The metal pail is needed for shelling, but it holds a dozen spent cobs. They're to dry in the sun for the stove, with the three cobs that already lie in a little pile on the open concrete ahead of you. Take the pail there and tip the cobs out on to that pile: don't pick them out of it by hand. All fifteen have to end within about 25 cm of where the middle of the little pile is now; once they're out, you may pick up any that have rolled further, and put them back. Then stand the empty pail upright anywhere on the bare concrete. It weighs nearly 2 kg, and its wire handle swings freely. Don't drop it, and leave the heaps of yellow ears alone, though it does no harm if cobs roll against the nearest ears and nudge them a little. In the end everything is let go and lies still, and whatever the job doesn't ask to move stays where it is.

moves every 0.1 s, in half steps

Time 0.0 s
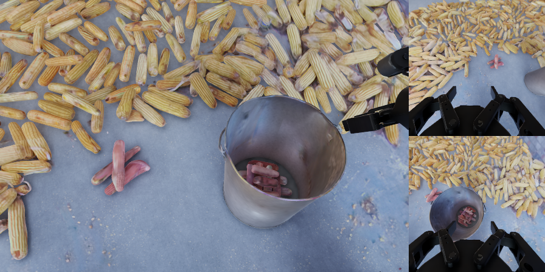C559 R580625335484588545594499535089e616580189 L399624269484587547594498535088e466580133

R510506508503496503500 L517506513495506502465
R520512516504490506500 L534512523490512503465
R531520527507484509500 L554516544485520505469
R538524536510480512500 L569520560481528506479
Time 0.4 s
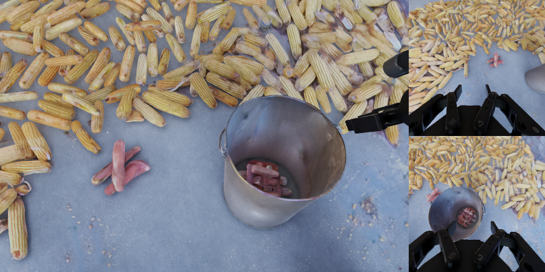C559 R582626337480587545592501539089e617580189 L403626272484588544595501531060e465578134

R541526539512478513500 L577518574479532505488
R527520530509482510500 L556508562482524502500
R525520531510482508500 L554504567482524502500
R524518533510482508500 L555504570482526502500
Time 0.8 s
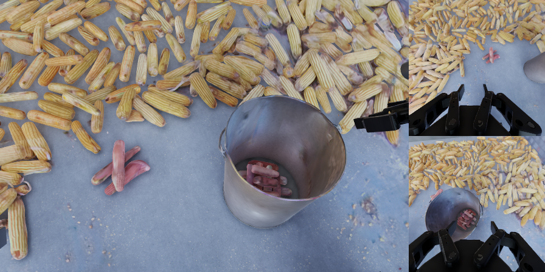C559 R587630341471584546589505546089e621579191 L411629279487591538598506519053e459571140

R531522537512480509500 L565504578481530504500
R525518531510482508500 L556502566484524503500
R525520531510482508500 L559504569485526501500
R526520533512480509500 L560504572483526500500
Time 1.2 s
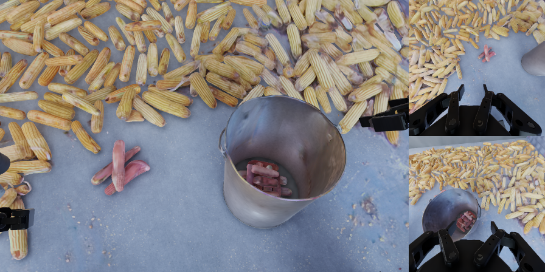C559 R591633344463580547584508553089e626578194 L419630288488594533599510506053e454564149

R531522537514478509500 L567504577482530502500
R526518533510482508500 L557502564485524501500
R526516533510482508500 L563502566485526501500
R526514538512482509500 L565502565483528500500
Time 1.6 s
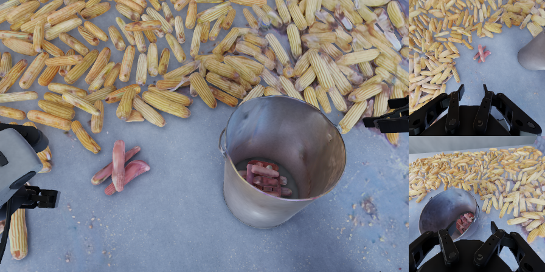C559 R595637348455576547579510561089e632578198 L426632297490595529599512494053e451558159

R533514542514480509500 L574502571483532500500
R529510537510484508500 L562500557484526498500
R528512538510482508500 L565502559484528498500
R528514540512480509500 L569502560483530500500
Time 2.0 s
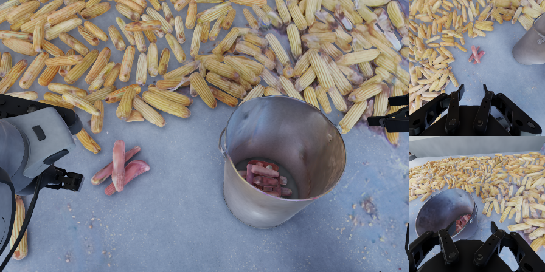C559 R598640351447572546573510568089e638579203 L435633306492597524597513480053e448555170

R531518544513478511500 L578502566483532500500
R526512538512484509500 L566500553485526499500
R526512540511482511500 L568500553487528500500
R526514540511482511500 L572502553487530501500
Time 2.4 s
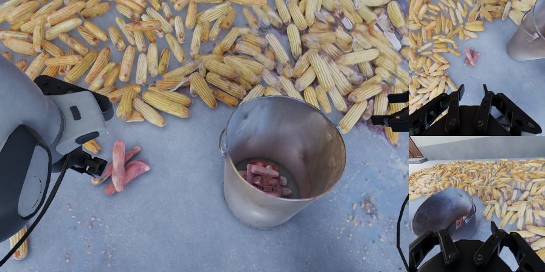C559 R601643355440567544566510574089e646581209 L444634314494598521593512467053e447553180

R527518542512478513500 L581502556485534501500
R521512534509482510500 L567500544487526500500
R521512534510480512500 L569500543487528501500
R520512531510478512500 L574502543487530501500
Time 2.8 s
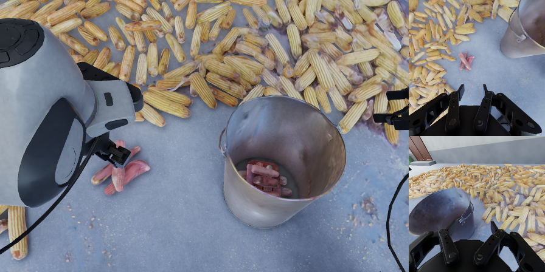C559 R604647360434562542560510580089e653583215 L454636320496599517588511454053e446552190

R524516533511476515500 L583502546487534501500
R518510526510480514500 L568500536490526503500
R515508527511478517500 L570500535490528503500
R514506526511476517500 L573502532490532503500
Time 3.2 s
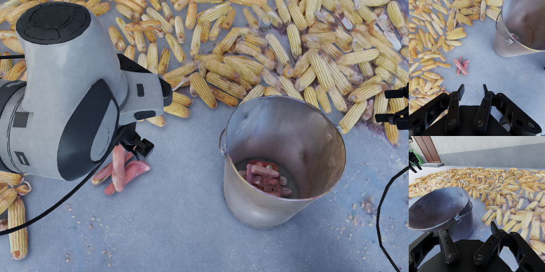C559 R607651363428558538552509585089e659587221 L465637325498599514581510442053e446552198

R517510530512474519500 L583502534490536505500
R512504526511480517500 L565500527492528503500
R511506528513480518500 L569502522492528505500
R512508526513478518500 L572504519492530505500
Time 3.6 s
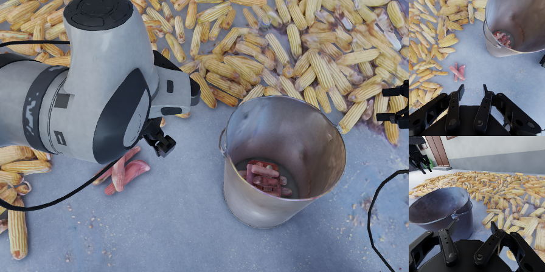C559 R609654366421552534544508590089e665592228 L476638328500599512572508431053e447553205

R513514528514474518500 L585504517492534505500
R512510524511478517500 L569502515494528504500
R512512526511478517500 L573504510494528504500
R512512526511478517500 L574504507493530506500
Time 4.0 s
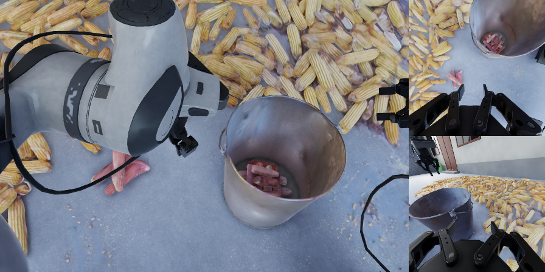C559 R610656369416546529536507593089e669598233 L486640330501599510563507423053e449554209

R514516526513476518500 L587506503493534506500
R512514524511480515500 L572502502493528506500
R512516524511480515500 L576504497496528505500
R510518523512480513500 L576506492496528505500
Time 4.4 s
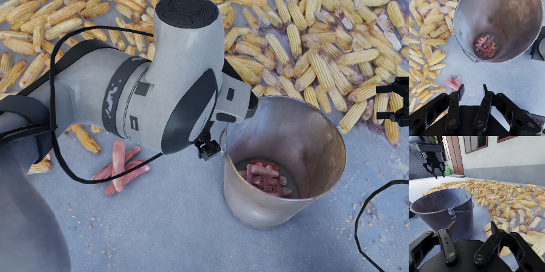C559 R611659372411539522526505596089e673605240 L499642329501600508550507414053e451556214

R512522524514478514500 L583508489496530505500
R511520521511480511500 L568504489496526505500
R509522521510480512500 L571506486496526505500
R509522521510480512500 L573506483498526506500
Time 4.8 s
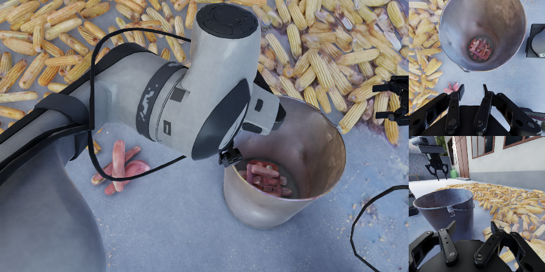C559 R611661374408534517519503598089e675610246 L509644327502600507541506409053e453557217

R509524521512480513500 L581508477497528507500
R510522519511482511500 L567504480498524506500
R510522519511482511500 L571506477498524506500
R509524516511482511500 L570506473498524506500
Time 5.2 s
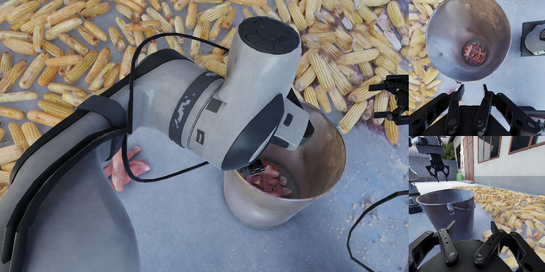C559 R611664376405528510511499599089e677617252 L522646323501600507529506404053e455558219

R509524516511482511500 L578508469498526506500
R510522514510484508500 L565506475498522506500
R507522515509484510500 L566506472498522506500
R507524515509484510500 L568506468498522506500
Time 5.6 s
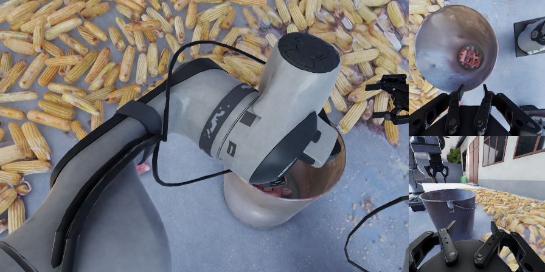C559 R611666378403524505504496600089e677622258 L533648318501600506519506402053e458559220

R507524515509482510500e494530555 L572508463498522506500
R506524513508484507500e494520551 L561506468500520504500
R506520513508486507500 L556504472500518504500
R507512511506488507500 L547502477500516504500
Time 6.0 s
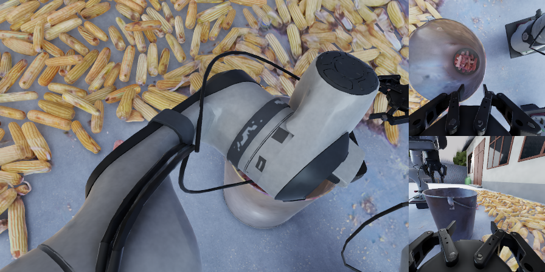C559 R611669380402521499498494600089e676625264 L542650312501600506510506401053e460560221

R507508509506490507500 L541500481500514504500
R508506507506492507500 L538500484500512504500
R507506505506492507500e493498529 L530500488500510504500
R507506505506492507500e492494527 L525500490500508504500
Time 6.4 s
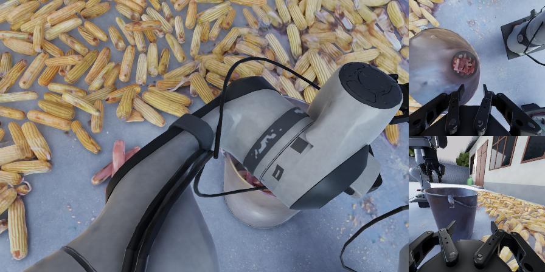C559 R611670380402520497495492600089e676626267 L547651309501600506505506400053e462561222

R505504504504494506500 L522498493501508503500
R507502505502494505500 L520498493501506503500
R507500503502494505500 L520496493501506503500
R507500503503494503500 L522496493501508503500
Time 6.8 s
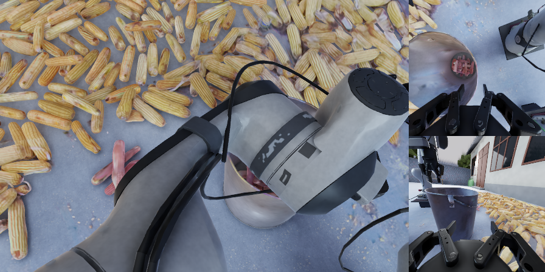C559 R611671381402518496494491599089e675627269 L549651307501600505503505400053e462561222

R507500503503494503500 L519496496501506503500
R506500502503496503500 L515496501
R506498502503496503500e494484517 L509496504
R506498500e494484515 L507494505
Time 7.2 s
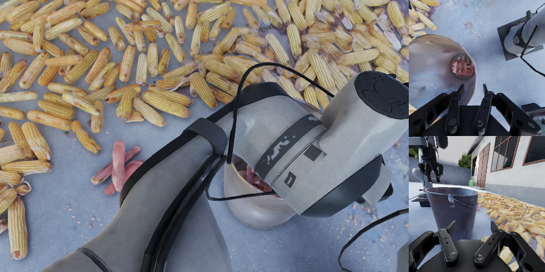C559 R611671381402518495493490599089e675627270 L551652306501600505502505400053e463561222

R506498500 L505494504
R507500498 L505494504
R507500498 L506494502
R504500500 L503496499
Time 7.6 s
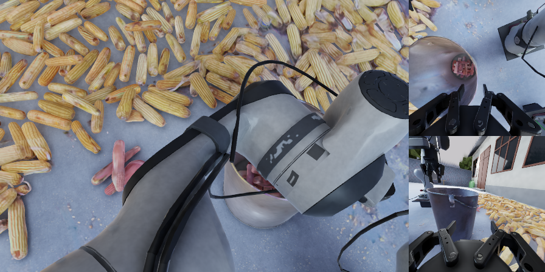C559 R611671381401516494492489599089e675626271 L552651307501600506501506400053e463562222

R503500499
hold
hold
hold
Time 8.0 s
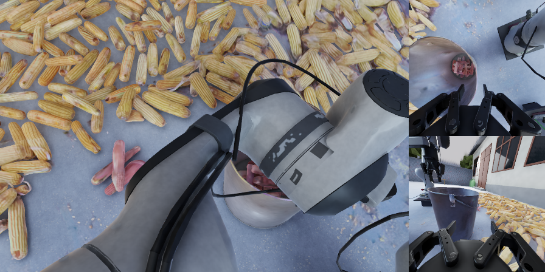C559 R612671381402518493491489599089e674624272 L552651307500600506501506400053e463562223

hold
hold
hold
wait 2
Le484504520
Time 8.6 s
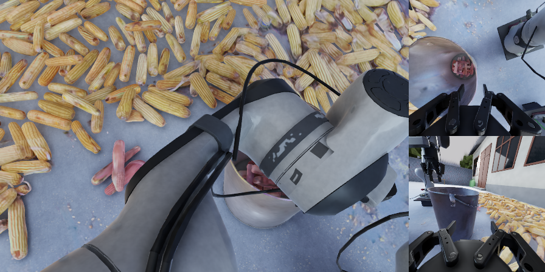C559 R612671381402518493491490599089e674624272 L552651306500600506500506400053e463562223

Le463510542
Le447518561
L498502506e438528575
L502504507e437536581
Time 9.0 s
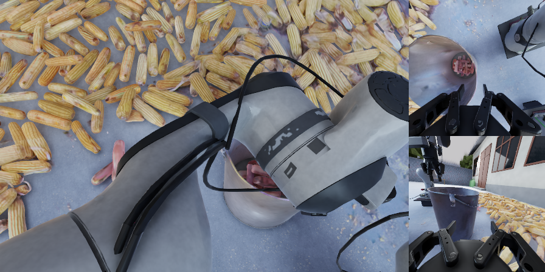C559 R612671381402518493491490599089e674624272 L550650306498600507500507400053e458563228

L507502503
L511498498
L510494495
L504490495
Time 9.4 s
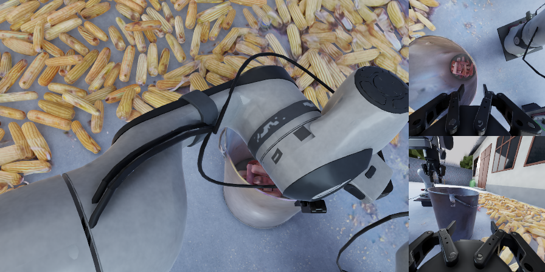C559 R611672381402517493491490599089e674625272 L552652307501600504501504400053e452567237

L498488495
L494490498
R502496501 L491494501
R502496501 L490500503
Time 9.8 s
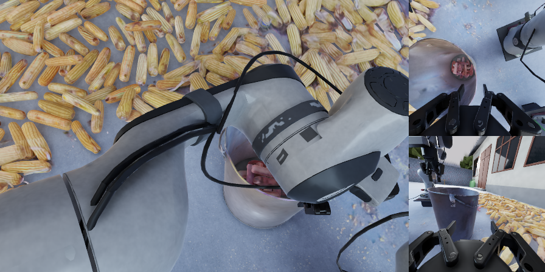C559 R611671381402517493491489599089e674625272 L553651306501600505501505400053e452567237

L490500503
L491500501
L494500500
L494500498
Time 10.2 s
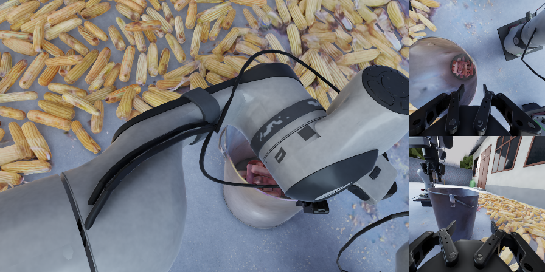C559 R612671381402517494492489599089e674625271 L552651307501600505501505400053e452567237

L496500499
L496502499
L496502499
L497504501
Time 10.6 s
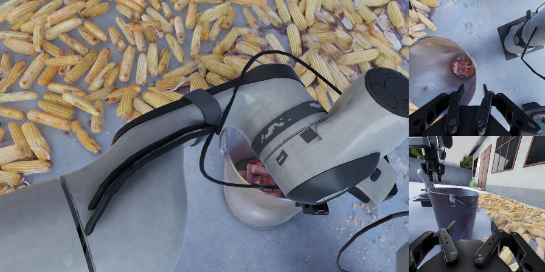C559 R612671381402517494492489599089e674625271 L551651307500600506501506400053e452567236

hold
hold
hold
L504500500
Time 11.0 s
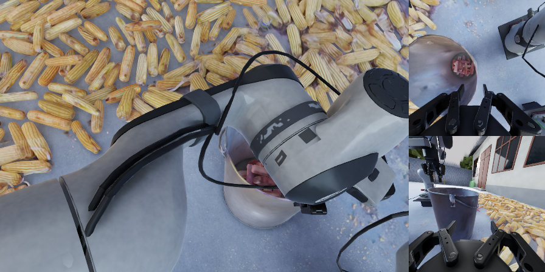C559 R612671381402517494492489599089e674625271 L551651307499600506501506400053e452567236

L505500498
L505500498
L506530496
L505558493
L505568493
L505584498
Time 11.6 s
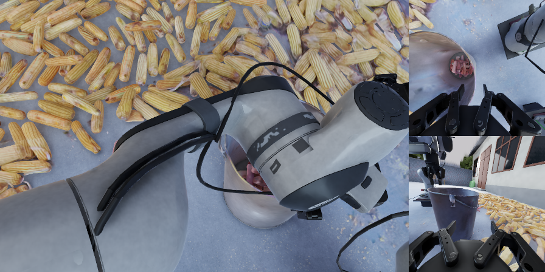C559 R612671381402517494492489599089e674625271 L550656306499600506500506400053e452567236

L508592501
L514590503
L518590503
L522586504
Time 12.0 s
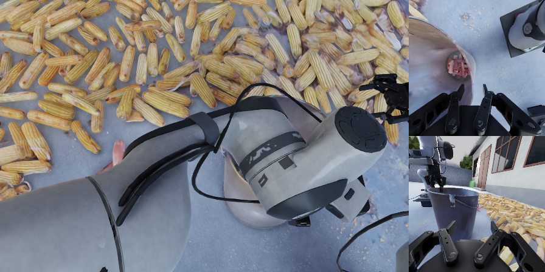C559 R612671381402517494492489599089e674625271 L549669306498600506500506400053e452569239

L522572504500498496487
Re497488503 L522560504500498496487
Re497488503 L522542504500498496477
L522532504501498498487
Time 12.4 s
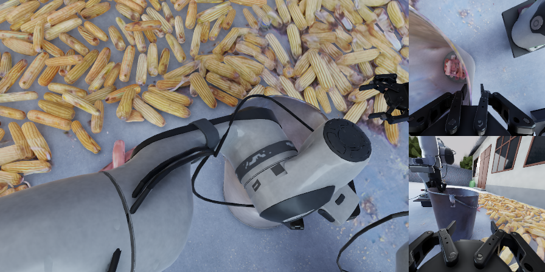C559 R612671381402517494492489599089e674625271 L548676306499600505499505400034e452571242

L522520504501498498461
L523514502501498498471
L523512502501496496474
L523512502501496496481
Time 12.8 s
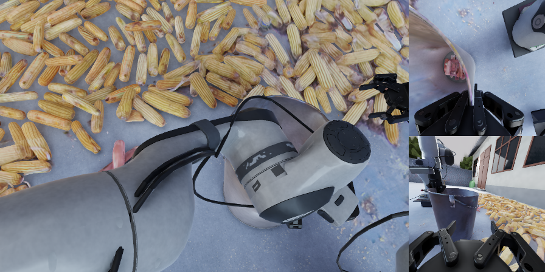C559 R611671381402516494492489599089e674625271 L549677306499600506499506400008e452572242

L523512502501496496491
R500504500 L518514498499496497493
R500504500 L515512499497496497493
L513512499497498497493
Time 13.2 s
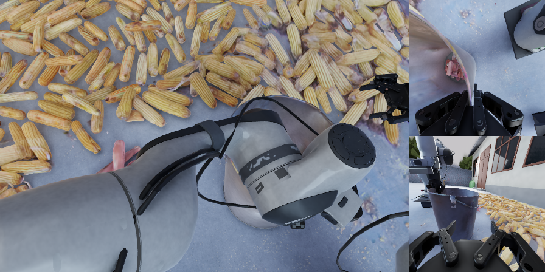C559 R612671381402517494492490599089e674624271 L550677307499600507500507400007e453572243

R497504501 L511512500
R500500500 L500500500500500500493
hold
hold
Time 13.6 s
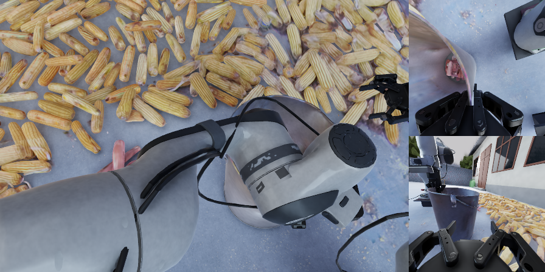C559 R612671381402517493492489599089e674623272 L551677307499600507500507400007e453572243

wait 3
L500484500
L500468500
L498438499
L498408499
L497408497498500499493
R500500500 L487384495497498501494
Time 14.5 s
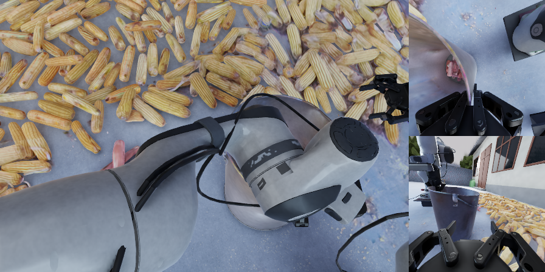C559 R612671381402517493492489599089e674623272 L551675307500600506502506400006e453572243

L475364497497496501494
R498500499 L465346497497494503494
L465362502502496505494
L467380503506500507494
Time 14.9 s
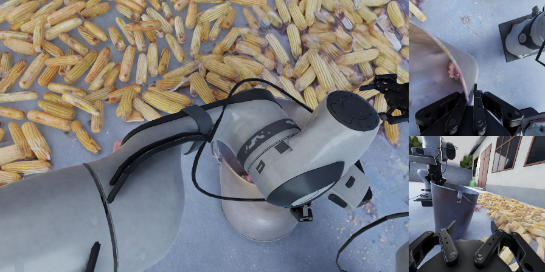C559 R612671381402517493492489599089e674623272 L550666305501600498507498400007e450571242

R496502500 L462374505509496505493
R492504499 L456356505507492505493
R492504499 L460358509509494504493
R489504500 L452346509509492505493
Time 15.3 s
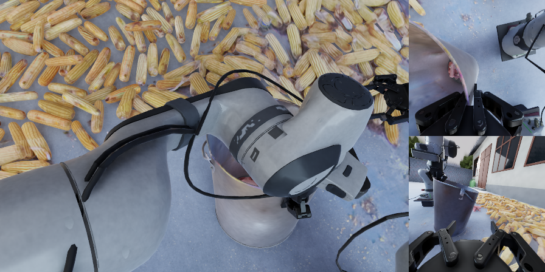C559 R611671381402517493491490599089e674623272 L546660304502600493514492401007e449569240

R491504501 L460364510513496505493
R493502502 L469380508513500505493
R487506501 L459376502507492503493
R478508500 L444366496501484503493
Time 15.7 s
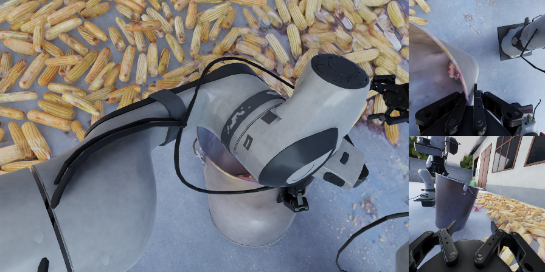C559 R610672381402517493491490599089e674623272 L542653304503599490519490402007e447567237

R477510500 L438364494497480501493
R468514499 L427354496495474502493
R464516499 L424350497495468502493
R470512499 L444368496499476502493
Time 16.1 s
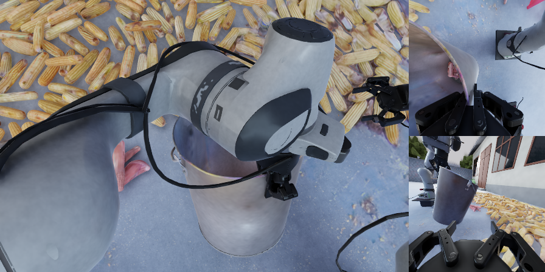C559 R607673380402517493492490599089e674623272 L535645304506598482531481407007e444564233

R478508500 L462386492506484502493
R472512500 L467386490502480501493
R461516500 L464376487495472496493
R445524498 L454364491488462493493
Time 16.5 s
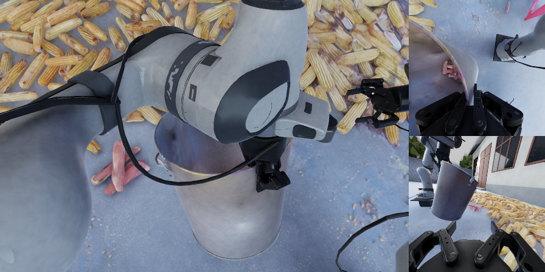C559 R603675380402517494492490599089e674623272 L529637304512597477544474414007e442562230

R435526497 L446358495486458491493
R429530497 L449360504486456491493
R426532498 L458362510488456487493
R422534498 L468366516487456484493
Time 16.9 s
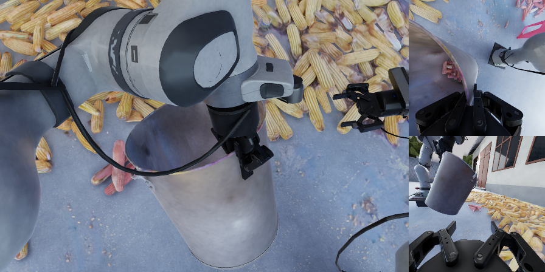C559 R593680379402517494492490599089e674624272 L521627307524592470561462430006e439561228

R420534497 L476370519487456482494
R415536498 L479376526486456480494
R413536497 L482378532487456478495
R409538498 L484382543488456476495
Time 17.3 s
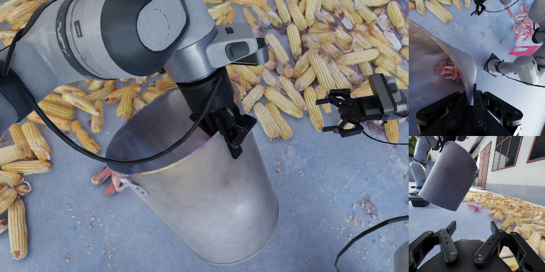C559 R582685378402517494492491599089e673626275 L515619314538588470572452450005e436561228

R405540496 L487382551489456472495
R403540497 L489386562490456469495
R403540497e486524537 L494390573492456465495
R425530500e488516532 L504398557496466471495
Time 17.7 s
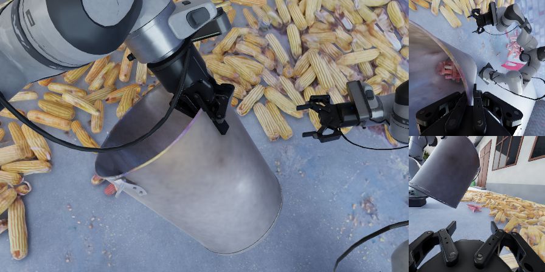C559 R568691377402517494492491599089e672628279 L510615324552582475576443470005e432563229

R428528498 L505400562499468470495
R427526500 L504398568499468468495
R435522501 L508398559501470470495
R426524502 L502396569501470468495
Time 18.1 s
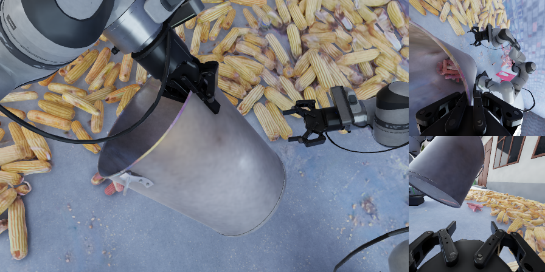C559 R559696376402519493491490599089e670629283 L507614334561577482575436484005e429565232

R420524502e481522538 L497396576502468467495
R422524503e479520539 L497394576502470467495
R418526501 L493394581505468465495
R418526501 L492392584505468463495
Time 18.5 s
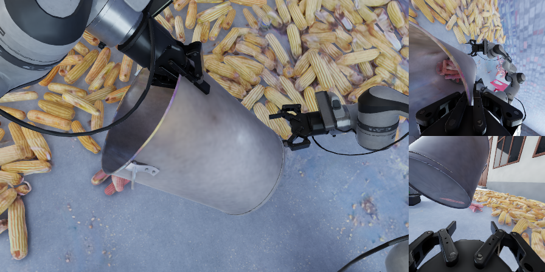C559 R549701375402518493492490599089e667631289 L502613346569572492572431496005e426567234

R420524502 L492390584505470463495
R437516504 L499390564506478468495
R445512505e480514531 L500390556508482469495
R453510506e481508529 L505388549509484471495
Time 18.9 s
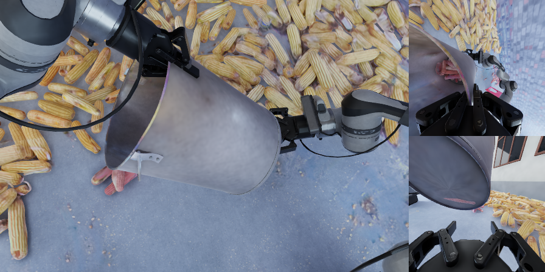C559 R540704375402518493492490599089e664634293 L497614355574567500567426504005e423570237

R457508505 L509386544509484471495
R462508505 L510384540508486473495
R466506504 L513384535510488474495
R470504506 L514384531509490476495
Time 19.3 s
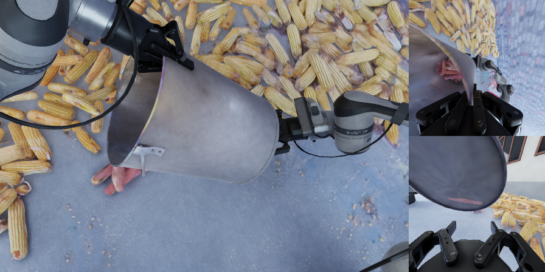C559 R536706374402518494492490599089e662634296 L495614360576565505564424508005e421571239

R473504505e483498522 L517384528509492476495
R474502505e483496522 L518382526509492476495
R474504505 L520382527509492476495
R476506506 L520382527509492476495
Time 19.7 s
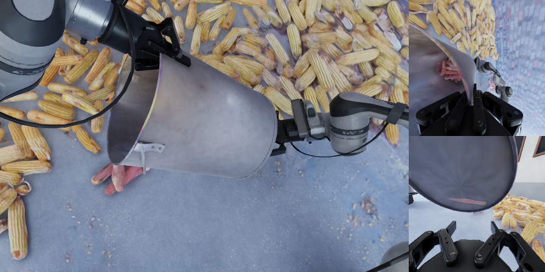C559 R533707374402516494493490599089e661634298 L493614363577564507563423510005e420572239

R481502506 L523382524511494476495
R485500507 L525380518511496476495
R489498507e488488515 L527380514510496478495
R491498507e488488515 L528380511510498478495
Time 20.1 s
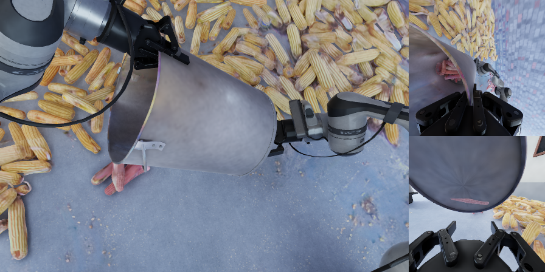C559 R532707374401516495493490599089e661634298 L492614364577563508562422511005e420573240

R493498508 L529380509510498478495
R493500506 L529380509510498478495
R493498506 L525388507510498480495
R494498504 L521412501508498484495
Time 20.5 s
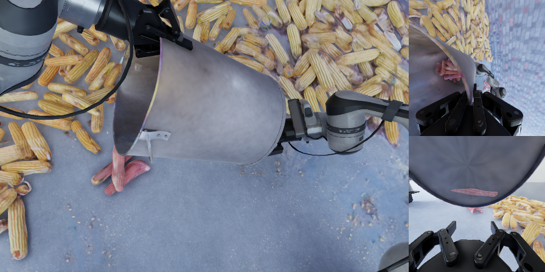C559 R532707375402517494492490599089e660633299 L494606366580559511558419509005e420573240

R497498503 L512446496504500491495
L504482491
L497508492
R503496499 L492518493
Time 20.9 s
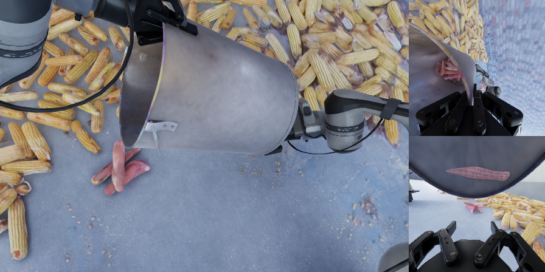C559 R531707375402518494492489599089e659632300 L497597366583554513554416507005e421572239

R501496496 L491518495
R501496496 L493514497
R501496496 L494508498
R501496496
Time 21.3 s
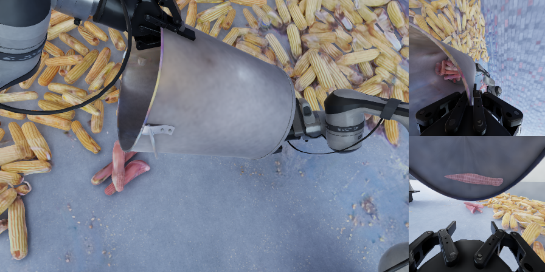C559 R531707375402518494492489599089e659632300 L496600366583555512554416509005e421572239

R503498499
hold
hold
hold
hold
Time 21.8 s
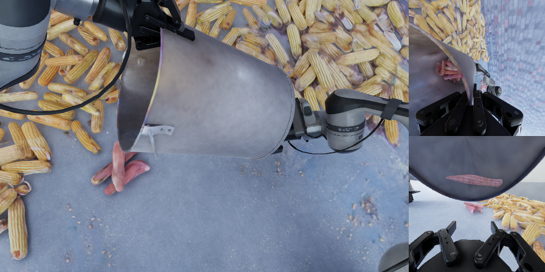C559 R531707375402517493492489599089e659632300 L496600366583555512554416509005e421572239

hold
hold
hold
hold
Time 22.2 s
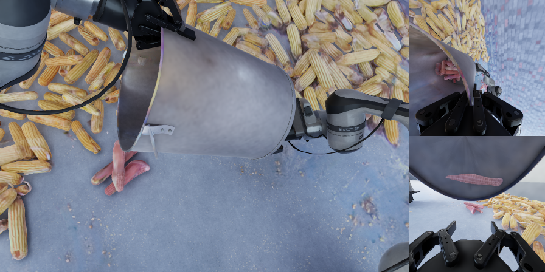C559 R532707375402517494492489599089e659632300 L496599365583555512554417508005e421572239

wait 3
R469504492
R440506484
R435508484
R416512490 L499502502
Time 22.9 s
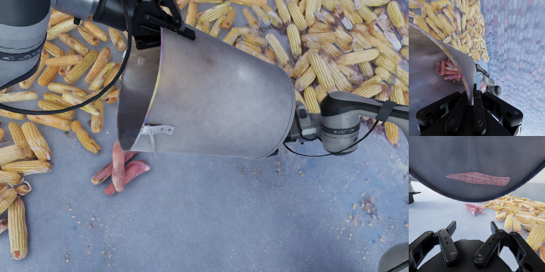C559 R526708372402516492490490599089e658634302 L496599365583555512554417508005e421572239

R407512497 L497502501
R418508503e458508542
R419500506e457502541 L496504500501500498495
R423492507 L494506500
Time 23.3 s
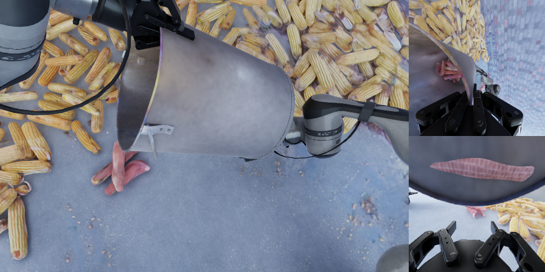C559 R515709370402515492490490599089e653636307 L495599365583555512555417508005e421572239

R437482508 L490508498500500494495
R450474509 L488508498502500490495
R467468509 L485510499501500485495
R480466507e490468509 L484510498502498484495
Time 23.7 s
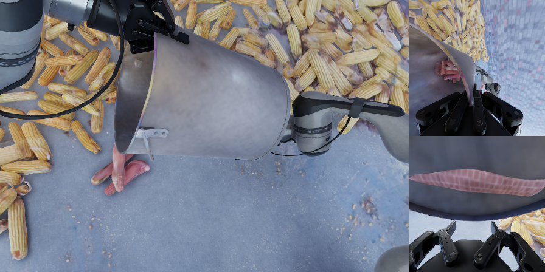C559 R508706371401515492490489599089e649636310 L492602365584554512553416507005e419571238

R490470505501502496500e493464506 L479514499501498479495
R497476501502500494500 L475516499503498475495
R503484499503498493500 L468522501504498472495
R506488496503498493500 L463528501503498469495
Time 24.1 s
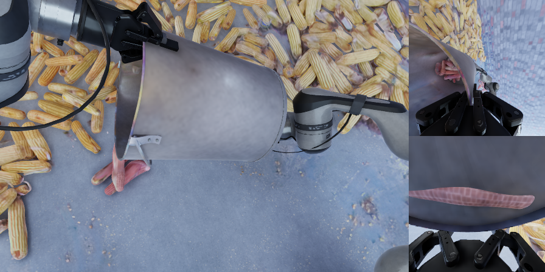C559 R507703372401514493491489599089e649634310 L487605363587547512547412506005e415572235

R507492494503496493500 L457534501505498465495
R507492492500496494500 L455540500505498463495
R508494490500494494500 L456548498504500461495
R506492489500494496500 L456554498504500461495
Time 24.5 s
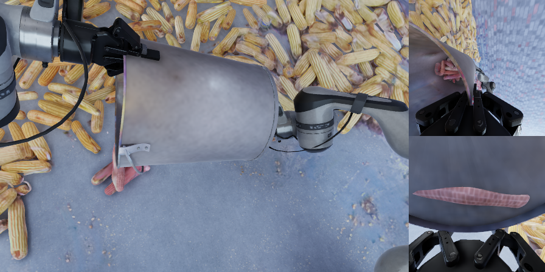C559 R509703372402516493491488599089e649633310 L477611363592536514535407505006e407574233

R504490489500492496500 L456558496505500459495
R500488487501492498500e489464507 L455560494505502459495
R500486489501492498500 L457562490505504457494
R500484489499492497500 L457564488505504457494
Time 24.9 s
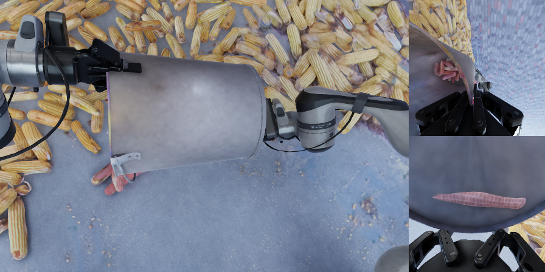C559 R510704372402516492490488599089e649632310 L467620363596522517522402504006e398580233

R494482487499490497500 L457564484505506457494
R490478486499490497500 L456566481505506457494
R488478487501490498500 L476548485505506465494
R484478485501490498500 L474552484505506465494
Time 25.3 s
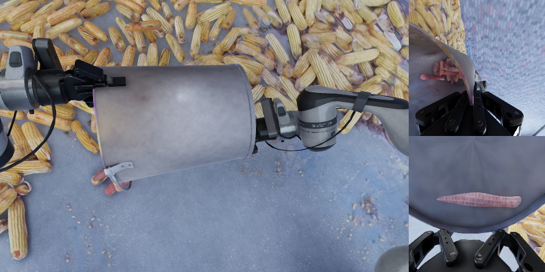C559 R511704372402516491489488599089e649631310 L458627361598509517509400502006e390589233

R481476482499488497500 L474556484505506465494
R482476480499490497500 L486544486505508470494
R478470479499488497500 L478548485506508468494
R474466479499488497500 L471554485505508465494
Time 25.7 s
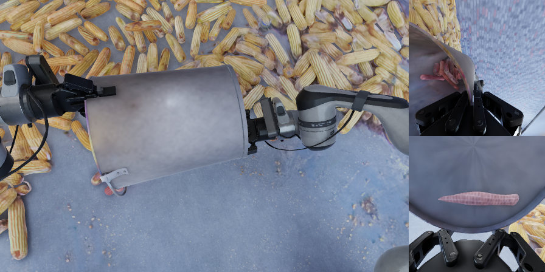C559 R511704372402517490488488599089e649630310 L450635360598498518499400500006e384597234

R470454478499488497500 L461552483506508462494
R465444478499488497500 L455552483507508458494
R461430479499488497500 L451542482508506456494
R461422479497488497500 L451534482508508456494
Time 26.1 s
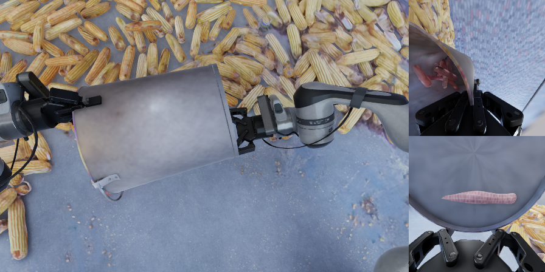C559 R508701372402517488486487598089e647628311 L440641359597485518485401497007e379608234

R458416476497488497500 L455526483507508458493
R459414474497488497500 L458522482507508458493
R458412469497488497500 L460518481507508458493
R456410469495490496500 L463518480505508457493
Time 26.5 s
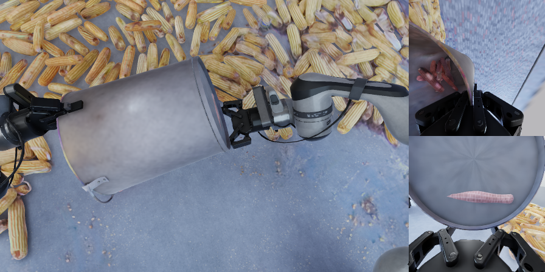C559 R504692372402517486484488598089e645624312 L429643357594471517471404494007e375619234

R457404467495490496500 L463514480505510457493
R455398466495490496500 L464510482505510457493
R455390466495490496500e488438493 L466502483504510456493
R456386469496490494500e488436493 L467498485502510456493
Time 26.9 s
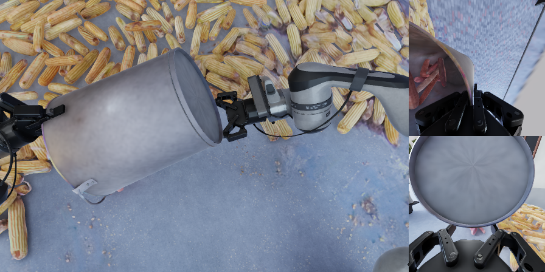C559 R499680371403516484482489598089e644619312 L418644355589457516458410490007e374629234

R466412470496492494500 L487498489501510464493
R468412471498492495500 L491496490502510467493e515548523
R468410471498494495500 L493492491502510467493e518544526
R474422473498494495500 L503494493501512470493
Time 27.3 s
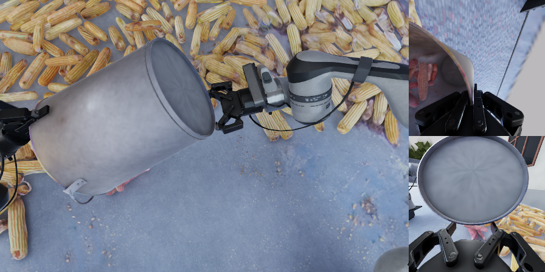C559 R495669370403516482480489597089e643614312 L410643354583447516448415488008e374634235

R473412475496494494500 L501494492501512470493
R473410475496496494500 L501496492499512468493
R478422474496496494500 L508500495499514470493
R478424474496496494500 L509502493501514470493e525530531
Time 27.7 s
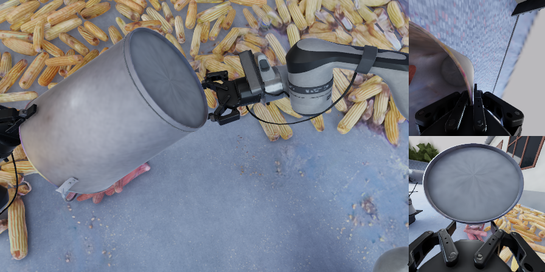C559 R492659370403515481479490597089e641610311 L404641353579440515442420486008e375637235

R480434473497496492500 L515506495500514472493e526528533
R481440476496496494500 L519504494499514474493
R483448477496496494500e493464489 L523502496500514477493
R485454477496496494500 L526504495500514478493
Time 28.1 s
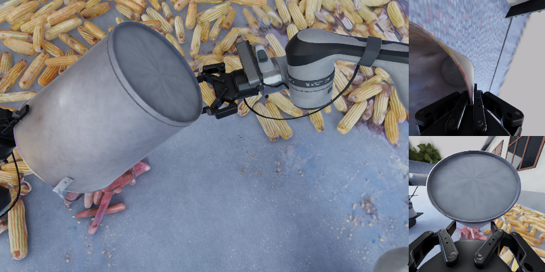C559 R489652369403516480478490597089e640606311 L401640352575435514437424485008e376639237

R487460478496496494500 L527508495499514480493
R489464479498496495500 L529510496499514480493e524514528
R490466481498498495500 L531510497499514480493e525510531
R492468482498498495500 L533510497498514482493
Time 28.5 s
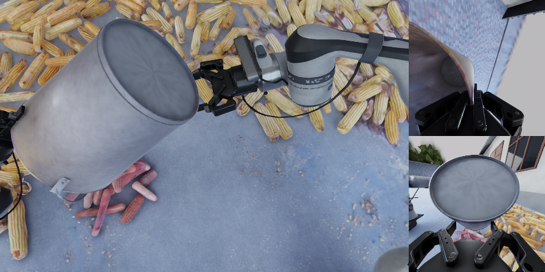C559 R488648368403516479478490597089e640605311 L399641352572432514434426485008e377640238

R492470482496498494500 L535504498497514484493
R493474485496498494500 L537502499499514487493
R493478485496498494500 L537502497499514487493
R495482485498498495500 L539504498496514488493
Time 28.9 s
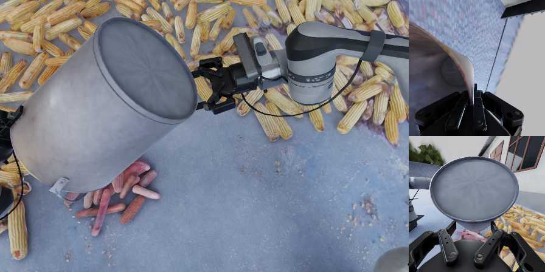C559 R488646368403516479478491597089e640604310 L398640352571431513433428484008e378641239

R495484485498498495500 L541506498496514488493
R497484486498498495500 L541506498496514488493
R497484486498498495500 L541506498496514488493
R495488485498498495500 L541504498496514488493
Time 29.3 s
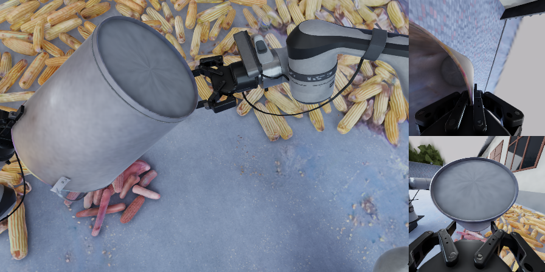C559 R488645368404516479478492597089e640603310 L399641353570430513431429486008e378641240

R494492483 L538502495497512490493
R490498486 L533502491500510494492
R487502489 L523502490501508498493
R489502496 L514502490
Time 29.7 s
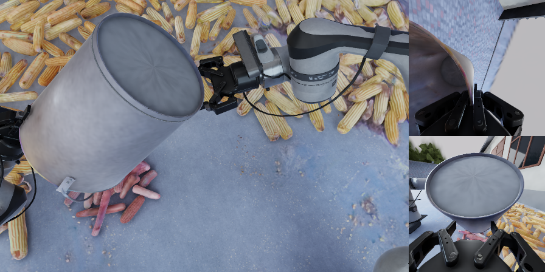C559 R489644366404519477476492597089e640600308 L402641353566426511427433489008e379642241

R500500500500500500500 L500500500500500500493
R500500500 L500500500
hold
hold
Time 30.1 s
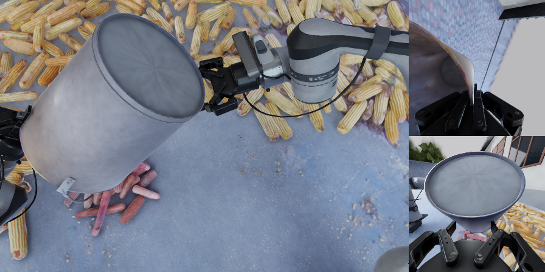C559 R489644365405519477475493597089e640599308 L402641352566426511427433489008e380642241

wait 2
R500498504
R504502506 L504496501499500502492
R509506505 L507494503500500506493
R519514507 L520486503498500512493
R531522509501504503500 L532478506498500516492
R547534511499506502500 L550466508496498526493
R558546511499508504500 L565460509496498533492e489396489
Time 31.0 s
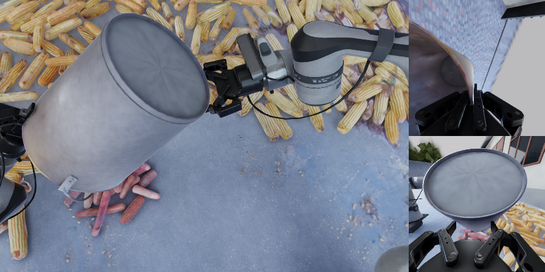C559 R492646365404520478477494597089e642600306 L406639354569429511429430490008e379638242

R570560512497510503500 L578454508495498541492e490376486
R576568507496512505500 L587454507494498545493
R559554507496510505500 L566470501495496537493
R558556505496510505500 L565476499494496538492
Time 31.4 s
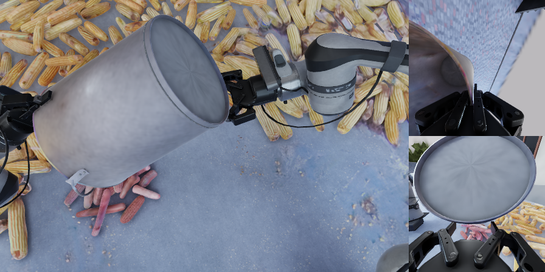C559 R502655365404520481481498598089e648601303 L418631356580441510441419493008e380625241

R556558504494510504500 L565482499494494538493
R549554506494510504500 L555488497495494537493
R551562506494508504500e539550487 L562490500495494541492
R551568506495508507500e538558489 L568490502496492544492
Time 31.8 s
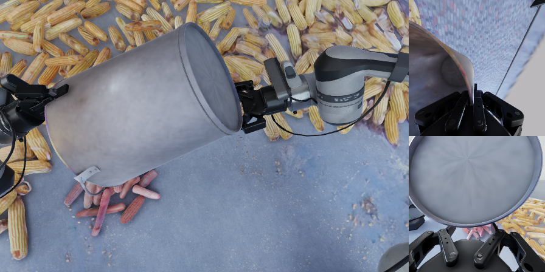C559 R509663364403521484484502599089e652603300 L429627357587453511453412496008e382613240

R544562508497506507500 L559494503497492542493
R541568511499504508500 L566492506498492544493
R538572512501502509500 L570492507498494546493
R532564512502500507500 L559494507499494542492
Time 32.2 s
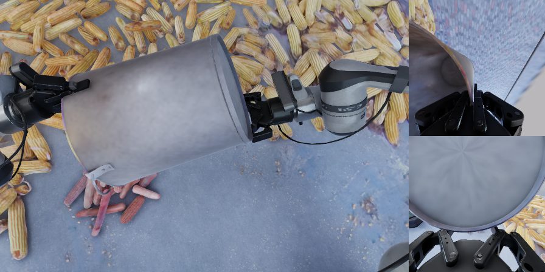C559 R516675364403521486487505599089e654607299 L442625358594468513468405498008e386601239

R525554514503500510500 L559484509499494542492
R522542517503498510500 L556472510499494542493
R517534517503498510500 L550468510499494542493
R511524515503498510500 L549460512497494542493
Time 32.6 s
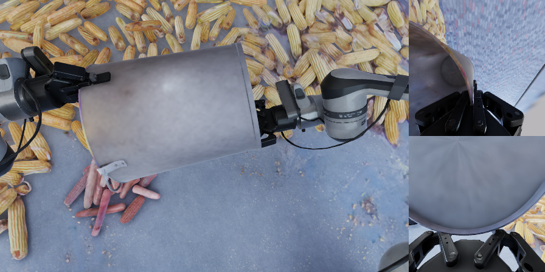C559 R519682365403520487487505599089e656611299 L452621359597481513481402499008e392591238

R507518515503498508500 L551454513496494544493
R503514514503496508500 L548452514495494543493
R500514513503496508500e507548509 L550450515496494544493
R495516513503496508500e504550512 L549452516496494544493
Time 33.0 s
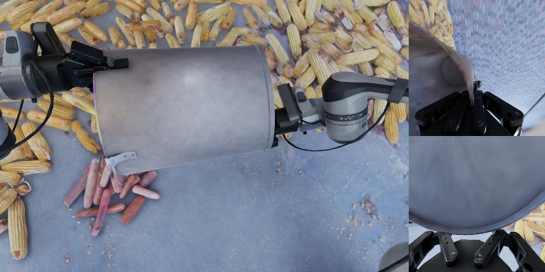C559 R521686365403520486487505599089e657613299 L465611360599498513498400500008e401580236

R491516514503498508500 L539460515495494541493
R490522515503498510500 L540460519495494541493
R492528516503498510500 L539458521495494541493
R490526520503498508500 L524466522495494537493
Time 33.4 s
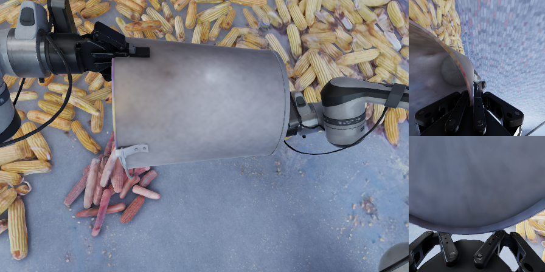C559 R522690364403520486486505599089e657617300 L476605360598514512514401502008e410573234

R498532523503498508500 L525462524495494537493
R508538524503498508500 L525456529494492538493
R520542527504498506500 L528450532495492541493
R530548528504498506500 L529442537496490544493
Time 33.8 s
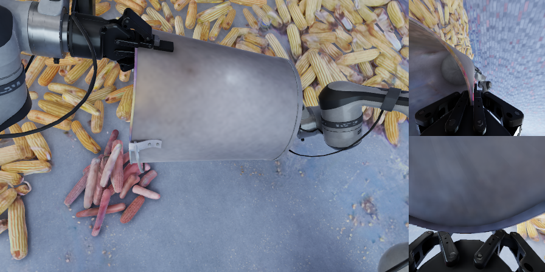C559 R523694364403518485485505599089e657620301 L488601360595530509529405504007e417570234

R536548529504498506500 L523438541496490544493
R539546527505498504500 L509436544500488540493
R532540523 L485436550504486529493
R532534518 L472436556505484526493
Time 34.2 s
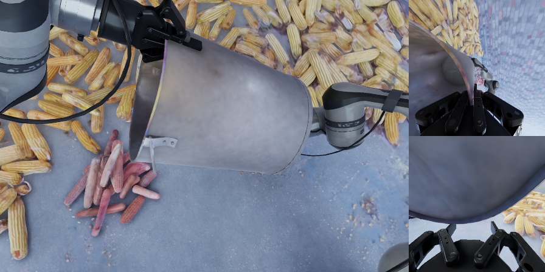C559 R526698366403517485485505599089e657622301 L500599358588546504546412507007e425568236

R531532514 L460434560507482522493
R532530512 L457434563509482521494
R531530509 L454432560511484517494
R531528508e512530492 L454432560510484512494
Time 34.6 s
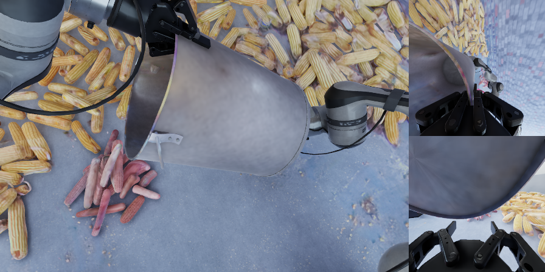C559 R528698368403517485485505599089e658623301 L503599359583555504554417509006e428569237

R532528506e512528490 L455430558511486511494
R533526504 L454430560511486511494
R530524505 L454430560511486511494
R530524505 L455430562511484511494
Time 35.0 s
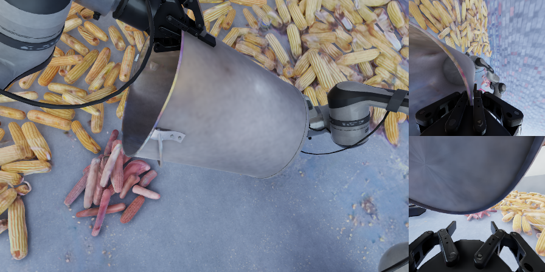C559 R530698368403517485485503599089e658623300 L505598359581559504559420509006e430569238

R526524505 L451434563511484506494
R524524505 L446436563512484502494
R520526503 L442438564513486500495
R520526503 L440440563513486500495
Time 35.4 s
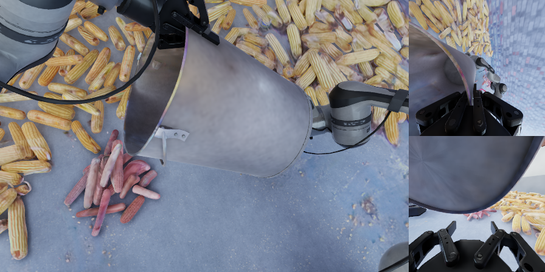C559 R531698368403517485485503599089e659623299 L507596359579561503561421510005e431570239

R518526503 L438442562513484500495
R518526503 L438442562513484500495
R516522504 L444440558515486499495
R511516504 L456438548515488499495
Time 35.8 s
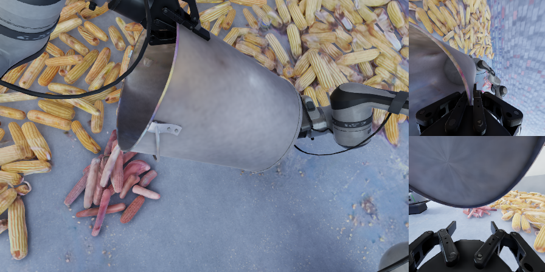C559 R533700368403518484484503599089e659624299 L502597363578562506561422512005e430571241

R506508502 L472436534513492499495
L488440521511494498495
L498452510510498497495
R498496499 L503472503
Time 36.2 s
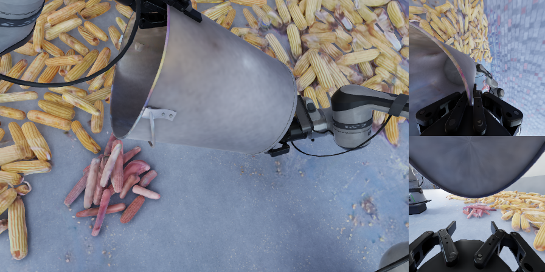C559 R533701368403516485485503599089e660626299 L499590367578561512561421509005e430572242

L503490499
L501504496
L499506497
L499506497
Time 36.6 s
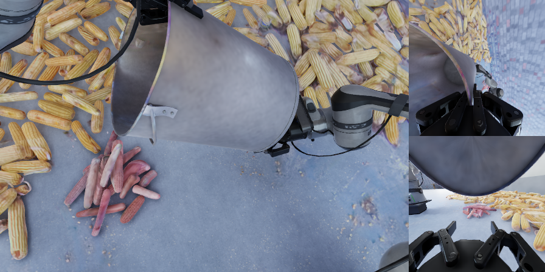C559 R533701368403516485485503599089e660626299 L499589367578561512560421509005e430572242

L499506497
L499504497
L499504497
hold
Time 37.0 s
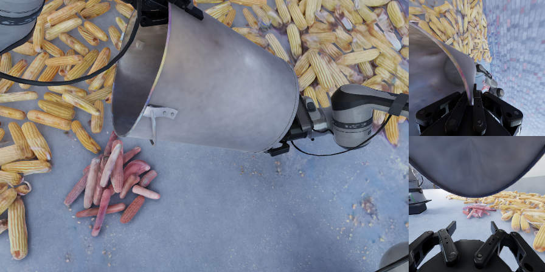C559 R533701369403516485485502599089e660626299 L500589367578561512560421509005e430572242

hold
hold
R497502497 L496498499
R497502497 L499496497
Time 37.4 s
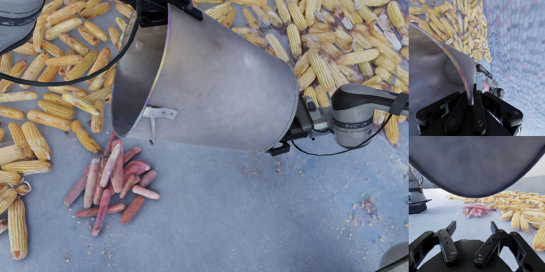C559 R533701369403517484485502599089e660626299 L499590367578561512561421509005e430572242

R497502497 L499496497
L501496496
L503498497
L503498497
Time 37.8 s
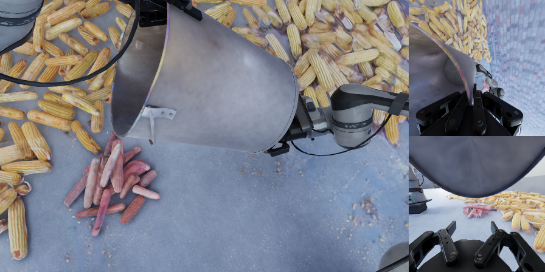C559 R533701368403517484484502599089e660626299 L499589367578561512560421508005e430572242

hold
hold
hold
hold
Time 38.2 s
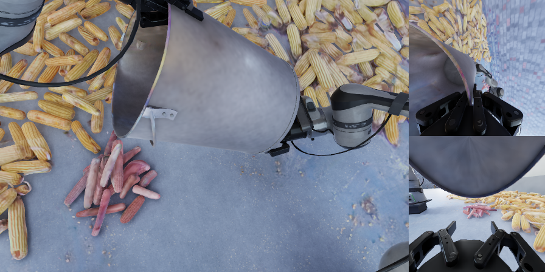C559 R533701368403517484484502599089e660626299 L500589366579561511560421509005e430572242

hold
hold
L499502504
L500500504
L500500504
L500500504
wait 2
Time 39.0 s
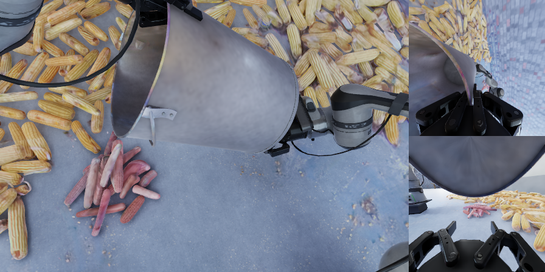C559 R533701368403517484484503599089e660625299 L499589367578561512560421509005e431571242

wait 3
R514498518500500496500 L519496496497500507495
R530496535502500490500 L533492491496500516495
R550494555503500482500 L559496480496502528495
R564490569504498478500 L574502468495504537495
R564488569504496478500 L572506461491506540495
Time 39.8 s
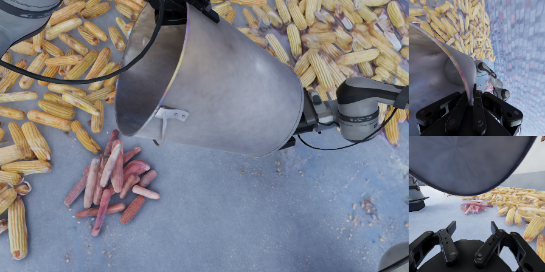C559 R540701375404524487487503599089e658621299 L509589364572568510568427507005e435572243

R560486563504494478500 L566522456491506540495
R553490557504492478500 L554538458491506540495
R551496551501492479500 L546554462493506540495
R538500536500492483500e487494512 L522548476494504532495
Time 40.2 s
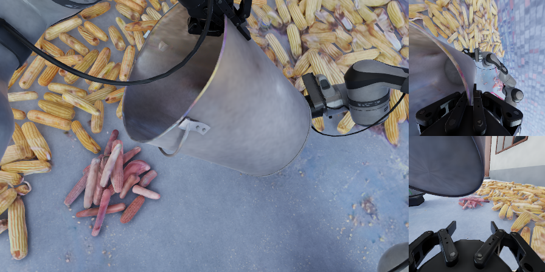C559 R547698384407533487487502599089e656614301 L522593357562578505578438505005e443572243

R536504531499492485500e489502511 L517554477496504533495
R536508529500494487500 L515560476496506533495
R537504533500494487500 L519574473497506537495
R531504527499496491500 L510566478498504533495
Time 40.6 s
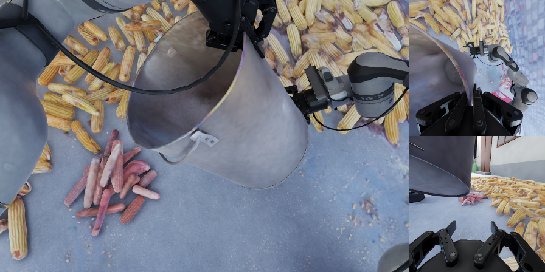C559 R552698389409539487486502599089e654613302 L528599352554584502584446502005e447572244

R531504527500494489500 L514574475498506533495
R531506525500494489500 L512578475500506534495
R534506528500494487500 L512588473500506539495
R530508522500494489500 L503574482500504534495
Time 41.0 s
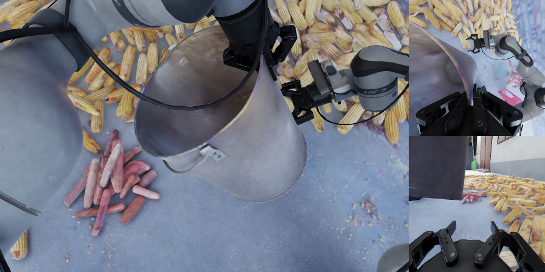C559 R555697393410542487486501599089e653612303 L535609347545589498589455498005e451572243

R529510519498496489500 L504576482502504535495
R530512518498496489500 L504580484504506536495
R531512520498496489500 L504588482507506539495
R529512515500494489500 L496574488506504534495
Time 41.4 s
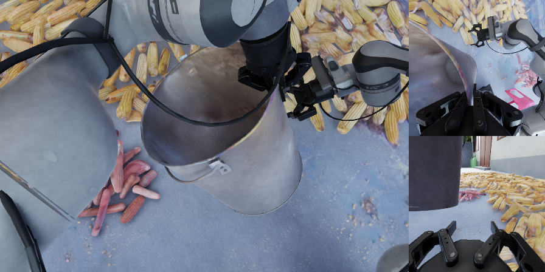C559 R557696395411545487486501599089e652611303 L540618342536593495593464494005e454573244

R527512514500494489500 L496578488508504535495
R527512514498494489500 L496582488507504537495
R529512515498496489500 L496590488510506542495
R525512512497496490500 L489576494509504538495
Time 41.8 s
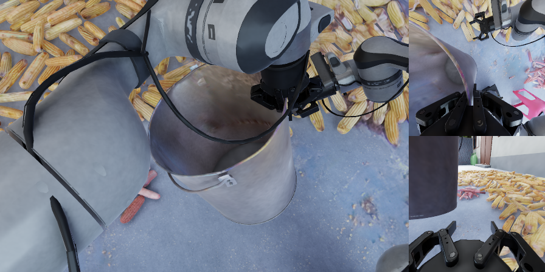C559 R559696398413547487486501599089e651610304 L545629338527596494596472490005e458574244

R525512512497496490500 L491578495511506538495
R525514512497496490500 L491582495511506538495
R525514512497496490500 L489590494513508544495
R522514508498496493500 L484574498513506539495
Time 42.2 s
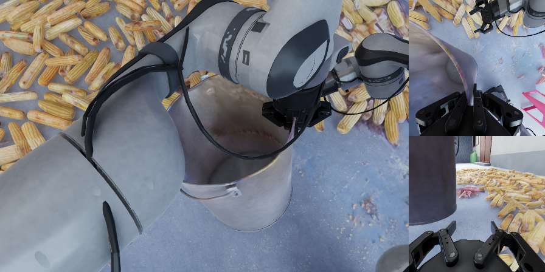C559 R561696399414549488486501599089e650610305 L550638335519598494597480487006e462576245

R521514506498494493500 L483578500512504541495
R521514506497494492500 L481580504514504542494
R521514506497496492500 L479584505515504544494
R519514505497496492500 L478590509517506547494
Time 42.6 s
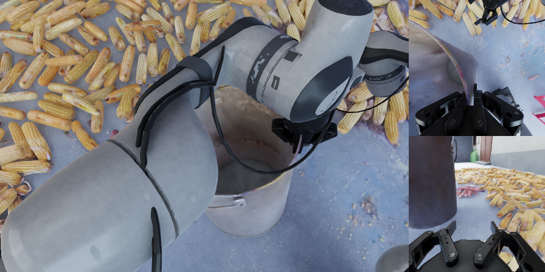C559 R562695401414550487486501599089e649610305 L554651331507600495598492484006e468580246

R518514504498496493500 L477588510517504547494
R516516502498496493500 L472564517514504542494
R517516500498496495500 L466552523514502535494
R515516499498496495500 L460540528513502533494
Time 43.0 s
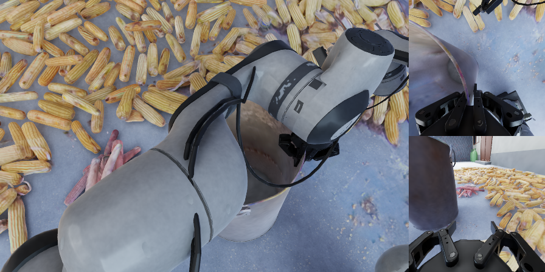C559 R563695401415551487486501599089e649609305 L558663329499600496598501482007e473585248

R515516499496496494500 L453524529514502531493
R513512500497498497500 L451524528513502528493
R506508502 L449522528514502526493
R501504503 L450522526514502526493
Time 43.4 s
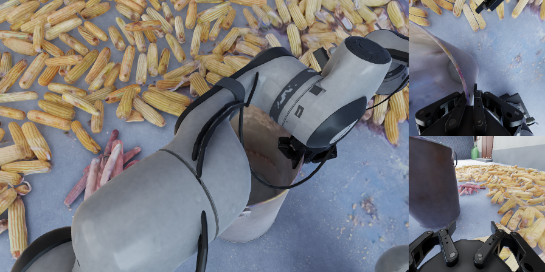C559 R565697401416553485484502599089e649610306 L558667330498600496599502483007e474587249

L450516524514502526493
L449516521514504526493
L448516519514504526493
L448522519514504526493
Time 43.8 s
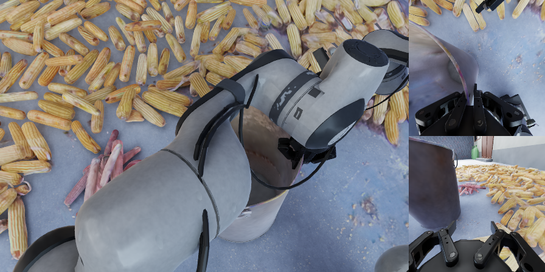C559 R565697401416553485484503599089e648610306 L558668330498600497599502484007e474587249

L448528519514504526493
L448532519514504526493
L446530518512504526493
L444528519511506528493
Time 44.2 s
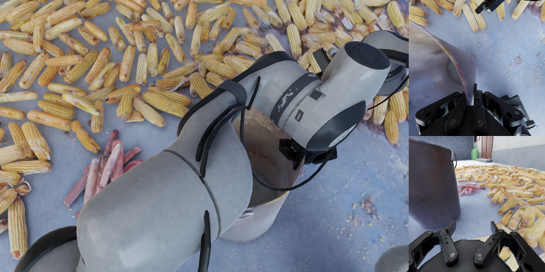C559 R564698401416552485485503599089e649611306 L559668330498600497599502484006e474588249

R500496500 L441528520511506528494
R498496499 L441528520511506528494
R498496499 L441528520511506528494
L444524519512506526494
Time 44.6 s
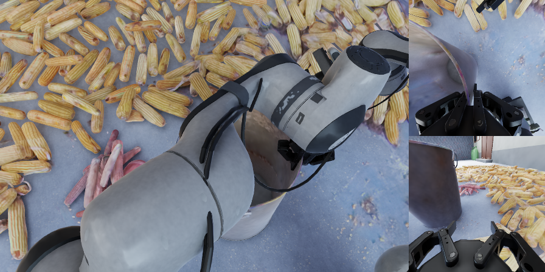C559 R564697401416552485484503599089e649611306 L557671331494600499598505483006e475588249

L449514517509504522494
L461500513507502515494
L472490511506502513494
L480484507505502508494
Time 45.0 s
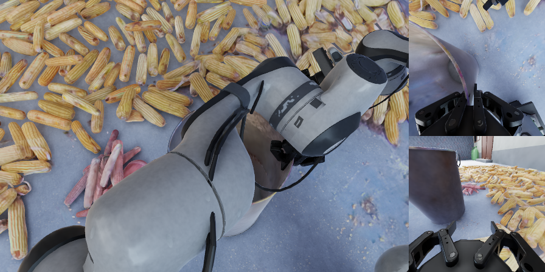C559 R564697401416552485484503599089e649611306 L553674332488599501598512483007e475589250

L489484502504502506493
L496484500
L499484497
L501484496
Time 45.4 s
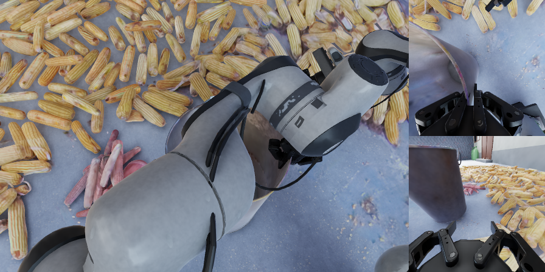C559 R564697401416552485484503599089e649611306 L551674333486599502597514482007e475588250

L502486494
L501488496
L501494498
hold
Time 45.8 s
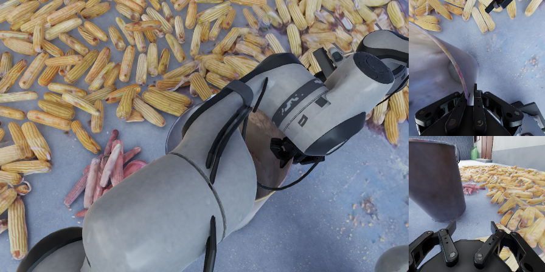C559 R564697401416552485485503599089e649611306 L552671333486599503597514482007e475588249

L499504502
L499506502
L499506502
L499506502
L499506502
L499506502
L499506502
L499506502
L499504502
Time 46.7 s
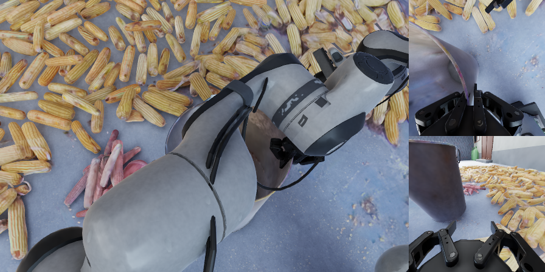C559 R564697401416552485484503599089e649611306 L552672332486599502597514482007e475588249

L501512503
L501522503
L501528503
L503530503
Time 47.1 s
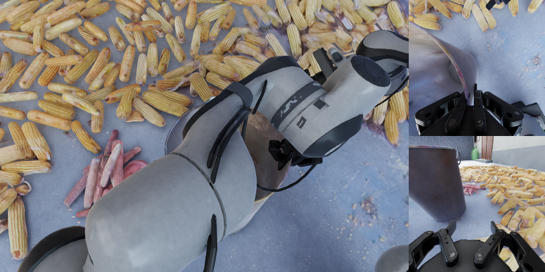C559 R564697401416552485484503599089e649611306 L551674332485599501597515482007e475588249

L505526504501500498537
L508520507503500497537
L511496506504500495536
L514490497498498493526
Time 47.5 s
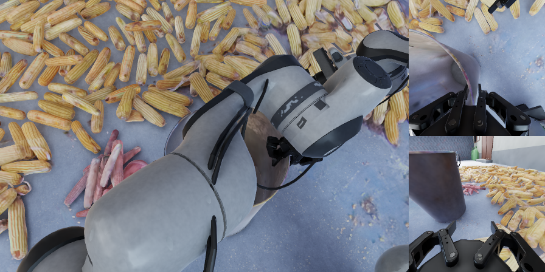C559 R564697401416552485484503599089e649611306 L550672334483598505597517482032e475588249

L516472491496498494517
L518458487494498493507
L522432487492500493500
L527412485491502490500
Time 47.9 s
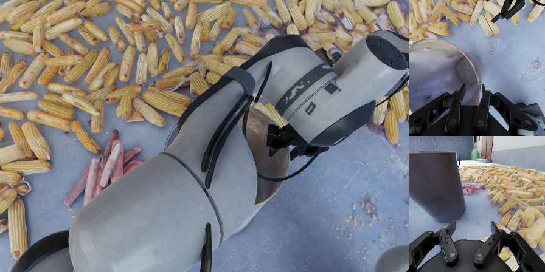C559 R564697401416552485485503599089e649611306 L548660335482598506597519484044e475585247

L508406484491502490500
L487408484492500488500
L463446484492496486522
L444482483493492485522
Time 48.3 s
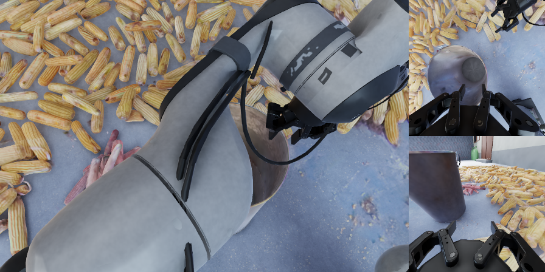C559 R564697401416552486485503599089e649611306 L542640335481598509597520488052e472579243

L432512481491490484519
L425532478493490485532
L427538477496488481523
L430538476498488482522
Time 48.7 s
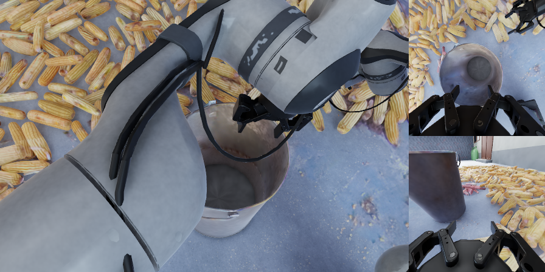C559 R564697401416552486485503599089e649611306 L528637335482598508598519495080e464571238

L429534473500488483513
L429532473501486481500
L430530476503486482500
L427530477503486482500
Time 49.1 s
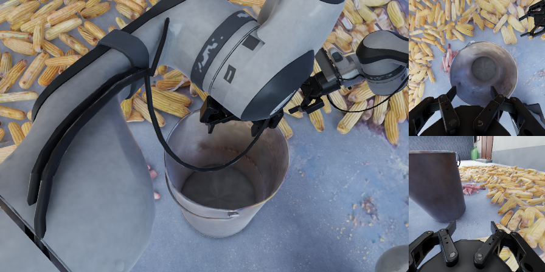C559 R564697401416552486485503599089e649611306 L513635333483598509598517503088e456563229

L427530479503486482500
L428530481503486480500
L427528485505488481500
L426526487505488481500
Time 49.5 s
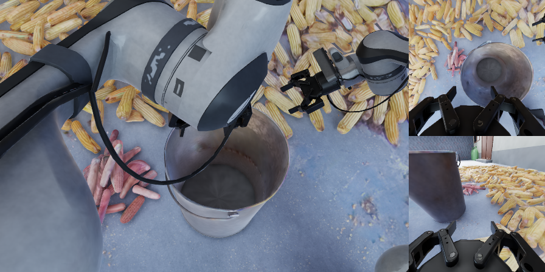C559 R564697401416552486485503599089e649611306 L499633331484598510598515512088e452558219

L425524489505488481500
L427524490506486479500
L427524494508486479500
L427524494508486479500
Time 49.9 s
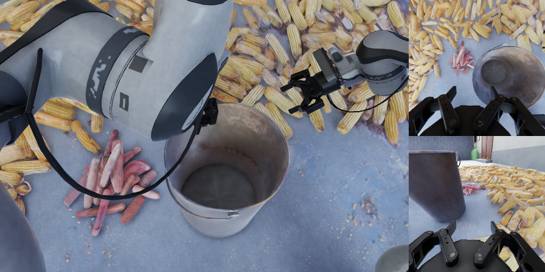C559 R564697401416552486485502599089e649611306 L484631330485598512597513520088e450555210

L429522497508486479500
L429522497510488480500
L434522501510488480500
L457526501507492481500
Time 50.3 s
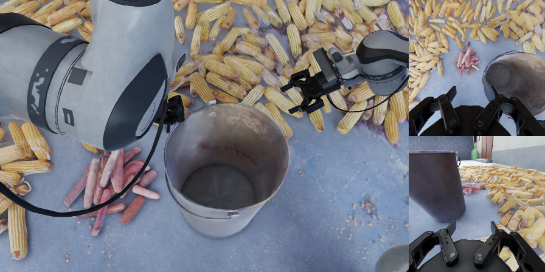C559 R564697401416552486485502599089e649611306 L470629329486598514595510528088e449553203

L469526503506492483500
L478528507506494483500
L483528511506496483500
L487530512507496481500
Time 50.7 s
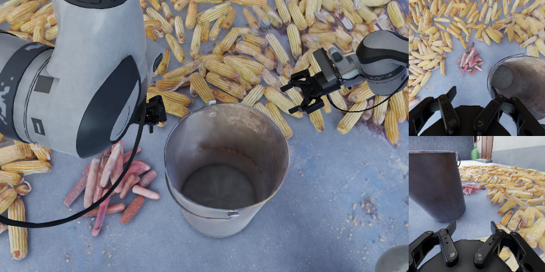C559 R564697401416552486485502599089e649611306 L463628327485598515594509532088e449553199

L491530514507496481500
L495530513506498483500
L499530515506498483500
L501530515506500483500
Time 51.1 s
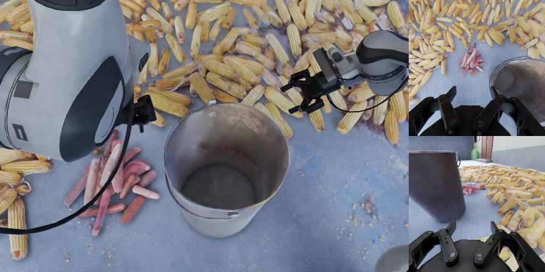C559 R564697401416552486485502599089e649611306 L458628327486598516593508535088e449552198

L503530516506500483500
L503530516506500483500
L509530516506500485500
L513530518504500484500
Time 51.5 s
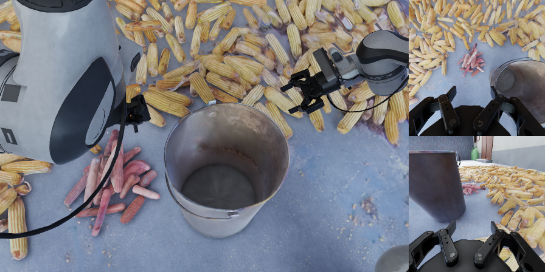C559 R564697401416552486485502599089e649611306 L456627327486598516593507536088e449552197

L517532517504500484500
L519532518504502484500
L519532518504502484500
L521532519504502484500
L516528519505500487500
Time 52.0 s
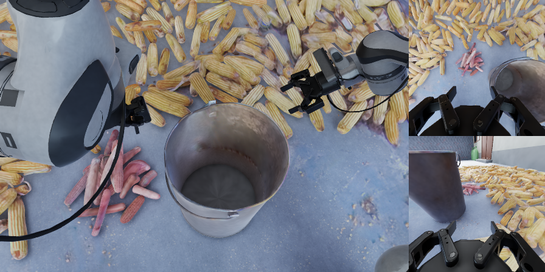C559 R564697401416552486485502599089e649611306 L457629327489598517593504535088e449552197

L514520518504500491500
L511510515503500493500
L510502512
L507498509
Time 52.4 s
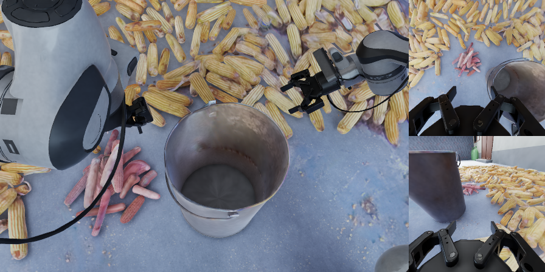C559 R564697401416552486485502599089e649611306 L458632328493598518593500536088e448552197

L504498506
L503496503
L501496503
L501496503
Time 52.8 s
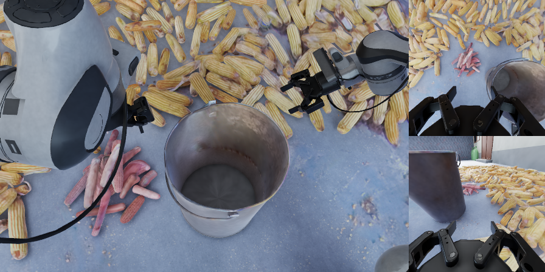C559 R564697401416552486485502599089e649611306 L459632329493598518594500535088e448552197

L499498502
hold
hold
hold
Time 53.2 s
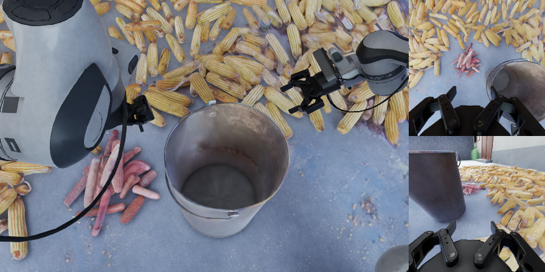C559 R564697401416552486485502599089e649611306 L458631329493598518594500535088e448552198

hold
hold
hold
hold
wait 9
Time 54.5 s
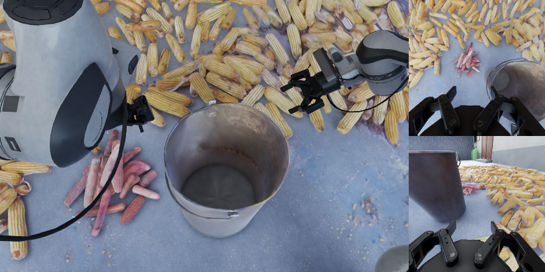C559 R564697401416552486485502599089e649611306 L458632329493598518594500535088e448552198

done
